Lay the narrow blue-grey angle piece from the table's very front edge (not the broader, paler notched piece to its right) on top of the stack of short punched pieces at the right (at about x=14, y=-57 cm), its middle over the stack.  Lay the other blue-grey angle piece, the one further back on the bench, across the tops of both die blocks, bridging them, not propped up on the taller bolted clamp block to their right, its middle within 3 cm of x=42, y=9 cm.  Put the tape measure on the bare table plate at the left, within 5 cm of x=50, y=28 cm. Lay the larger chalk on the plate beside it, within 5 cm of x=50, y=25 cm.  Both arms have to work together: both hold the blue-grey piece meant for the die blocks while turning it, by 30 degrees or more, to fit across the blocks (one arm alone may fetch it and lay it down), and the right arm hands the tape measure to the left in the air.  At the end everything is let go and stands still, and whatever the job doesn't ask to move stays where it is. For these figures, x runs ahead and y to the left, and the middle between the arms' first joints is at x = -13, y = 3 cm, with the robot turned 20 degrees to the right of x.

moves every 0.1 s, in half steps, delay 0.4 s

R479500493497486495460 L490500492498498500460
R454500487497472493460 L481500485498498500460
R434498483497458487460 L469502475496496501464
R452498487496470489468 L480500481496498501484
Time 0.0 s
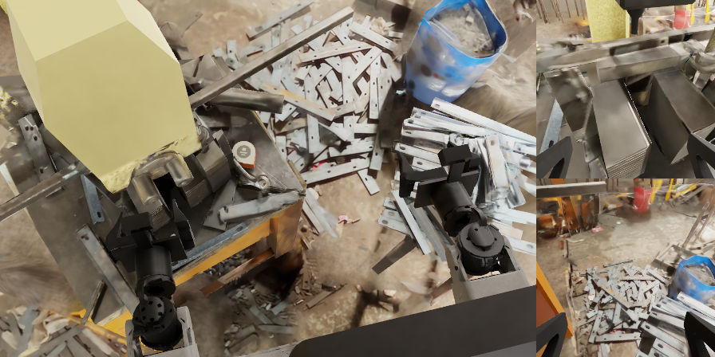C571 R568709338482535592598497520089e595698181 L444710310479536591597499523089e485698156

R450496487496468489484 L478496479496498501500
R461492493499476494500 L487496487
R443494489498466489500 L472498477498496502500
R459496493498476491500 L479500483e485494486
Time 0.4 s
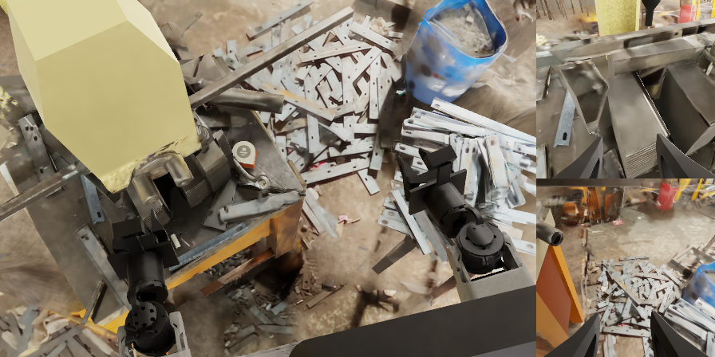C571 R558711335465541584591493541027e605697184 L439712306476538589597501525038e484697155

R440494486496464489500 L467500472496496501500e482490482
R426494483495454487500 L456508468491496502500
R409494477494442482500 L443514461489492504500
R415490485496442481500 L449528472489492502500
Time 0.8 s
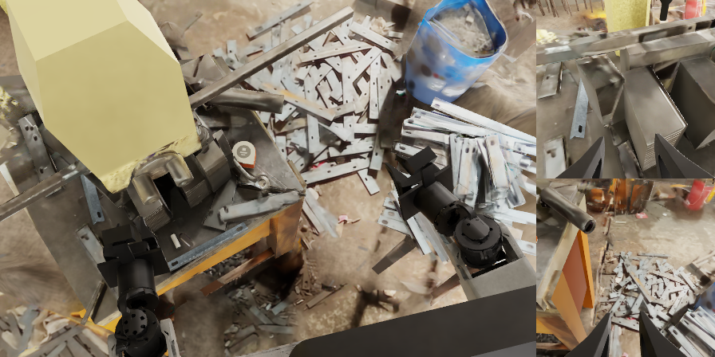C571 R549711332452546575580489558021e616697192 L435712303474540588596502527038e482696152

R417492485496442481500 L454540484491492502500
R415494485496442481500 L462546496492494500500
R411496484495438478500e526484666 L467548503492494500500
R404496480495434478500e509482680 L474532508496494501500
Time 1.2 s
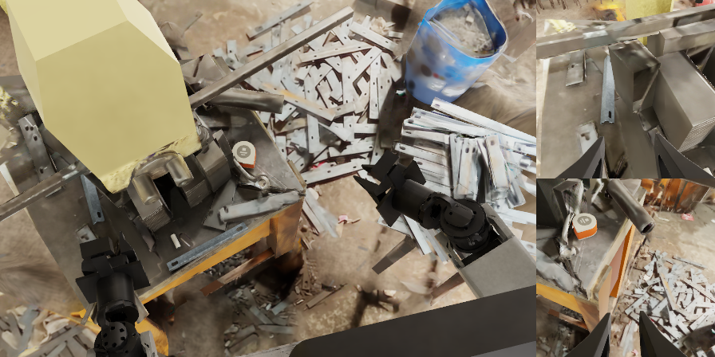C571 R536711327437554556560487579021e627696205 L426713297471544585595506530038e480695149

R393496476493426476500e491478697 L478526507496496501500
R383496472492420474500e468474714 L488514506
R376498468491412469500e444468731 L493502505
R365498463489404467500e418462744 L497496505
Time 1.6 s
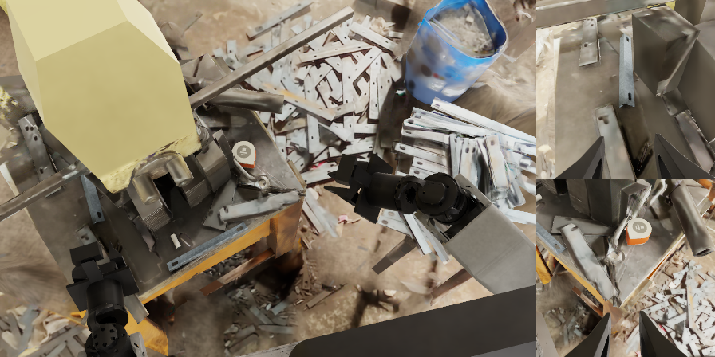C571 R520711322428563529527487595021e634694229 L420723295467549580594508534038e478696150

R355498459488394462500e389454758 L497496503
R357498462488394462500e374452750 L497496503
R361496462488396462500e362448741 L497496503
R382494469491410465500e375450710 L497496503
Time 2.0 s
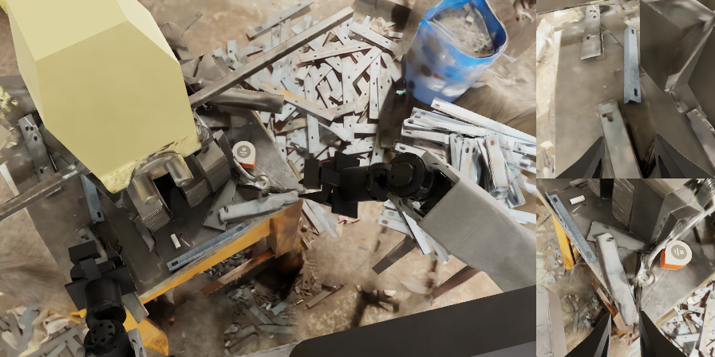C571 R508711318428569509502489599021e631694247 L418725295466550580594509534038e477696152

R406494479494424470500e394452677
R429492486497438475500e414456645
R450492495499452479500e433462614
R467490503502468484500e453470582
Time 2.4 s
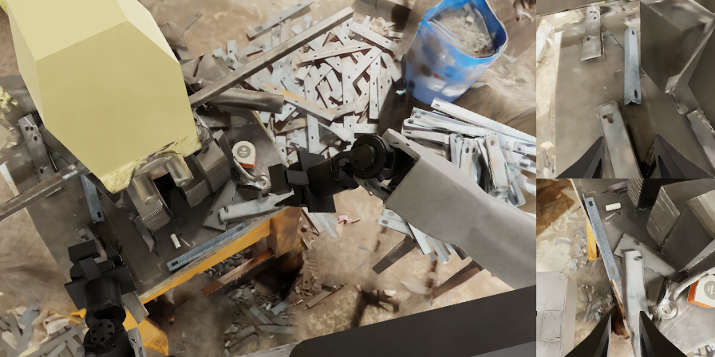C571 R497712314433573488477495597021e623692263 L418725296466550580594509534038e477696152

R480490508504482493500e471480549
R490490510504494499500
hold
R502504500
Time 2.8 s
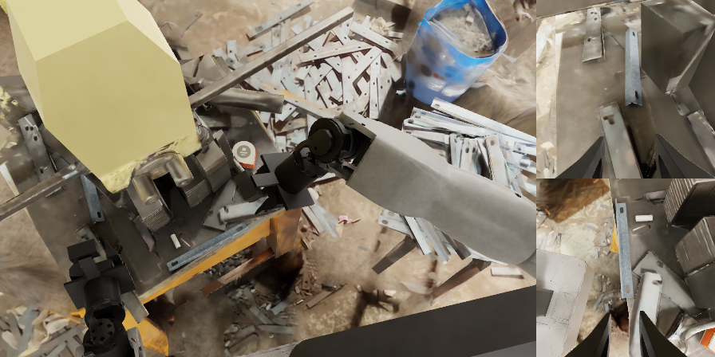C571 R490712311444578473457501590021e616689276 L418725296466550580594509534038e477696152

hold
hold
R484522488 L493510521498498500500
R466542476500500502500 L484520542497498497500
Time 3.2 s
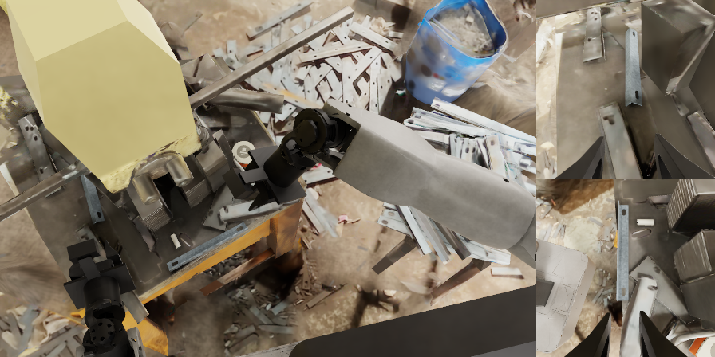C571 R487710312447580471452500588021e611687281 L418725296466550580594509534038e476697154

R444568457497500503500 L475530572493498496500
R432582439495498505500 L472536590491498496500
R428588437495498503500 L471538594493498496500
R431584441495500503500 L470536590493498496500
R449562462 L479534559
R466548476 L488530534
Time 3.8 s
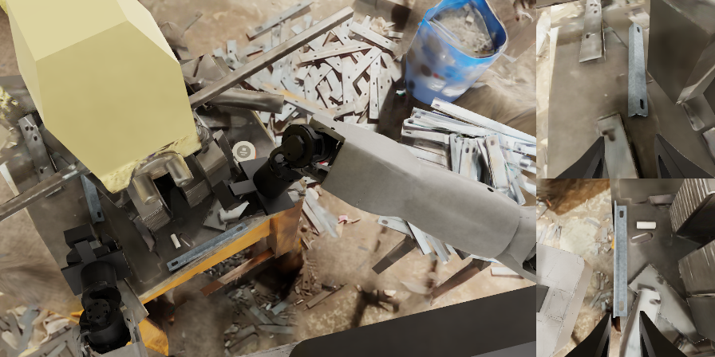C571 R481719308446579472453499588021e608690278 L414730304465555576593509536038e474701162

R482534488 L495528513
R489526495 L499528506
R492512498 L501516504
R496506499 L502514500
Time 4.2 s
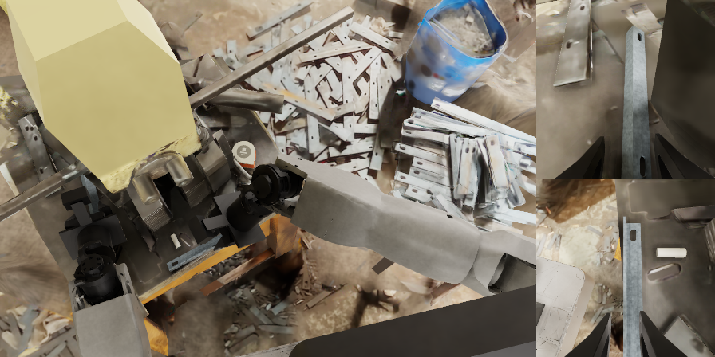C571 R470735298445578470452501588021e599696271 L409737319466558574593508537038e469706178

R497500497 L505512497
L507512497
L505512497
L504510499
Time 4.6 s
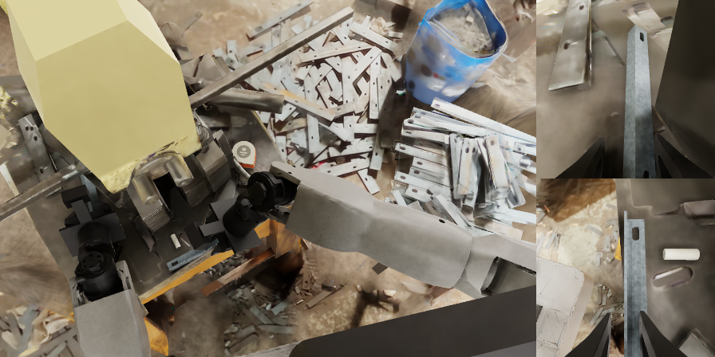C571 R468739298445578470452501588021e597697270 L408739320465557574593509537038e468706180

L502508498
L503508497
L503508497
R500500500500500500495 L503508497
R500500500500500500495 L503508497
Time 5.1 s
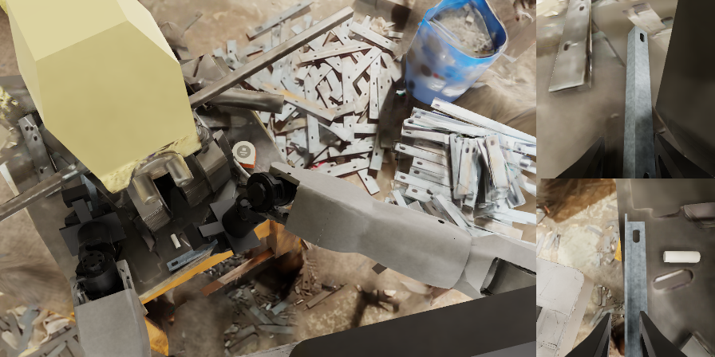C571 R468739298445578470452501588021e597697269 L407739320465557574592509537038e468706180

R500500500500500500492 L503506497
R500500500500500500493 L503506497
R500500500500500500494 L503506497
R500500500500500500495 L503508497
R500500500500500500495 L502506498
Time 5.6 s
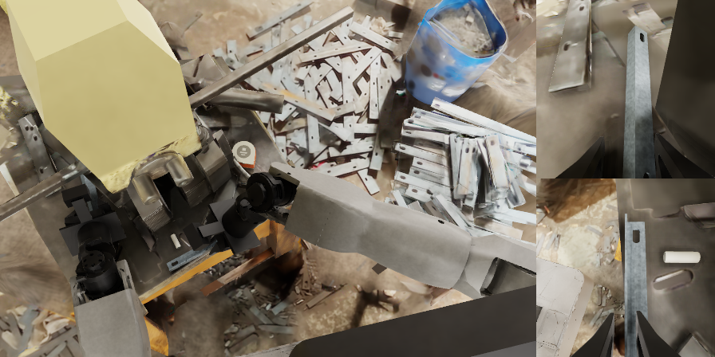C571 R468739298445578470452500588014e597697269 L407739320465557574592509537038e468706180

L503506497
L503506497
L502506498
R503484503500500500506 L503502497497500497500
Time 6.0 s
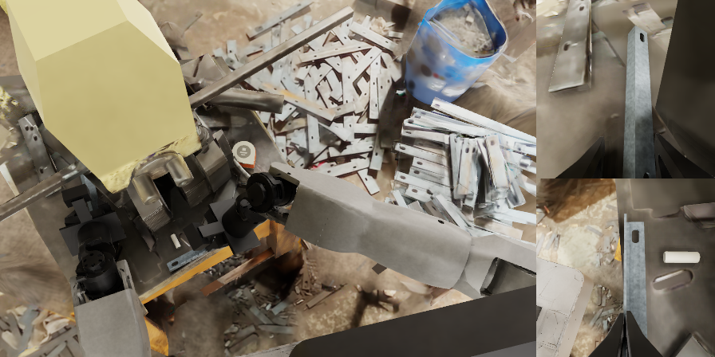C571 R468739298445578470452500588002e597697269 L407739320465557574592509537038e468706180

R505468503 L503496497493500496500
R525440516500504500500 L503496497489500493500
R544418532500508502500 L504494499489500493500
R582436562502522502500 L504498501493500496500
R610470576502532500500 L502502500
R628500570500536498500 L502504500
R631512556497534495500 L502508500
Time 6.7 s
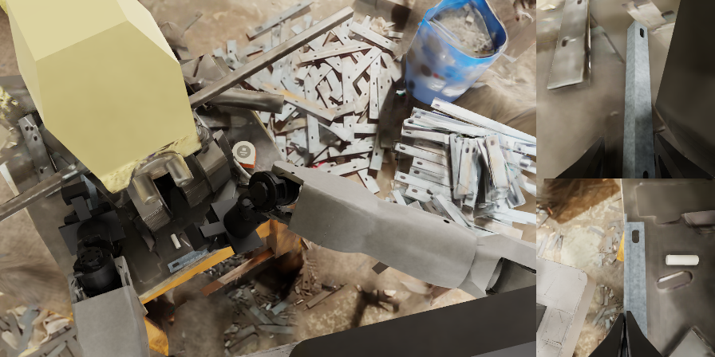C571 R470733297445578470453501588002e600697269 L408739320466562571593509537038e468706181

R625506553497534497500 L502508500
R619496555498536500500e572490443 L504508501
R622502558500540500500e566492433 L504506499
R624510549498540500500 L502506498e489498495
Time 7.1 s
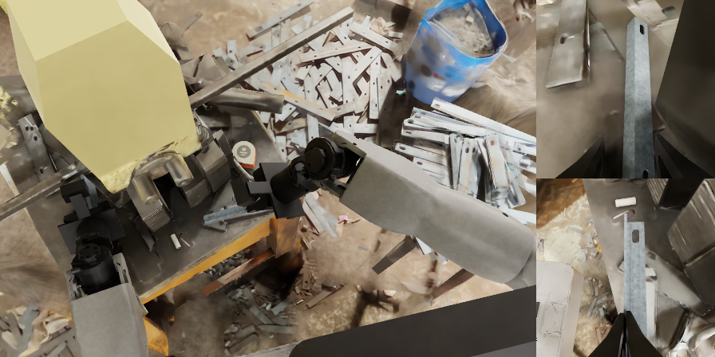C571 R494726315439578486477499597002e618693265 L408739320466563570593509537038e467706182

R626522532494542499500 L502508498e489498493
R626526532496546499500 L502506498
R628528531498550500500 L500506498
R634534526498554502500e518506391 L500506498
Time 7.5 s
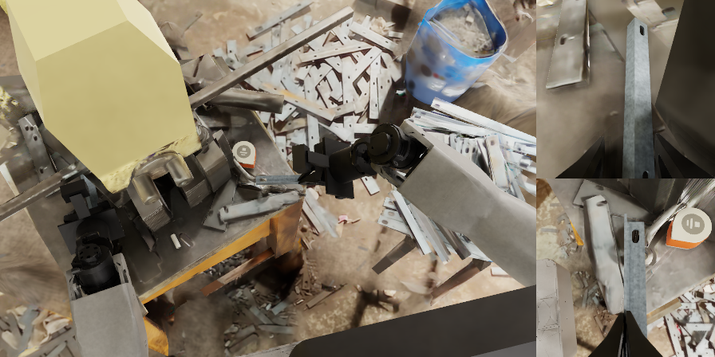C571 R515724328437577502501498600002e630692255 L408739320466563570593509537038e467706182

R641540521496560501500e503512380 L501506496
R647546519496566501500e483518375 L501506496
R654548518496570501500e467522376 L500506498
R658550517496572501500e450526384 L501506496
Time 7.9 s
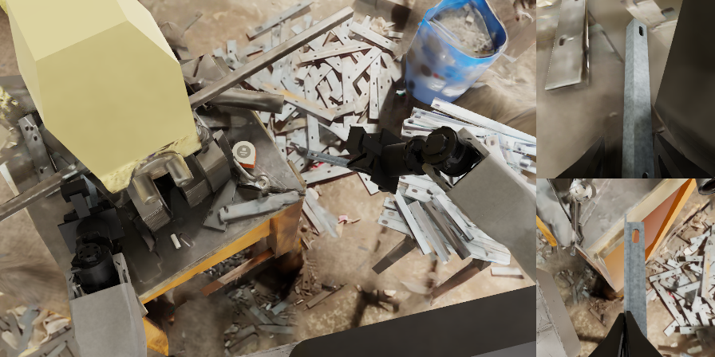C571 R539728337441578521531498595002e638691240 L408739320467563570593509536038e466706182

R652552516495570503500e436528402 L503506497
R634552514497562503500 L501506496e489498493
R618548514497556505500 L501506496e487498493
R613538519499556506500 L504506499
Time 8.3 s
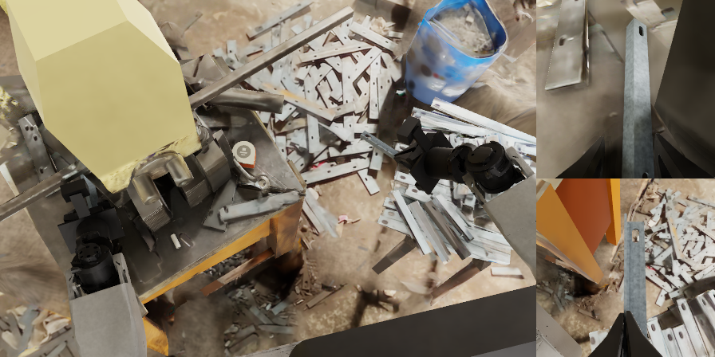C571 R569734344456577546570497572002e634694220 L408739320467563570593509536038e465706182

R613542525499556504500 L503506497
R607554526499554504500 L501506496
R579576524501544504500 L503506497
R561590520501536504500 L501506496
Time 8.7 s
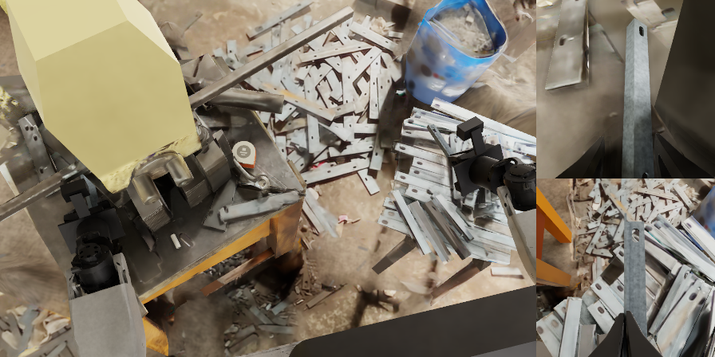C571 R595743347476579557592498540002e622699209 L408739320466563570593509536038e464706181

R530580513499520504500 L501506496
R508558510501510504500 L503506497
R502530511 L503506497e487498493
R500520510e510500508 L501506496e485496493
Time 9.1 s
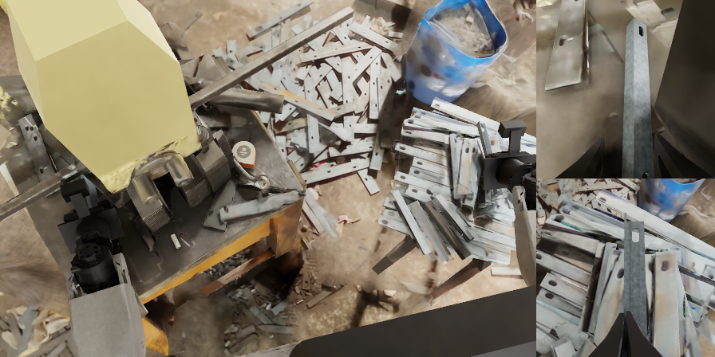C571 R619758351500578562600498503002e606704210 L408739320467563570593509536038e464706181

R500506508e515498505 L503508497
R505500507 L501506496
R503498503 L501506496
R500498502 L501506496
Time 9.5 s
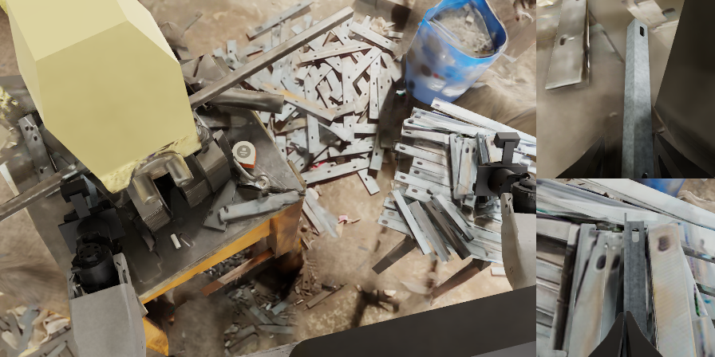C571 R620768351501578562600500498002e601706212 L408739321466563570593509537038e463706181

R500498502 L503506497
R499496504 L501506496
R499498504 L501506496
L503506497
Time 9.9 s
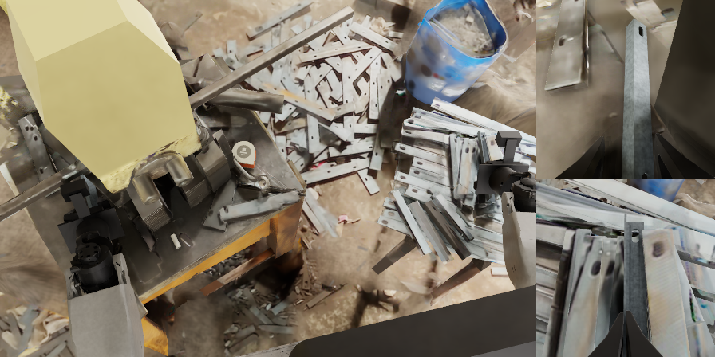C571 R621768352501578563600500498002e603706212 L408739321467563570593509536038e462705180

R500498502500500500525 L501506496500498500495
R498500502500500500525 L501506496500498500495
R500500502500500500515 L503506497500500500492
L499506496498500500492
L497506495498498500492
L495506493498498500492
L495506493498498500492
L497506493498498500492
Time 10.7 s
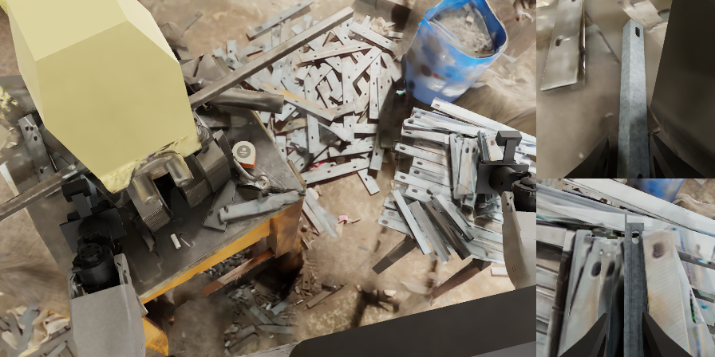C571 R621768352501578563600500498025e603706213 L409739321468563571593508536027e462705180

L497506495498498500495
L497506495498500500495
L497506493498498500506
L497506493
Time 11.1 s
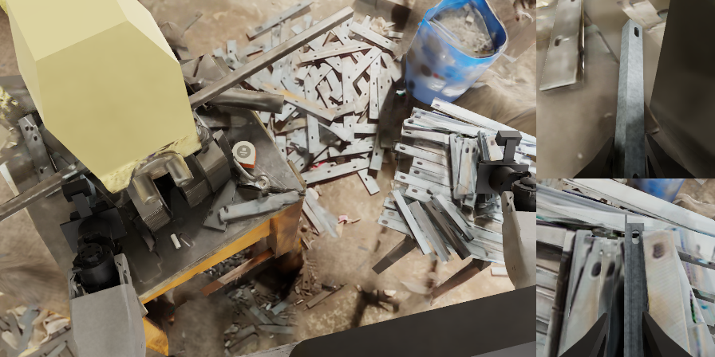C571 R621768352501578563600500498025e603706213 L409739321467563571593508536023e462705180

L497506495
L497506495
L497506493
L497506493
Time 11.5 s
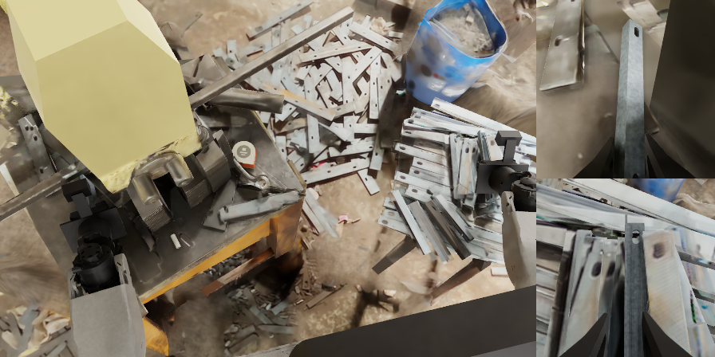C571 R621768352501578563600500498025e603706213 L409739321467563571593508536023e462705180

L497506495
L497506495
R498482498 L498496491
R497464497 L496488489
R489428495500496500500 L499474485
R481402494500492500500 L501460486
R450396487504472499500 L504444464
R422402484506454499500 L508426446e496484438
R409414477502446498500 L514432421505500503500e499474412
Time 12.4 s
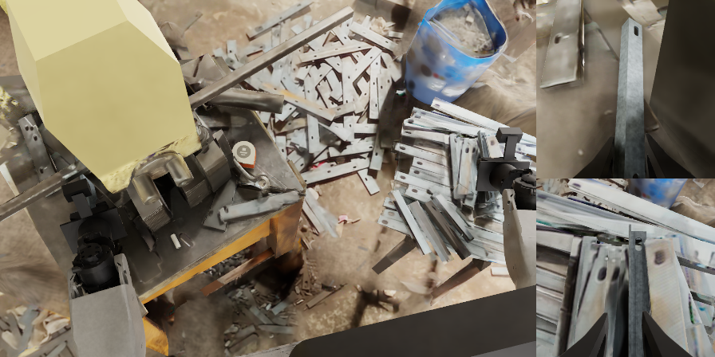C571 R619761353500578562600500499025e605705211 L409739319468565569593508536023e463705179

R415416479502446498500e626452506 L517450407
R414416483504444499500e632446526 L517458399
R400412481504434499500e633438546 L524458403
R382410478504426501500e634430569 L536446414506510501500
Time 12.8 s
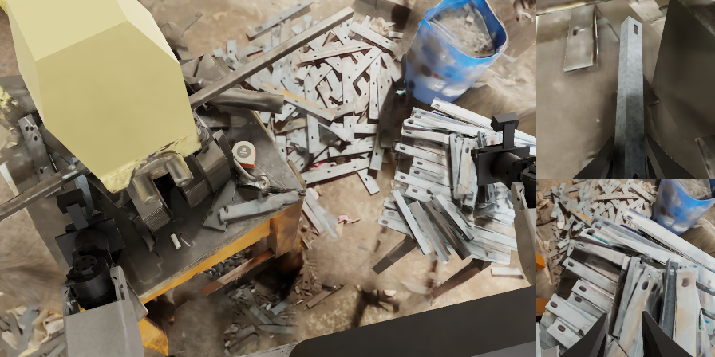C571 R606744351486576563598501521026e614702209 L411732311468566568593507537023e463703172

R374408478506420501500e631424591 L547442418506516501500e484434390
R369410479505414503500e624420616 L560432434503526503500e454424393
R365408482505408503500e610416638 L570422444503536505500e436418402
R365412480505406505500e592418656 L584418466505544503500
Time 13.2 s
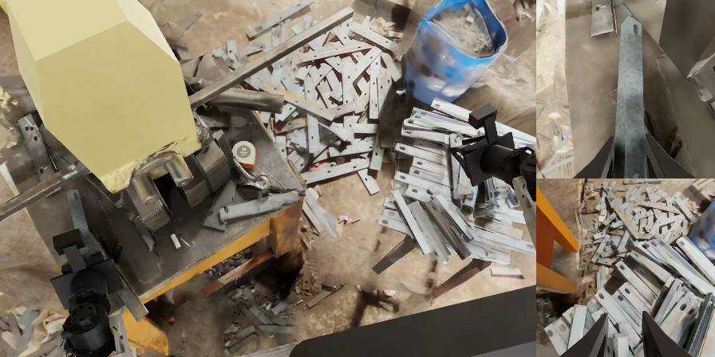C571 R588730348464575555584501554026e635693214 L416726290469566568593508535023e464694150

R367416480505402505500e569422667 L591422479505544503500
R374420484505404503500e539434671 L594434503503540503500
R392428490505412503500e514448657 L595440523505536503500
R406440489503424503500e500460637 L560456524506522501500
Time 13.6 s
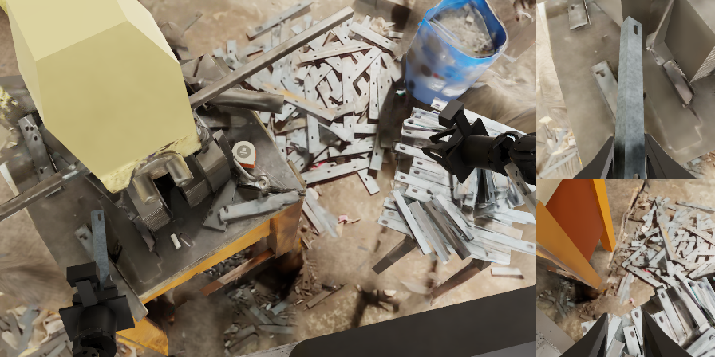C571 R571721345445573540561503579026e647686225 L427717279482566573598507518023e459683135

R410444490503426503500e485470630 L551460536507516504500
R423448495504434501500e478476616 L530470529507508504500
R423448497506436501500e466482615 L560462542508516500500
R431452499506444501500e461488602 L534464532508510502500
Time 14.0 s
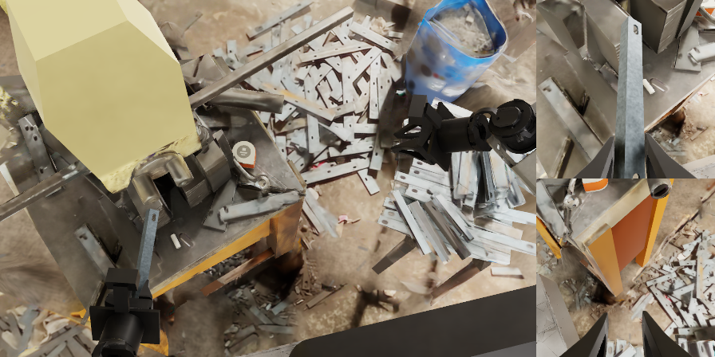C571 R552712342430570514523504597026e652679245 L447709278504567574599505490023e447676130

R423454497503442503500e449494601 L555464545508514502500e460524550
R432460501503452503500e447498589 L531466536507508504500e465514537
R422460499503450505500e433502589 L553468547508514502500
R434466500503458505500e440502575 L527470537508506502500
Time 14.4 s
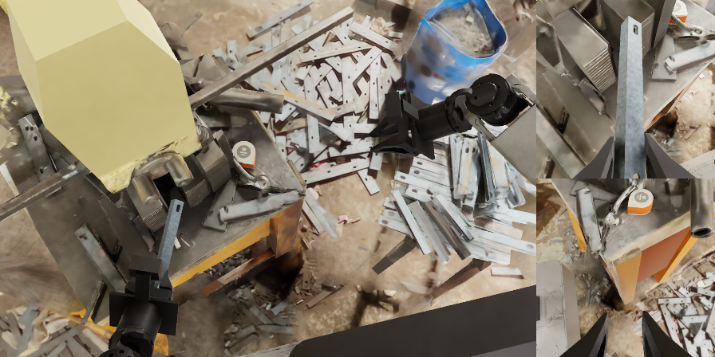C571 R542707340428569496497503600026e650677258 L454708282508567574599506484023e443678134

R416466498501450506500e419502588 L553468547508510500500
R401466492499442506500 L563468557508514502500e472536578
R384470488495436505500e376490612 L578466563508518500500e467538591
R369470483494428507500e357480617 L562464563508514502500e470534590
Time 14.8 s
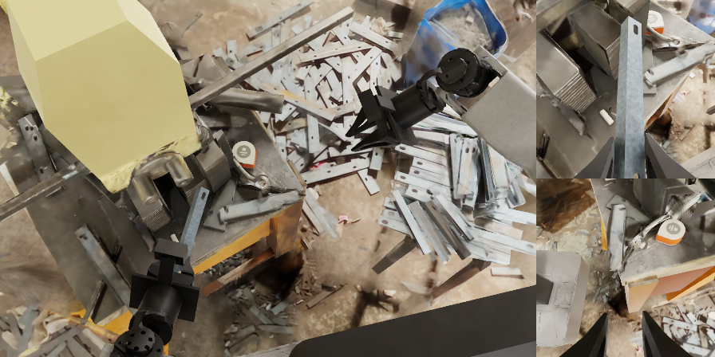C571 R530702337432567472465503594026e640676273 L464707289514567573597506475023e437682144

R359474479490422506500e335470621 L529466545509506504500
R348474476490416506500e312456624 L506468526510502500500
R356476476490420506500e326430627 L496480507
R364476477493426505500e340404626 L501484504e476490507
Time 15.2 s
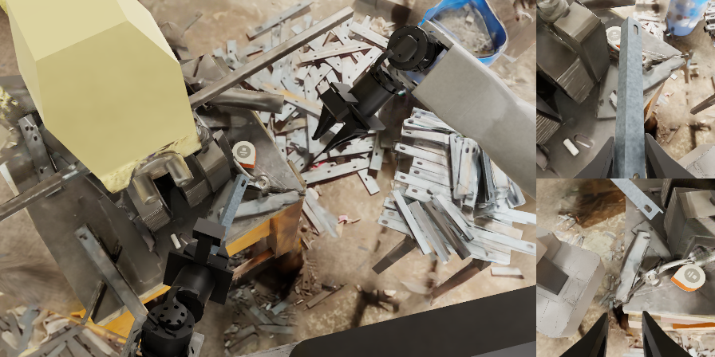C571 R517700335441565452440504580026e626676286 L476706295521567571594505467023e435688154

R400478488495444503500e381416598 L502482502e476492507
R433482499498460502500e414432573 L499482504
R457482507500476500500e444450549 L501484506
R477484509502490500500e472472524 L505486505
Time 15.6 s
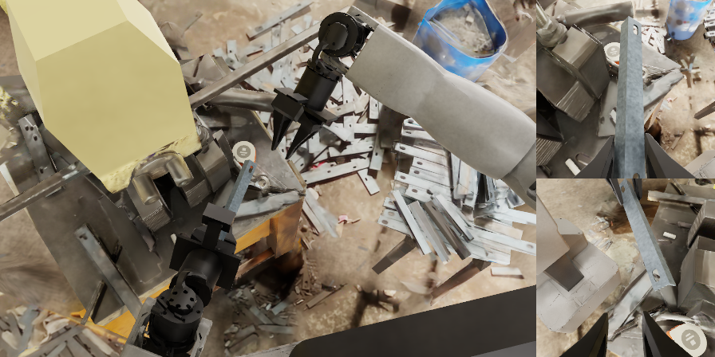C571 R497698329460559430415506553026e606671301 L478704300521566572594507467023e432690160

R493488505 L503492503
R504500501 L500496502
R504502501
hold
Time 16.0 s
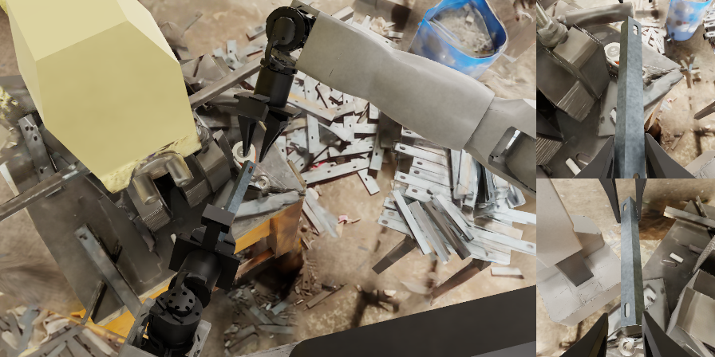C571 R489697329473559424408507538026e595664310 L478703300521565573594508466023e430689160

hold
hold
hold
hold
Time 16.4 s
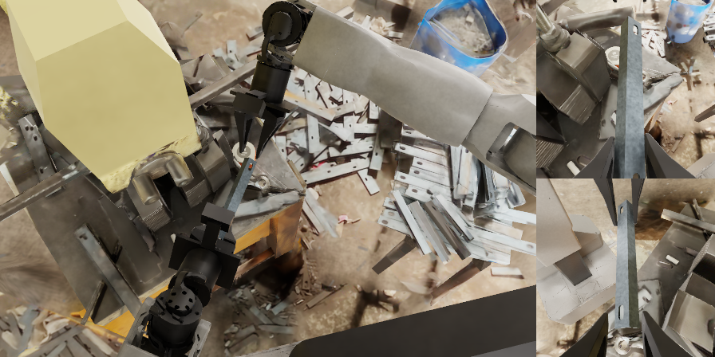C571 R489696329473559424408506538026e594663311 L478702300521564574594508466023e430689160

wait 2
R494508488500500500521
R489514477500500500521
R484522470500502500511e510486508
R483528467e511478513
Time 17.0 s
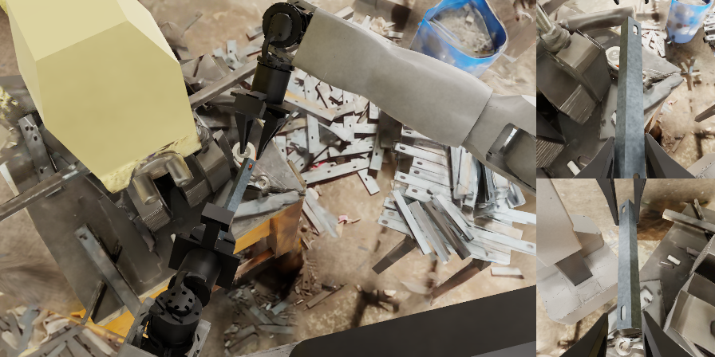C571 R489696329473559424407506537026e594663311 L478702300521564574594508466023e430689160

R493520484
R495502503
R495504503e507474516
R497510497e508470518
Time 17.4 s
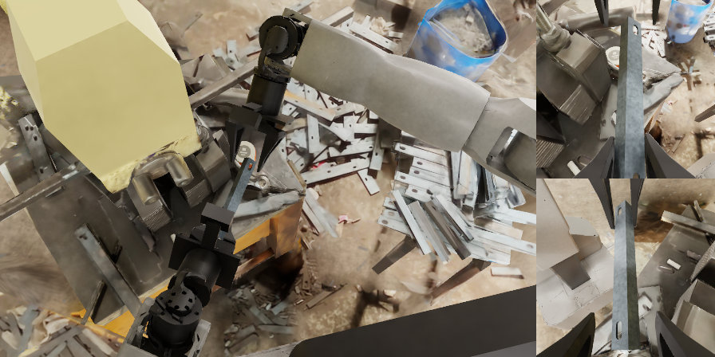C571 R486703322473558423408508538046e595663311 L478702300521564574594508466023e430689160

R501502504
R497490512
R499494506
R497496503
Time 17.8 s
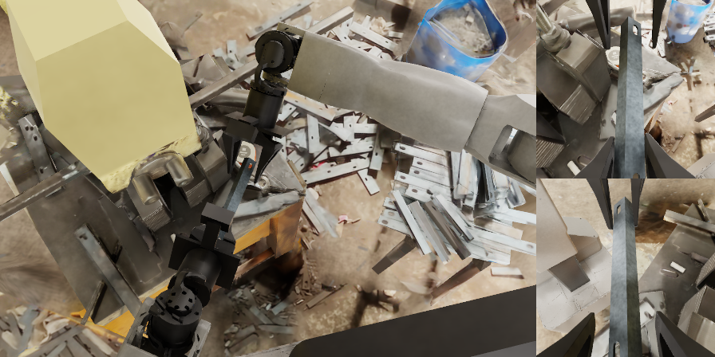C571 R486705320474558423407507537046e596660313 L478702300521564574594508466023e430689160

R497496503
R497496503
R497496503
R500496502
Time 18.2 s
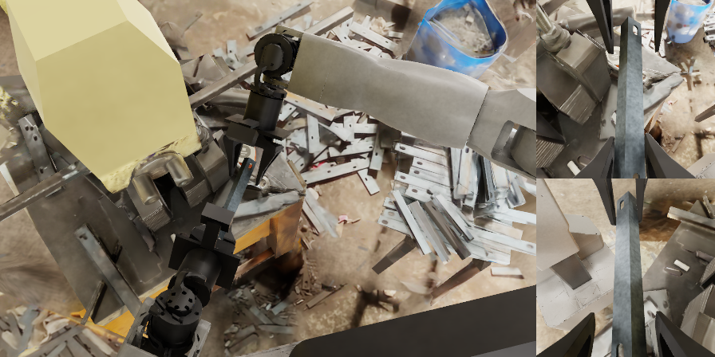C571 R486705321473558423408507537046e596658314 L478702300521564574594508466023e430689160

R500498502
hold
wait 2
R500500500500500500495
R500500500500500500495
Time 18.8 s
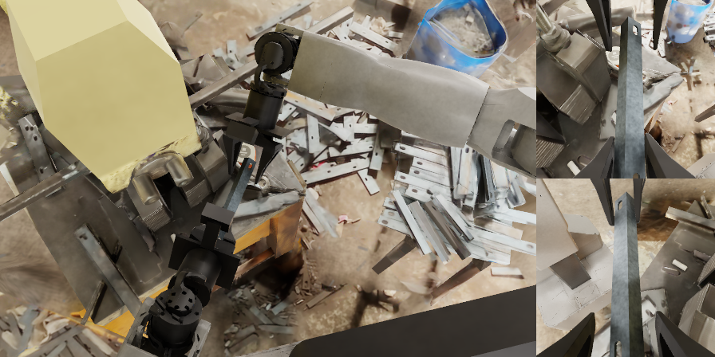C571 R486704322473559424408506538046e596658314 L478702300521564574594508466023e430689160

R500500500500500500492
R500500500500500500492
R500500500500500500492
R500500500500500500492
R500500500500500500492
R500500500500500500492
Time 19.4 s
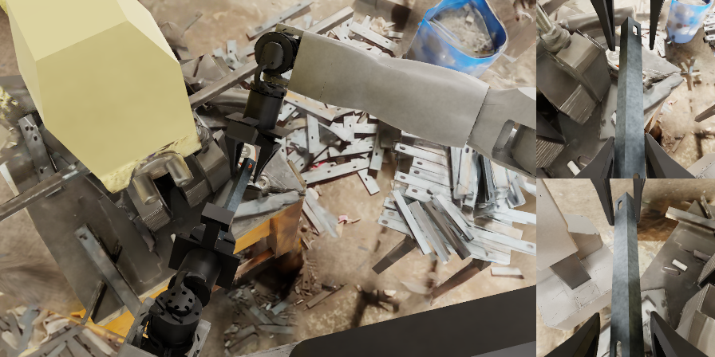C571 R486704322473559424408506538033e596658314 L478702300521564574594508466023e430689160

R500500500500500500492
R500500500500500500495
R500500498500500500495
R494506490500512500506 L487506495500512500500
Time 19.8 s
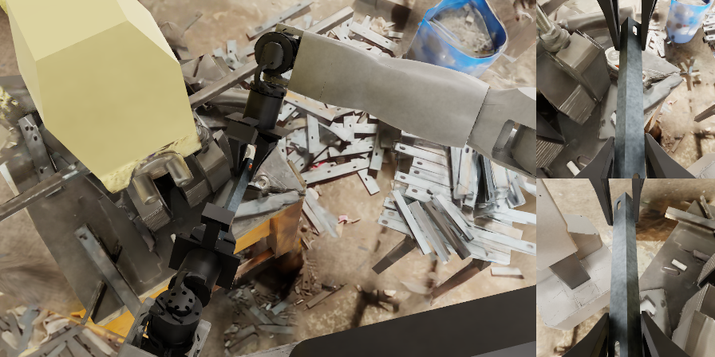C571 R486704322473559424408506538024e596658314 L478702300521564574594508466023e430689160

R489514483500524500500 L472512490498524500500
R485520476500532500500 L458520484498534502500e372412506
R484528470500534500500e546516480 L457526482498536502500e371400510
R483528467498534500500e545520475 L453526481500538502500e374394513
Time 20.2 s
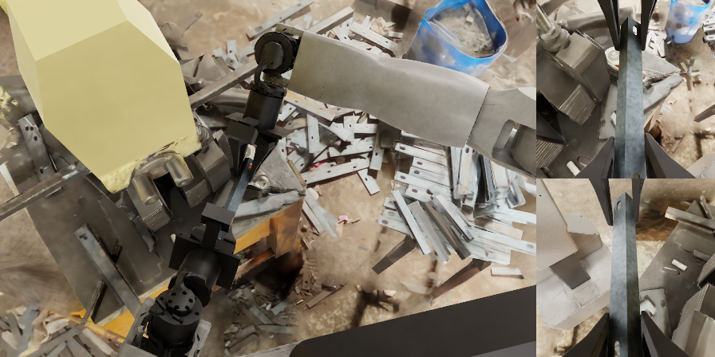C571 R485704322471559424408506539023e598659313 L477702300522564574593508465023e426686161

R480522471500536500500 L451526481498542500500e383390517
R479526467500536500500 L447526480498546500500e393392521
R479526465500536502500 L449526480498546500500e406398526
R479524465500534502500 L449524480498546500500e420410529
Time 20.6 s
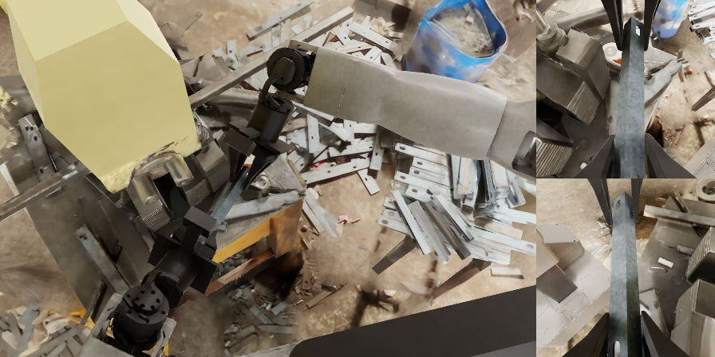C571 R483706318457559432418505556023e604661311 L471705299533564569586509450024e411676162

R482524463500532500500 L453524481498544500500e436424531
R481522465500530500500 L456522484498538502500
R482520469500530500500 L459522489497532503500
R492512482500518500500 L477514495498518502500
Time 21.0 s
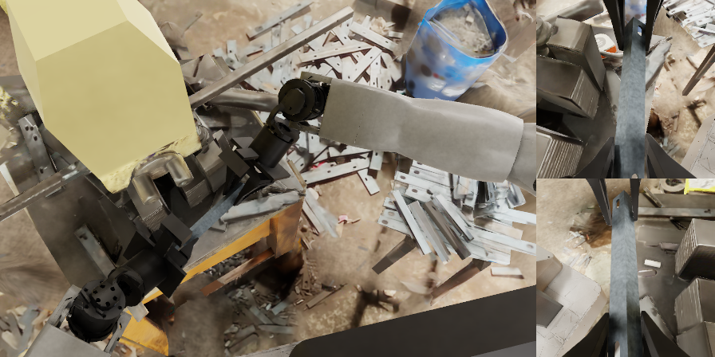C571 R478711312440559446436505577024e612666304 L461709297551564558569509428024e394660166

R500508492498506500500e506516483 L490506498498506500500
hold
L496502501
L496504499
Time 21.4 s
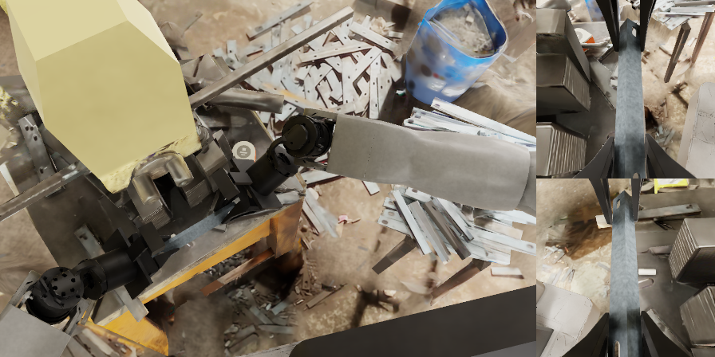C571 R474714306431559458452505588024e616671298 L455712294563565543551508414023e387650170

L496506499
L498504498
hold
R502500502502502500540
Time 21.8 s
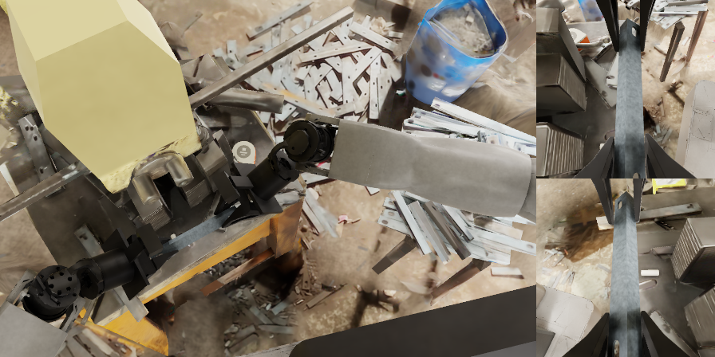C571 R475714306431558457451506587023e616672297 L455712294564564543551508414023e386650171

R502500502502502500540
R514496503500498500535
R527496508498498500515
R558488532500498498505
R581482551
R595490579512492492500 L474498506
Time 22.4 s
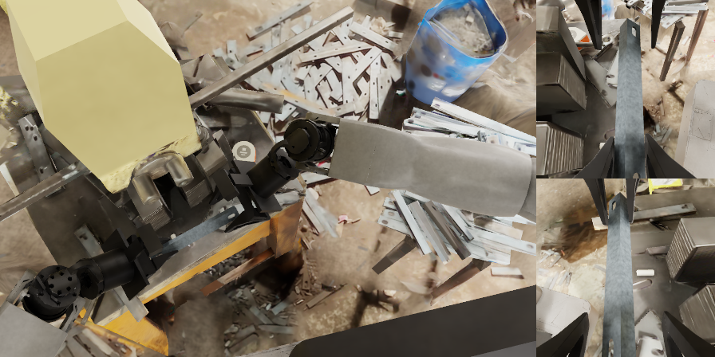C571 R475714307430558459452505588060e617672297 L455712294563564543551508414023e386650171

R597502596520486486500 L446498510
R575514615525482479500e500458535 L420498519
R555520621525482479500e475468539 L413500521
R498528616520488482500 L431502534
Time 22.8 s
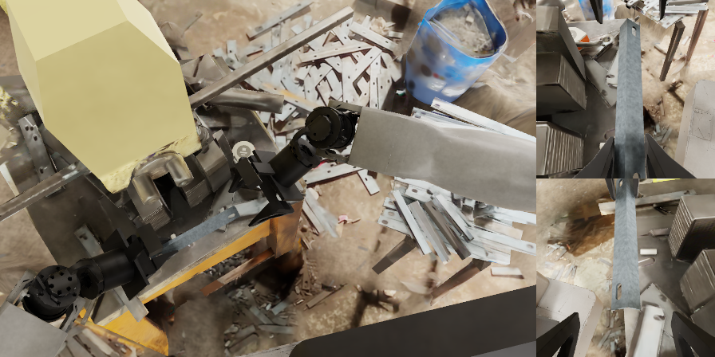C571 R489713314433561457449506586070e623667298 L455712294564564543551508414023e386649171

R478512569510496490500 L460502532
R453510565510496492500 L464492549
R466506531505494495500 L478490536
R467518546506498493500 L473492549
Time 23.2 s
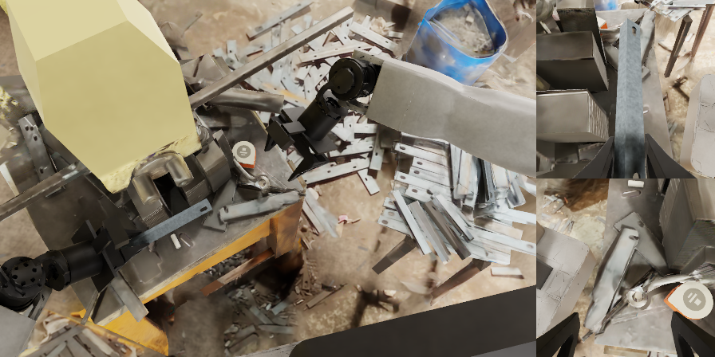C571 R502717335447575461442501581070e624660303 L441712297563564543551507414023e384646172

R477502521 L480498536
R471508539505500495500 L476500550
R479504522 L481498537
R487502511 L491500533
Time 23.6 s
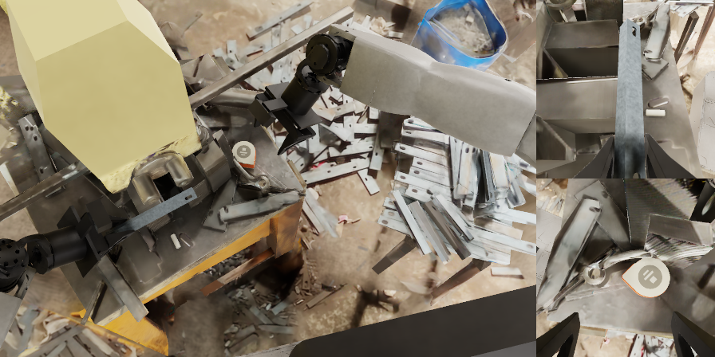C571 R495720348453580464440501580070e611659310 L434713304564564543551506414023e385650177

R493496494 L493512521
L499518514
R501502496 L505520507
L503510503
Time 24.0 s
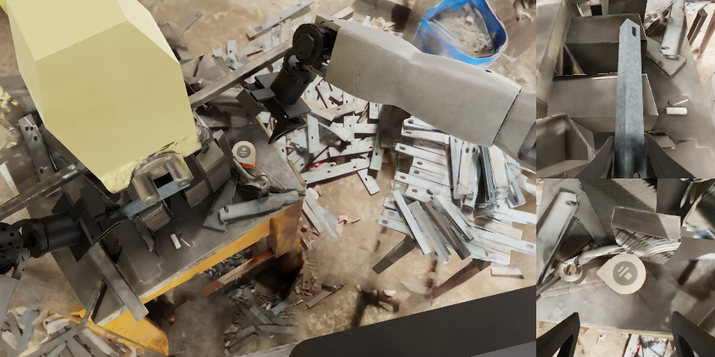C571 R491722353454582466441500580070e605659312 L431714310563564543551507415023e386655181

L500508500
L498508498
L498508498
L498508498
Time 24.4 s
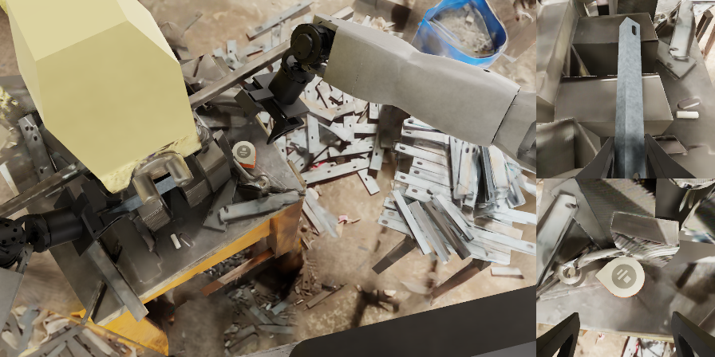C571 R491722353454582466440500580070e605658312 L432716312564563544551508415023e388658183

L498508498
L498508498
L498506498
L498504498
L498504498
L498504498
L498504498
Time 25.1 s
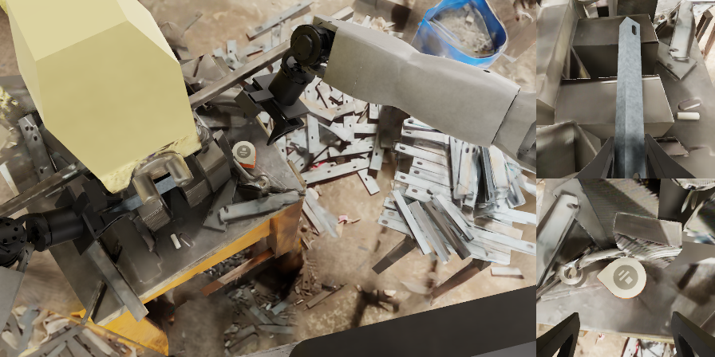C571 R491722353454582466440500580070e605658312 L432716313564563544551508414023e388658183

L498504500
hold
L498502498498500502514
L498502500498500502510
L498482502506502493506
L499460504512504484500
L502460492512496482500
L506474483509490488500
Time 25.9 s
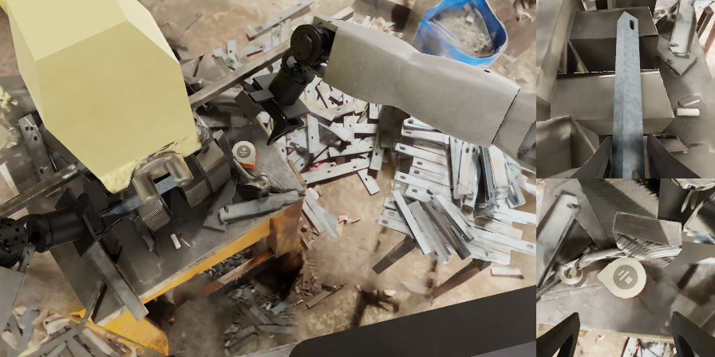C571 R491722353454582466440500580070e605658312 L431719311563565542551506414034e388658183

L514482472507488489500
L522478474507492487500
L524488475504486493500
L524496475500476498500
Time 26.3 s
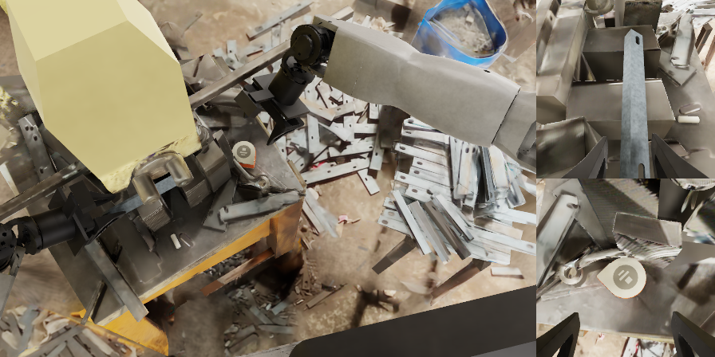C571 R491722353454582466440500580070e605658312 L429713312566556550556509417034e388657179

L529500472496482499500
L536504469496478499500
L533500471498470500500
L548502460497462497500
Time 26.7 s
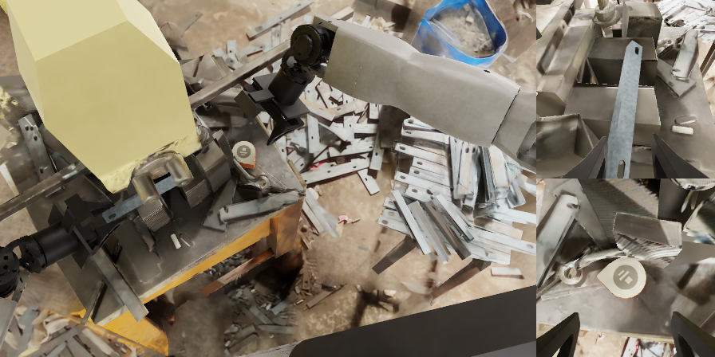C571 R491722353454582466440500580070e605658312 L432711308563552559564510423034e389655172

L543506463497470497500
L554510453495460497500e578548425
L546522467492442498500e610580430
L548536476490426498500e652614436
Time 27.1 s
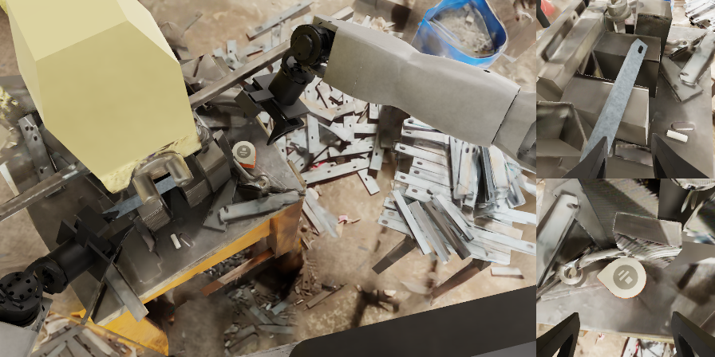C571 R491722353454582466440500580070e605658312 L435711304548554570578511438034e392655163

L556540480491430496500e660618452
L548538488490436498500e657610468
L548544495488426497500e697626481
L549542499488426497500e704624495
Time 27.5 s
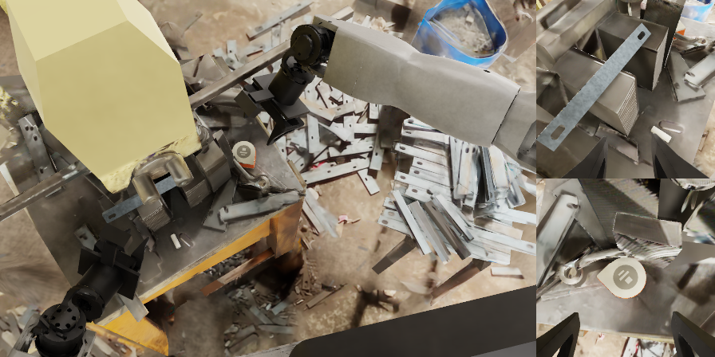C571 R491722353454582466440500580070e605658312 L442716298525557578593508464034e406664151

L547542500488426497500e714618505
L543530501492440498500e676592509
L536518504494456499500e637568510
L528508504497470497500e596546511
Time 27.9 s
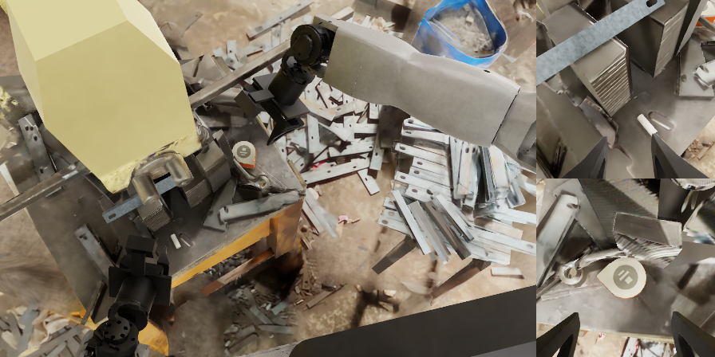C571 R491722353454582466440500580070e605658312 L447724295503562579599507491034e425677147

L517496508501484496500e553526510
L506490510
L492488508
L494488507
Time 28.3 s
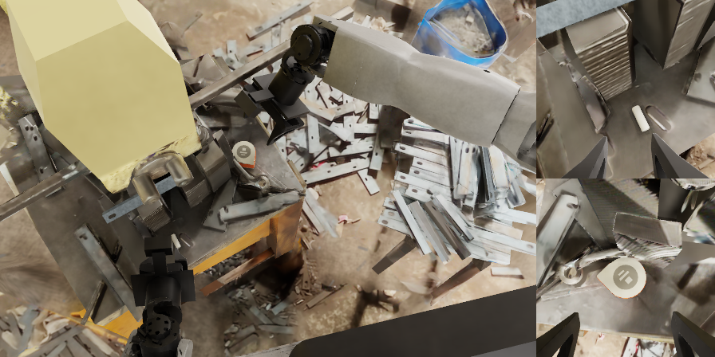C571 R491722353454582466440500580070e605658312 L451728294486565575599508512034e441686146

L496488507
L496488507
L497492505
L500496502
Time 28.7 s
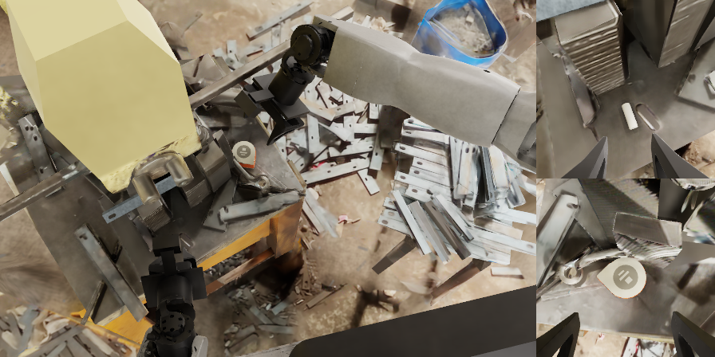C571 R491722353454582466440500580070e605658312 L453729294483565574598506517034e448689147

hold
hold
R483522484500500500506 L498522518
R467546466500500500506 L494546534500498500500
R460562460 L494558538
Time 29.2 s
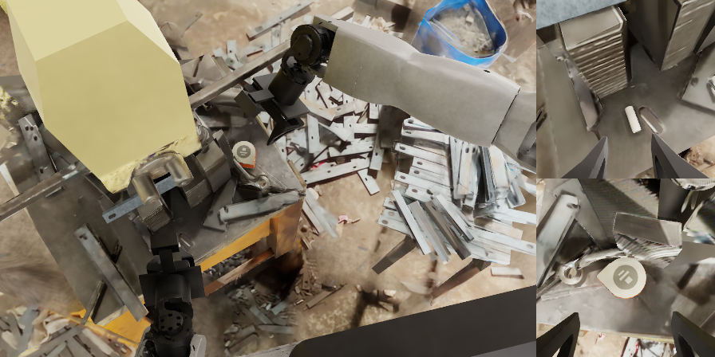C571 R491722353454582466440500580070e605659312 L452728295483565574598507517034e447690148

R463572455 L495554530
R477556474 L498540518
R487536487 L497530512
R496516499 L499516506
R498504502 L502508502
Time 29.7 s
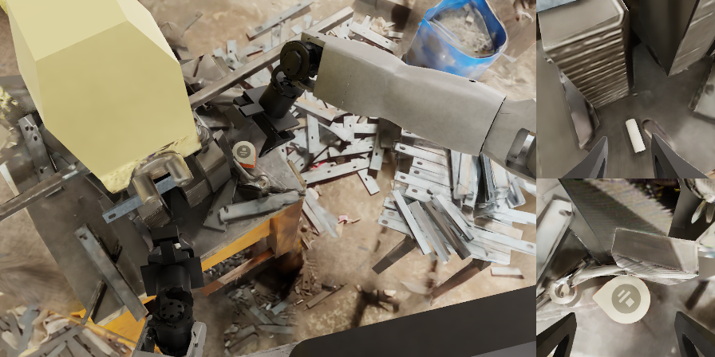C571 R486729348454582466440500580075e602662310 L451735300482564575598507518034e447692152

L502504500
L502504498
L502504498
L502504498
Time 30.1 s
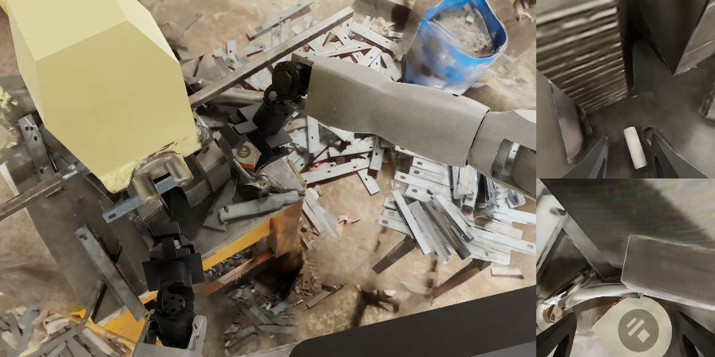C571 R484736344455582464439501580075e599665309 L450739302482564575598507518034e447693155

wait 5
R500500502500500500495 L500502500498500500495
R500500502500500500495 L500502500498500500495
R500500500500500500491 L498500500500498502491
R500500500500500500491 L498500500500498502491
R500500500500500500491 L500500500500500500491
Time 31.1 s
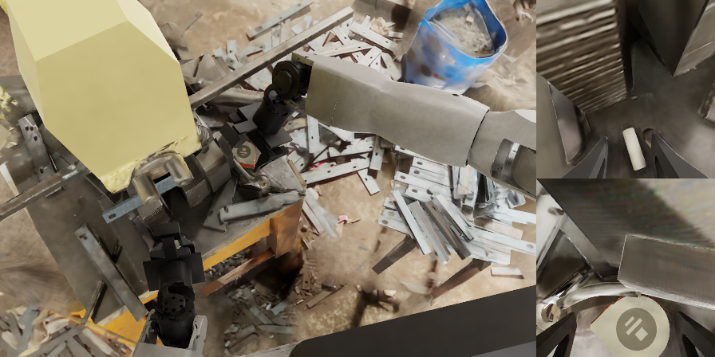C571 R484736345455582465440501580073e599665309 L451739303482564575598507518032e448694155

R500500498500500500491 L504500501500502498491
R500500498500500500491 L504500499500502498491
R500502498500500500491 L504502499500500498493
R502502500500500500495 L504500499500500498494
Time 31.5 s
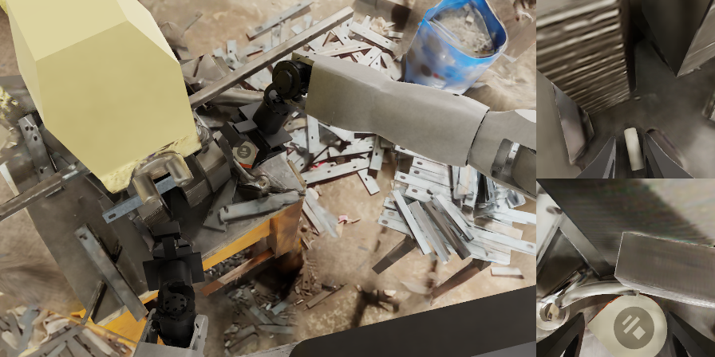C571 R484736345454582465440500580059e599665309 L450739303480563575598509519019e448694155

R500500500500500500495 L502500500500500500495
R500500500500500500495 L502500500498500500495
R500500500500500500506 L502500500500500500495
L500502498500500500495
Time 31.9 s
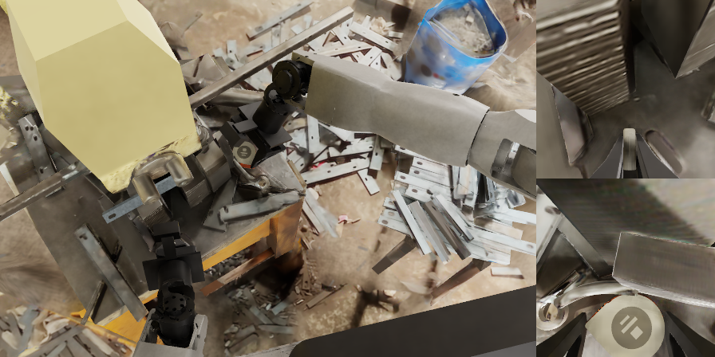C571 R484736345454582465440500580058e599665309 L450739303481563575598508519009e448694155

R507496504 L501484494500500500506
R516492510 L498468491
R526470502 L471452475
R530450492 L443438463
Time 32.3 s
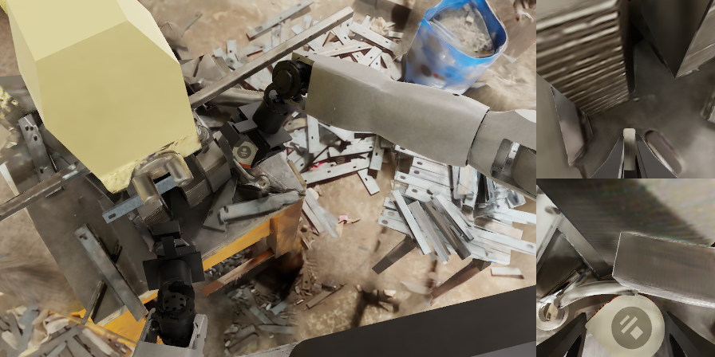C571 R484736345454582465440500580058e599665309 L450739303481563575598508518008e448694155

R530436478 L398456450502498502500
R528432467 L386482443
R528442449 L374498457500498502500
R529454443498502502500 L372504475500498502500
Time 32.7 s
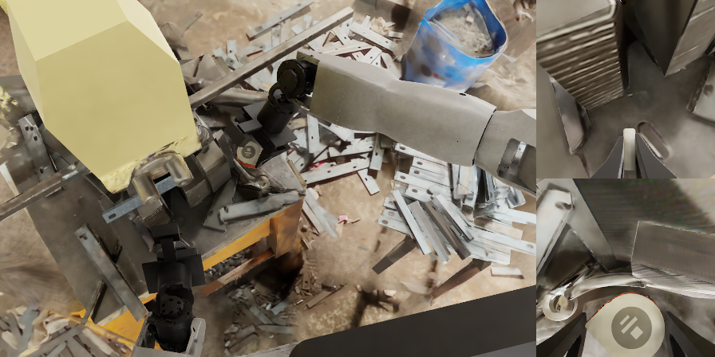C571 R487734344455582465439500579058e602664309 L449734300484565574598505517009e446691152

R519462441493514503500 L381504527
R511466443489524504500 L391504566
R501482449485530505500e536534457 L409500603
R493492459482532506500e523544454 L416494618505498503500
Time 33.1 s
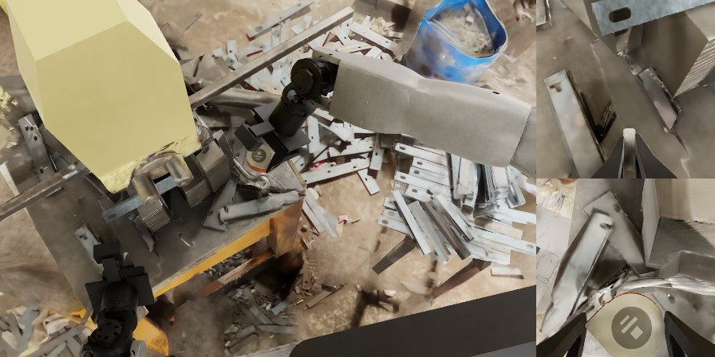C571 R492722337455582466439500579058e613661307 L428731291485565574598503517009e436683145

R485500466482534506500 L436508600e474532597
R484502464483534504500 L446520584e483528584
R482496463482532506500 L463518557
R483494465482532506500 L477514530
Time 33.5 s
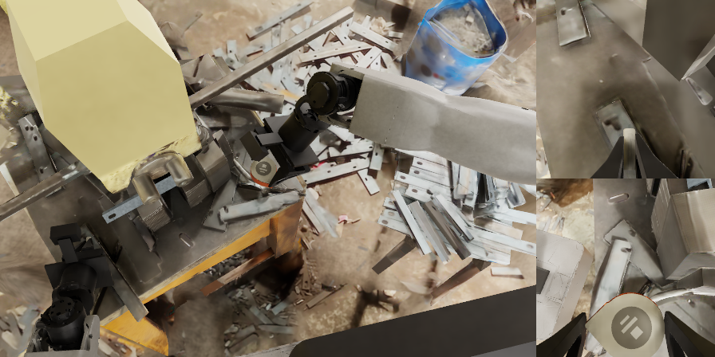C571 R493715329447579469454504589058e622664302 L410734302485565574598503518009e427684155

R483498465483534504500 L488512506
R482498463482532506500 L492510498
R479498458482532508500 L493510494
R479498458482532506500 L493510494
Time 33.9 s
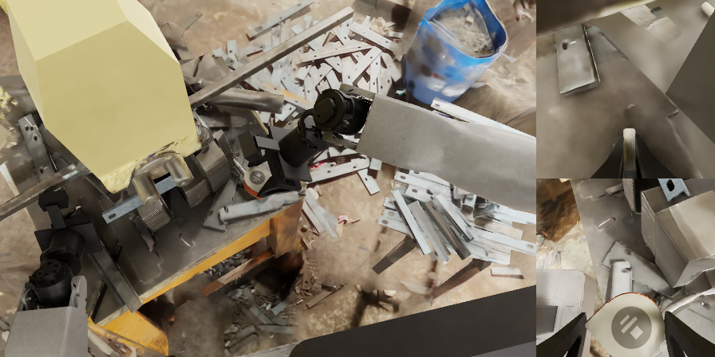C571 R490714324435573477481514597058e624673291 L403737317485563576598502518009e424689168

R479496458482532506500e494542443 L493510494
R477496456482528506500e493536447 L493510494
R488494473491514504500 L493510494
R494494490497504503500 L494510492
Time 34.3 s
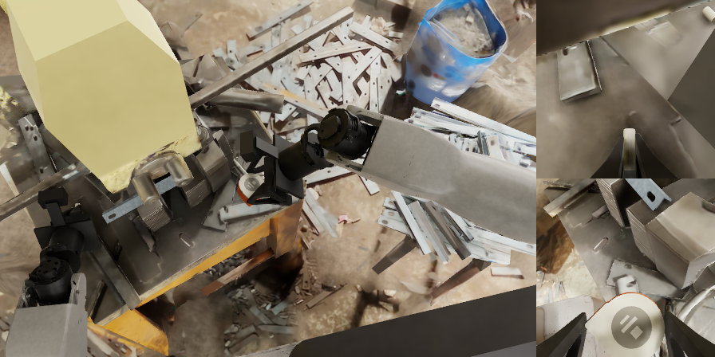C571 R487713321429569486502522598058e624681282 L403737318485563576598502518009e424689169

R497498497 L494510492
R498494502 L494510492
R498494502 L495510493
R498494502 L495510495
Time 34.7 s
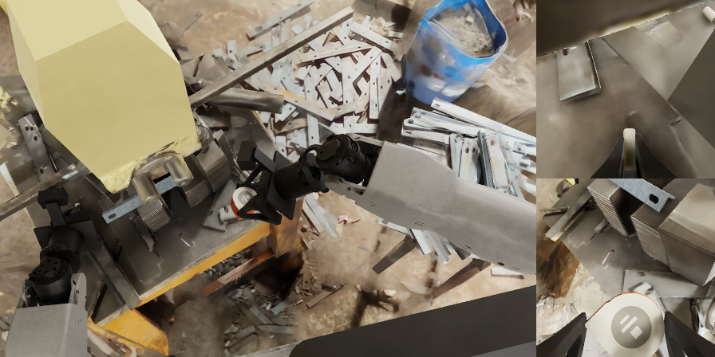C571 R485714314426567492517530594058e623688273 L403737318485563576598502518009e424689169

R498496502 L495510495
R500496502 L495508495
L495508495
L495510495
L495508495
L498510489
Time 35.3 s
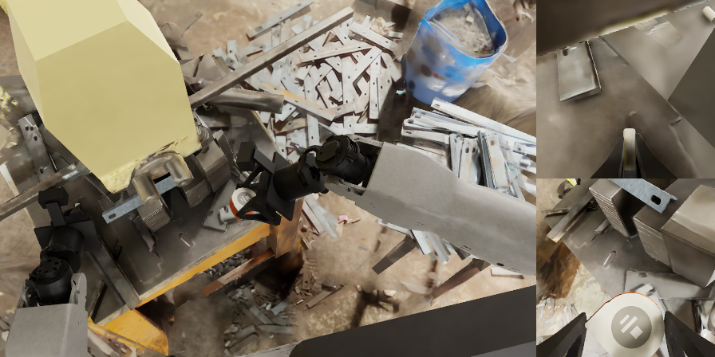C571 R485714314426566492517530594058e623688273 L403737318485563576598502518009e424689169

L501510486
L506508481
L510510474
L514510472
L514510474
L510510482
L507510487
L505508489
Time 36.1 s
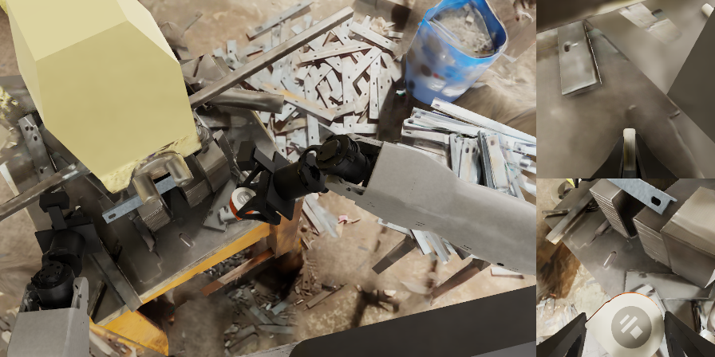C571 R484713315426566492517530594058e623688273 L403737315484562577598504518009e424689167

L505510489
L504510491
L504508493
L504508493
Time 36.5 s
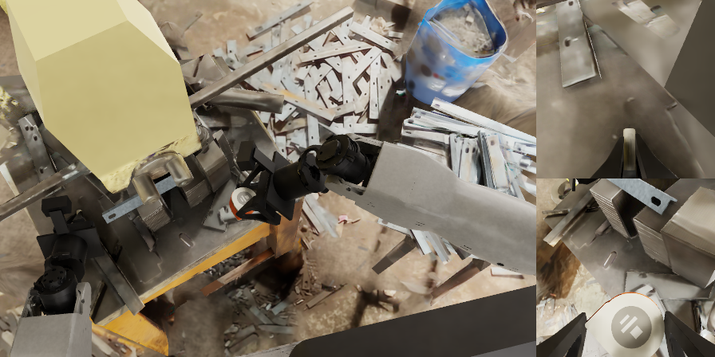C571 R484713314426566492517530594058e623688273 L404737314483562577598504518009e425688166

L504508493
L504508491
L507508487
L507508487
L507508487
L506500491
L506494491
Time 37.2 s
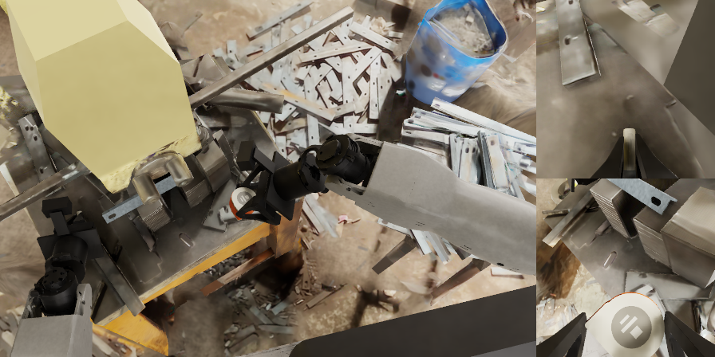C571 R484713315426566492517530594058e623688273 L404737313483562576598504519009e425688165

L503484497
L497474503
L490474518
L482474533
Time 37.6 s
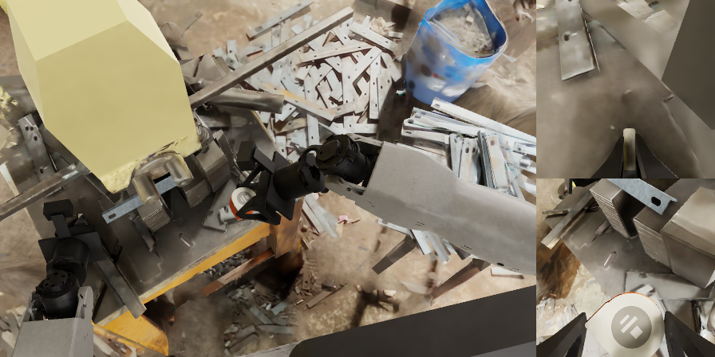C571 R484713314426566492517530594058e623688273 L405737312483563576598504518009e426688164

L480482536
L475486537
L481494529
L485500521
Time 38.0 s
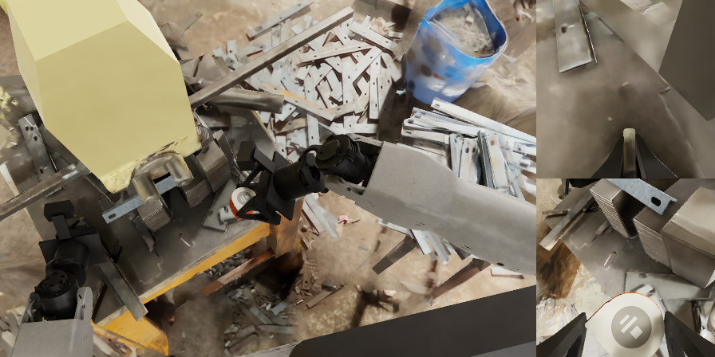C571 R484713315426566492517530594058e623688273 L405737312484566574598503518009e425688165

L491498514
L493496513
L493494511
L494492509
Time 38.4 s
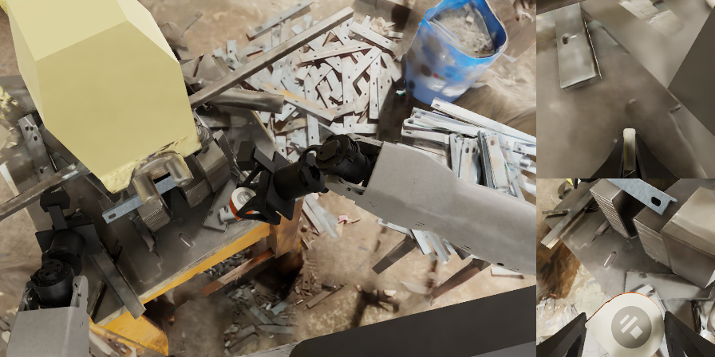C571 R484713315426566492517530594058e623688273 L403738316484565574598503518009e424689168

L494492507
L494492507
L494492507
L497494505
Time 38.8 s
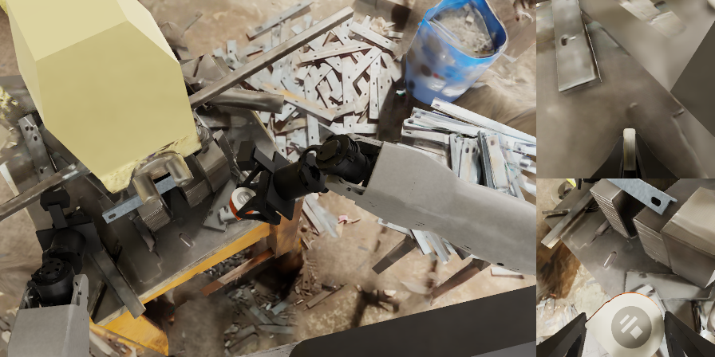C571 R484713315426566492517530594058e623688273 L403739317484564575598503518009e424689169

L498496502
L498496502
L498496502
L498496502
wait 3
L500496502500500500540
L500496502500500500540
L497484493500500500540
L494470488500500500529
L495448460505502503517
L501438439509504504506
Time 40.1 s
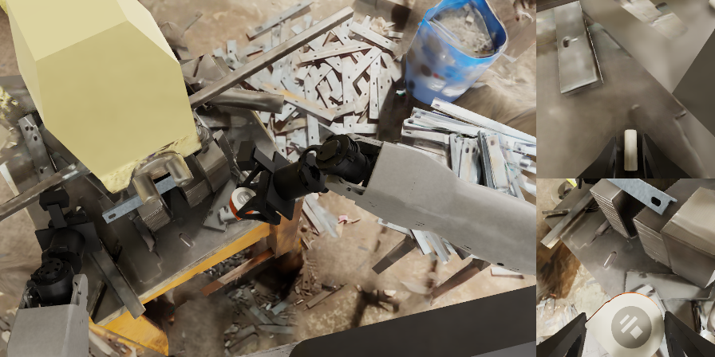C571 R484713315426566492517530594058e623688273 L402739317484564575598503519030e424689169

L508460444505506503500
L519482441508506502500
L524482446512508503500
L523480433513506505500
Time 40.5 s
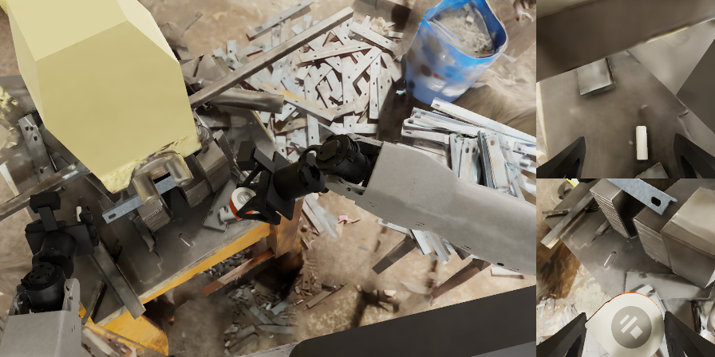C571 R484713315426566492517530594058e623688273 L399730311482561577598505519069e423686163

L525484434511506505500
L561480430519510506500
L590472426528512510500
L625476438530512511500e582478416
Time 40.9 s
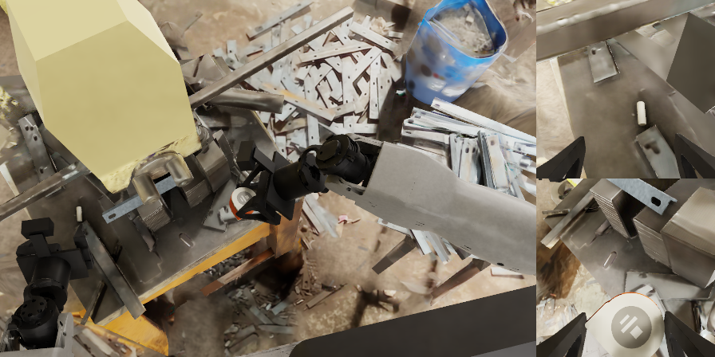C571 R484713315426566492517530594058e623688273 L402725301484555582599507515069e424679150

L643484448530512511500e591492432
L642486469529510507500
L629484482527508506500
L622482497529508509500
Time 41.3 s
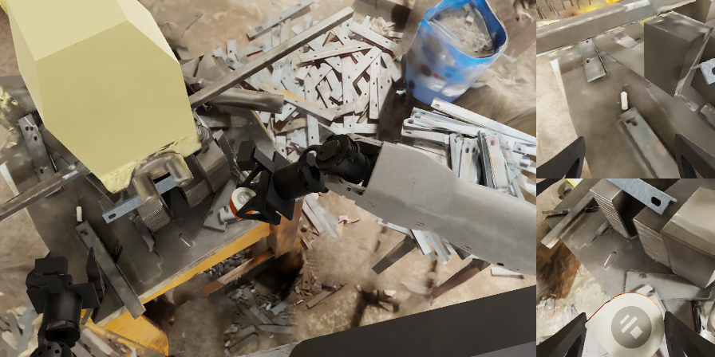C571 R484713315426566492517530594058e623688273 L412720291486541590599512510069e430674138

L625482508529508509500
L626492524525510506500
L616496540523510505500
L606500559523510505500
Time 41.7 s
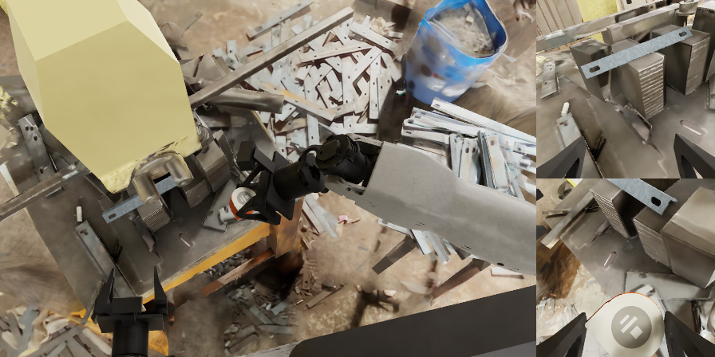C571 R484713315426566492517530594058e623688273 L444718285492519598598519504069e446674129

L601502572521508505500
L583504568518506504500
L569500559516506502500
L533496534508504500500
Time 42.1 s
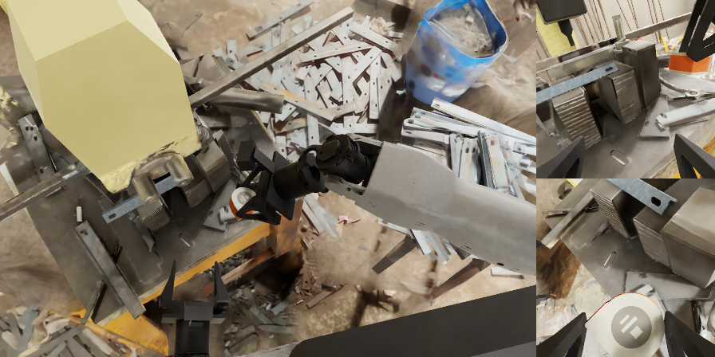C571 R484713315426566492517530594058e623688273 L467718289500504600597522499069e455680133

L507496516
L493494505
L498496500
L500496500
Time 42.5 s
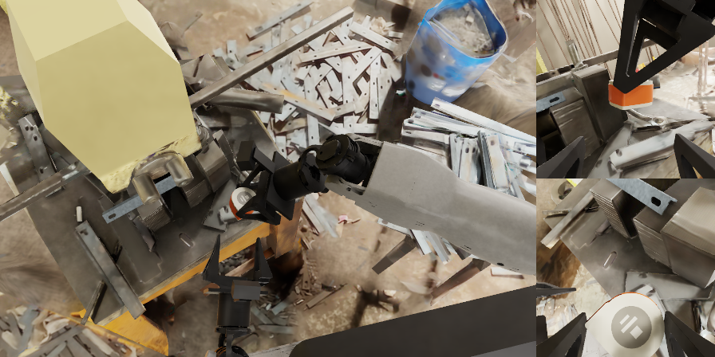C571 R484713315426566492517530594058e623688273 L485720301506493600597525496069e462690143

L500496500
hold
hold
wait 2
L501494521
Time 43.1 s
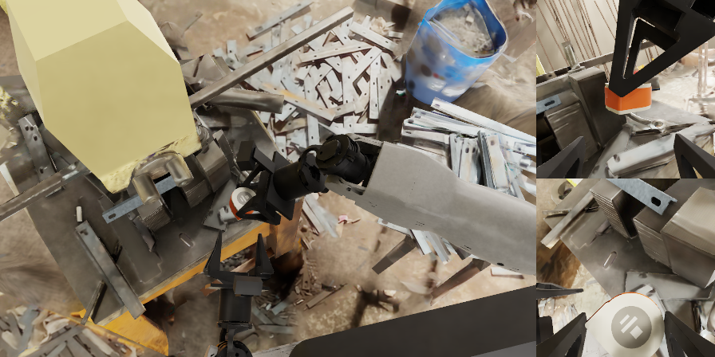C571 R484713315426566492517530594058e623688273 L484719301505493600597525496069e463691145

L502488544
L501484558
L500482562
L502492544
L504500530
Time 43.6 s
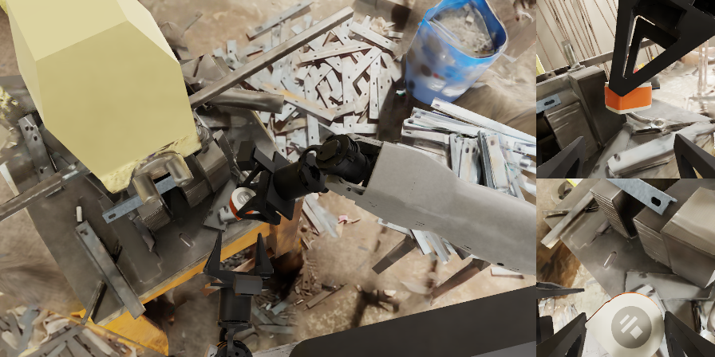C571 R484713315426566492517530594058e623688273 L484719304506494600597526496069e463693147

L503500523
L503502521
L505500515
L502498511
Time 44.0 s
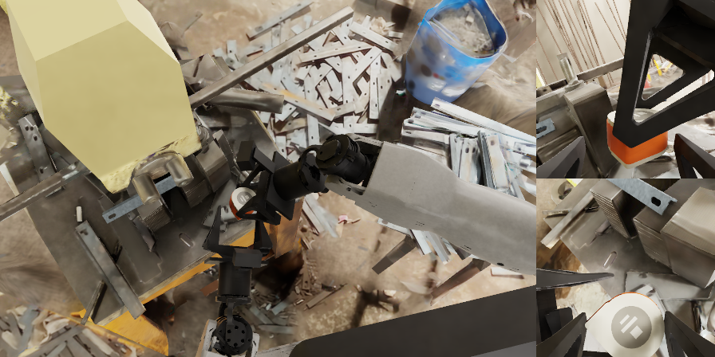C571 R484713315426566492517530594058e623688273 L484716312505492600597526497069e464696153

L503502505
L502504502
hold
hold
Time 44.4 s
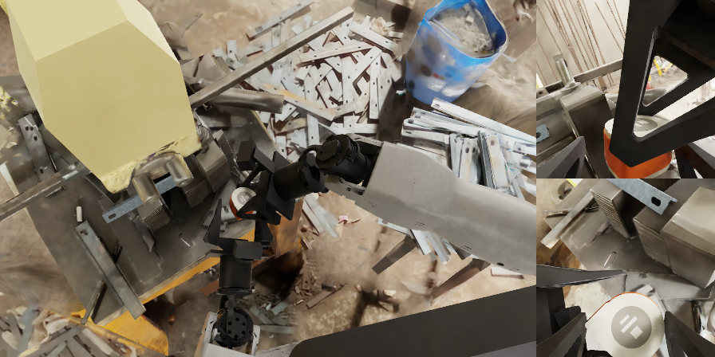C571 R484713315426566492517530594058e623688273 L484716315505492600597526497069e464698156

hold
hold
L502500500502500500472
L502500500500500500472
L500500500500498500484
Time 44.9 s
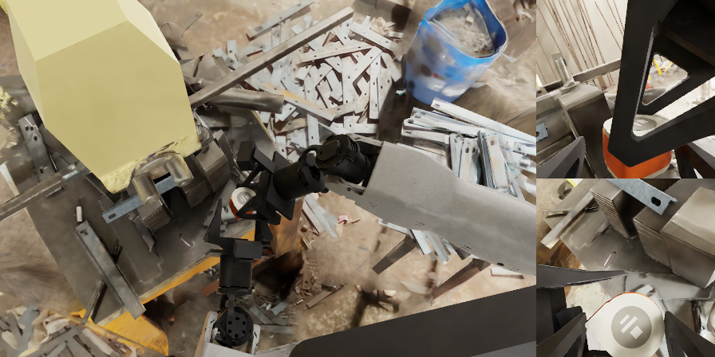C571 R484713315426566492517530594058e623688273 L484716315505493600597526497069e464698156

L496498499502498500492
L496498499500498500492
L496498499500498500492
hold
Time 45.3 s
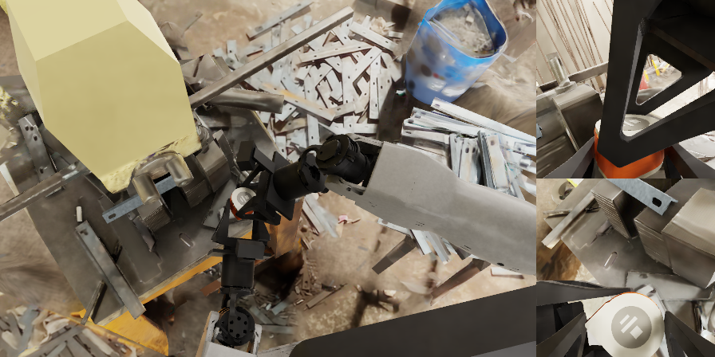C571 R484713314425566492517530594058e623688273 L485717315506493600597525496049e465698156

hold
R500500500498500500516 L498500500500498500509
R500500500498500500516
R508494502500500500511e518478520
R514490503e528468529 L504498501
R537478510
R547468517
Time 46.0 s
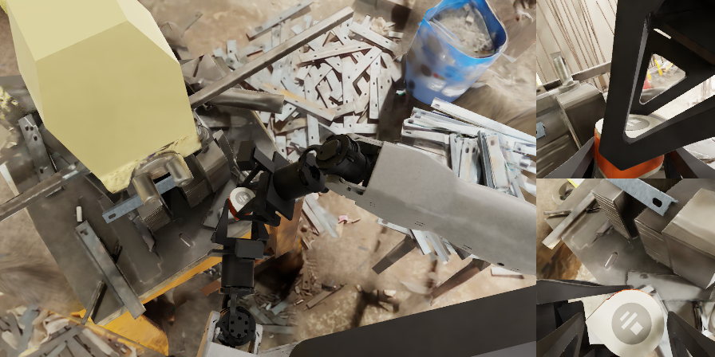C571 R484713314425566492517531594072e624687274 L484717316503493600597525498049e465698156

R575472523 L477500483496502499500
R598484530e593424515 L453500465493502496500
R617496543e606408514 L421500441489502495500
R627496555e603406505 L410504428485502495500
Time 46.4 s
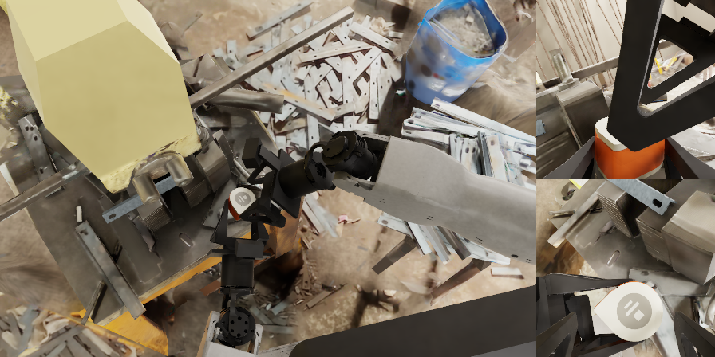C571 R488709315425566491516531594074e628682277 L484717315504494600597525498049e464697156

R616498549e585420495 L408504424483504494500
R599502541e570434491 L410504424483504494500
R555504521 L409506432482504496500
R517506506 L403508439482504496500
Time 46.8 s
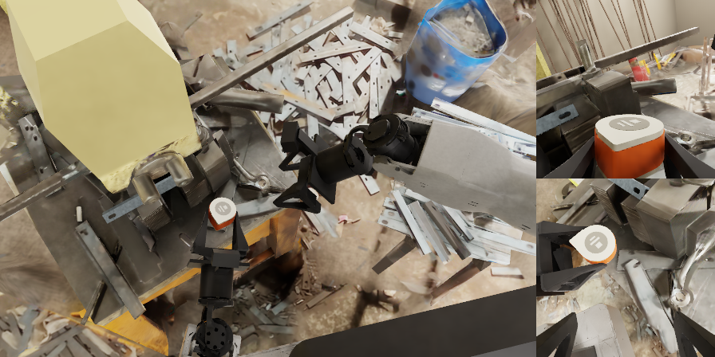C571 R503705320424565491516531594074e642672278 L473717309505498600597522496049e458693149

R495504493 L398510452480506496500
R496504491 L394510462480506496500
R499502494e504484509 L390512477478508497500
R499504494e506482512 L390518488478508497500
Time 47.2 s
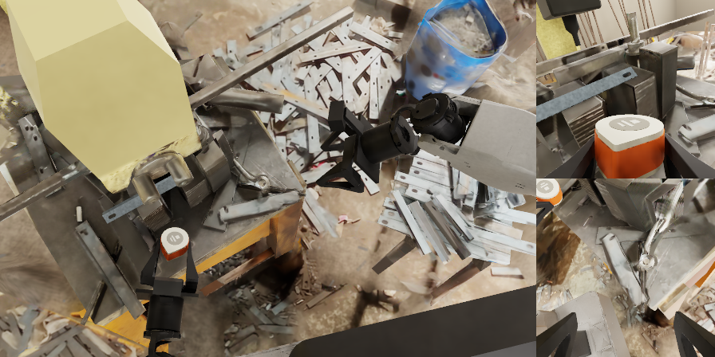C571 R519705328426566493518529594074e654660277 L450718294507511599598516492049e443680137

R501498504 L387518501478508497500e447480519
R504496511 L384520507478506499500e453490526
L385522519480504498500
R501506496 L390522533482506498500
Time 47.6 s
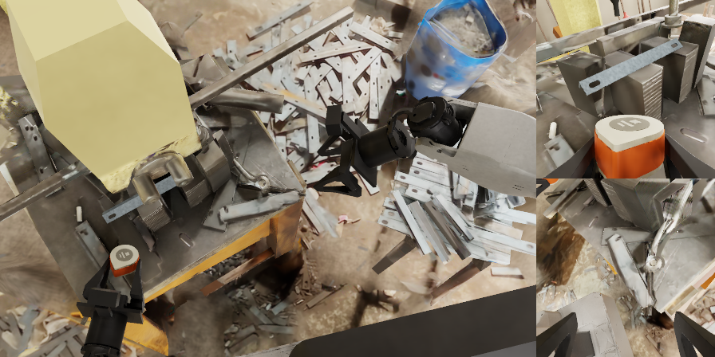C571 R518706324425566490515532593074e654660278 L429719289512524596598510485049e429671135

Re504484511 L400522562488504499500
Re506482512 L417518578496502501500e458530585
R501496504 L449510564e477530567
R499494504 L467516564e485532564
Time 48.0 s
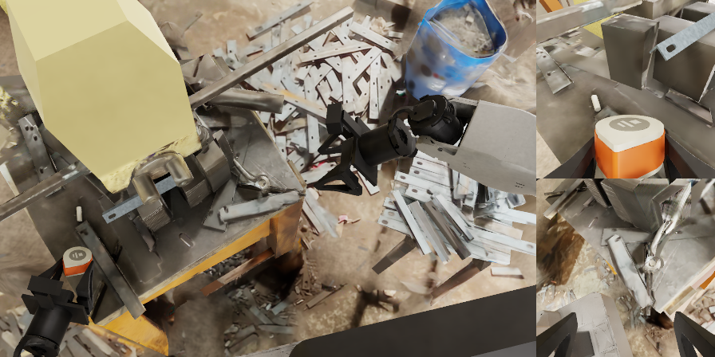C571 R518705326425566491516531594074e654659279 L409724290516537591598506480049e420668140

L476512550
R501504496 L477514558
L477506546
Re504484511 L484510542
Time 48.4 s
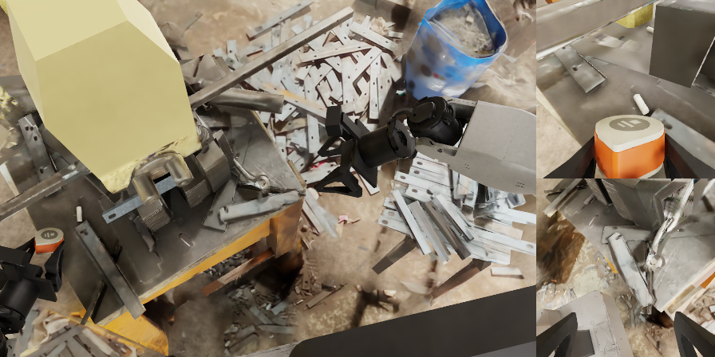C571 R518705326425566491516530594074e654657280 L395729302518541590598505479049e412672154

Re504484511 L490518528
R501496504 L498522520
R499494506 L499522514
L499518504
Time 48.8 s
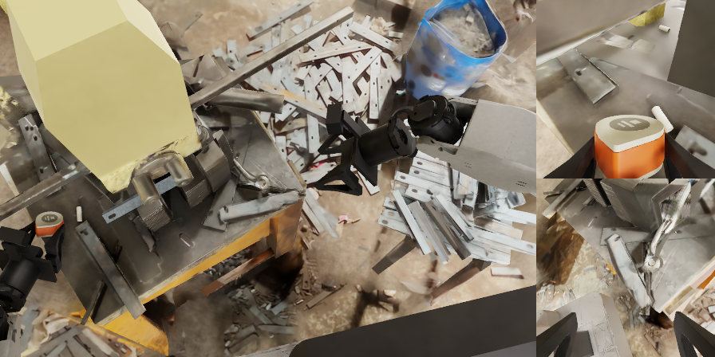C571 R518705326425566491516531594074e655656280 L392732309517541590598504479049e411676161

R499504496 L495518497
L495524487
L494528482
Re503488507 L495526485
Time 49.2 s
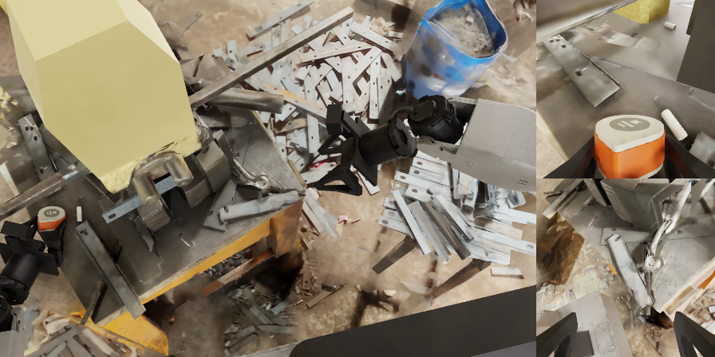C571 R518705326425566491516530594074e655655281 L391736313518540590598505479049e412678165

Re503488507 L495524487494500501500
R502498502 L495524487492498500500
R501496504 L495524487492498500500
L497524487492498500500
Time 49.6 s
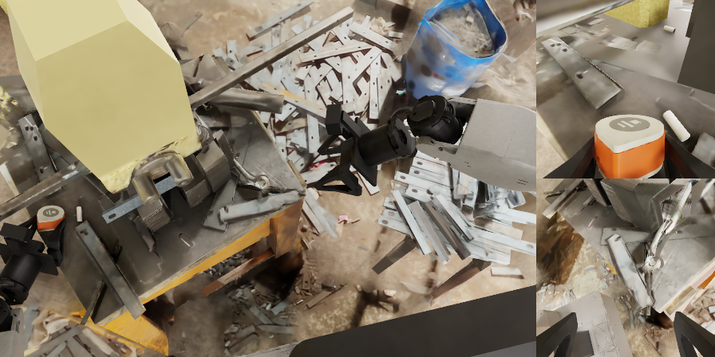C571 R518705326425566491516531594074e655655281 L391736313519537591597506478049e412679166

L497524487492498500500
L495524487492498500500
L494524488494498501500
L497524487494498501500
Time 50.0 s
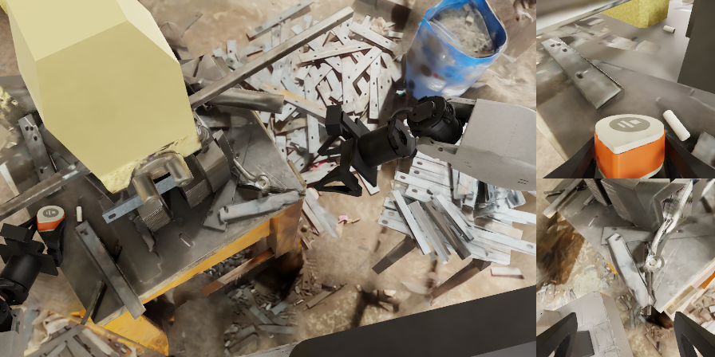C571 R518705326425566491516531594074e655654282 L391736313519537591597506478049e412679166

L497524487492498500500
L494524488492498500500
L494522488494498501500
L496524489494498501500
L494522488494498501514
L494522488492498500514
L498512491496500499509
hold
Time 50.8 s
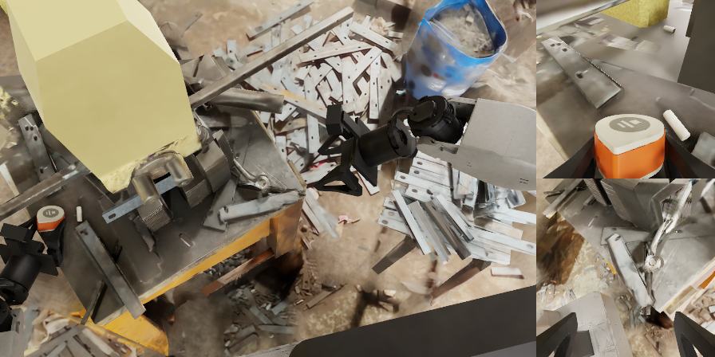C571 R518705326425566491516531594074e655653282 L391736313519537591597506478049e412679166

L500492490
L498486481
L498474456
L495460439
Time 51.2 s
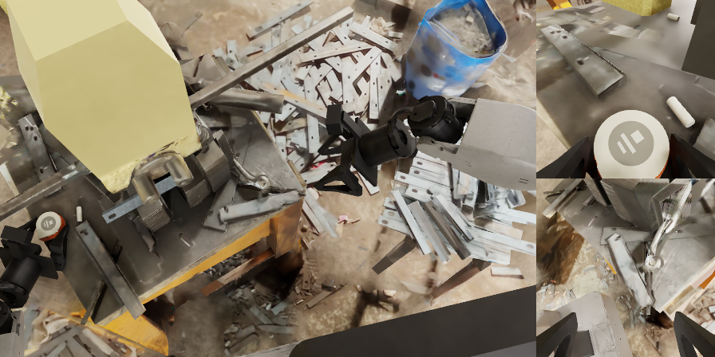C571 R518705326425566491516531594074e655653282 L390739311518540590598505479062e412679164

L500460428
L506476438
L511472425
L511468425
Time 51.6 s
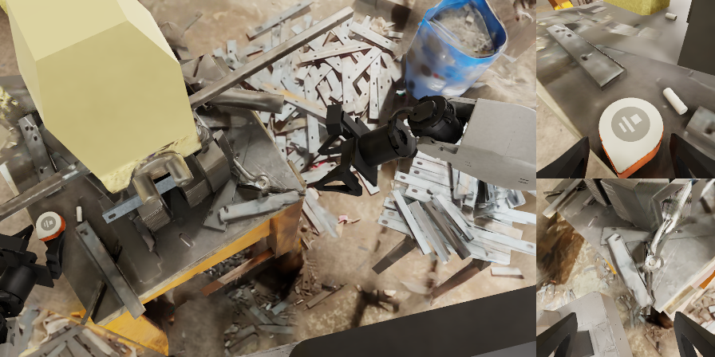C571 R518705326425566491516531594074e655653282 L388734304517540590598506479062e412675159

L507462422e528468428
L509482449e525484454
L513502478
L513506497
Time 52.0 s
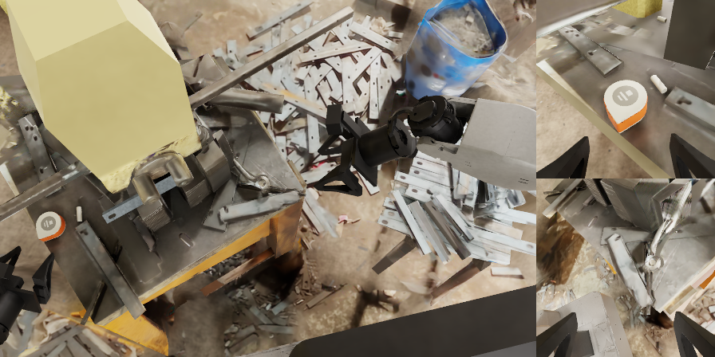C571 R518705326425566491516531594074e655653282 L388728292517541590598506479062e412668148

L500496502
L497492503
L501496504
L502496502
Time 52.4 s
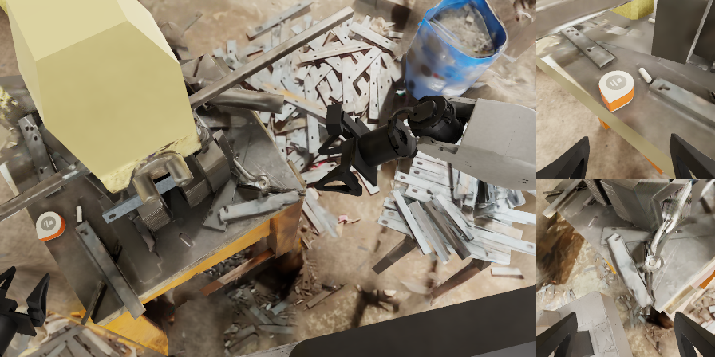C571 R518705326425566491516531594074e655653282 L390726285518541590598504479062e415665141

hold
hold
hold
hold
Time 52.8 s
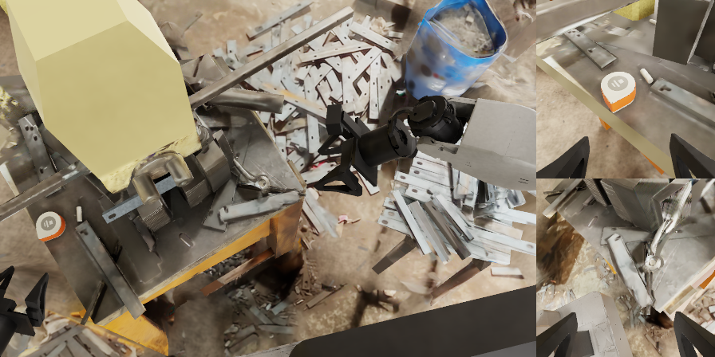C571 R518705326425566491516531594074e655653282 L389726285518540590598505479062e415665141

hold
hold
hold
hold
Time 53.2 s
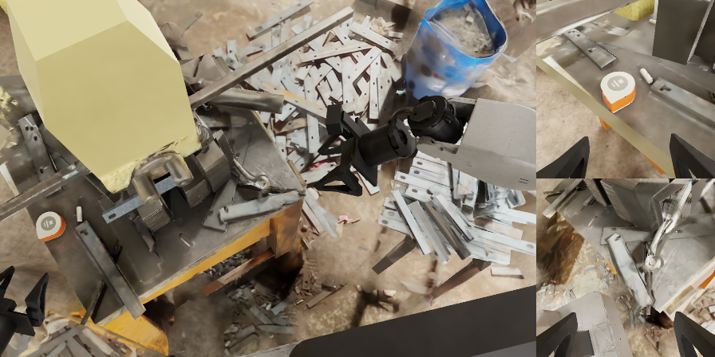C571 R518705326425566491516531594074e655653282 L389726285518540590598505479062e415665141

hold
hold
hold
hold
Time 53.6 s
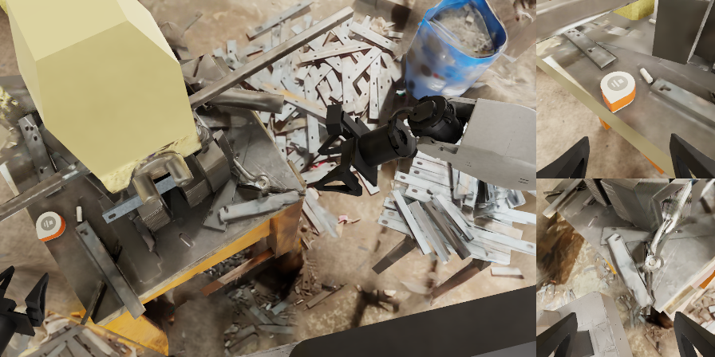C571 R518705326425566491516531594074e655653282 L389726285518541590598504479062e415665141

done
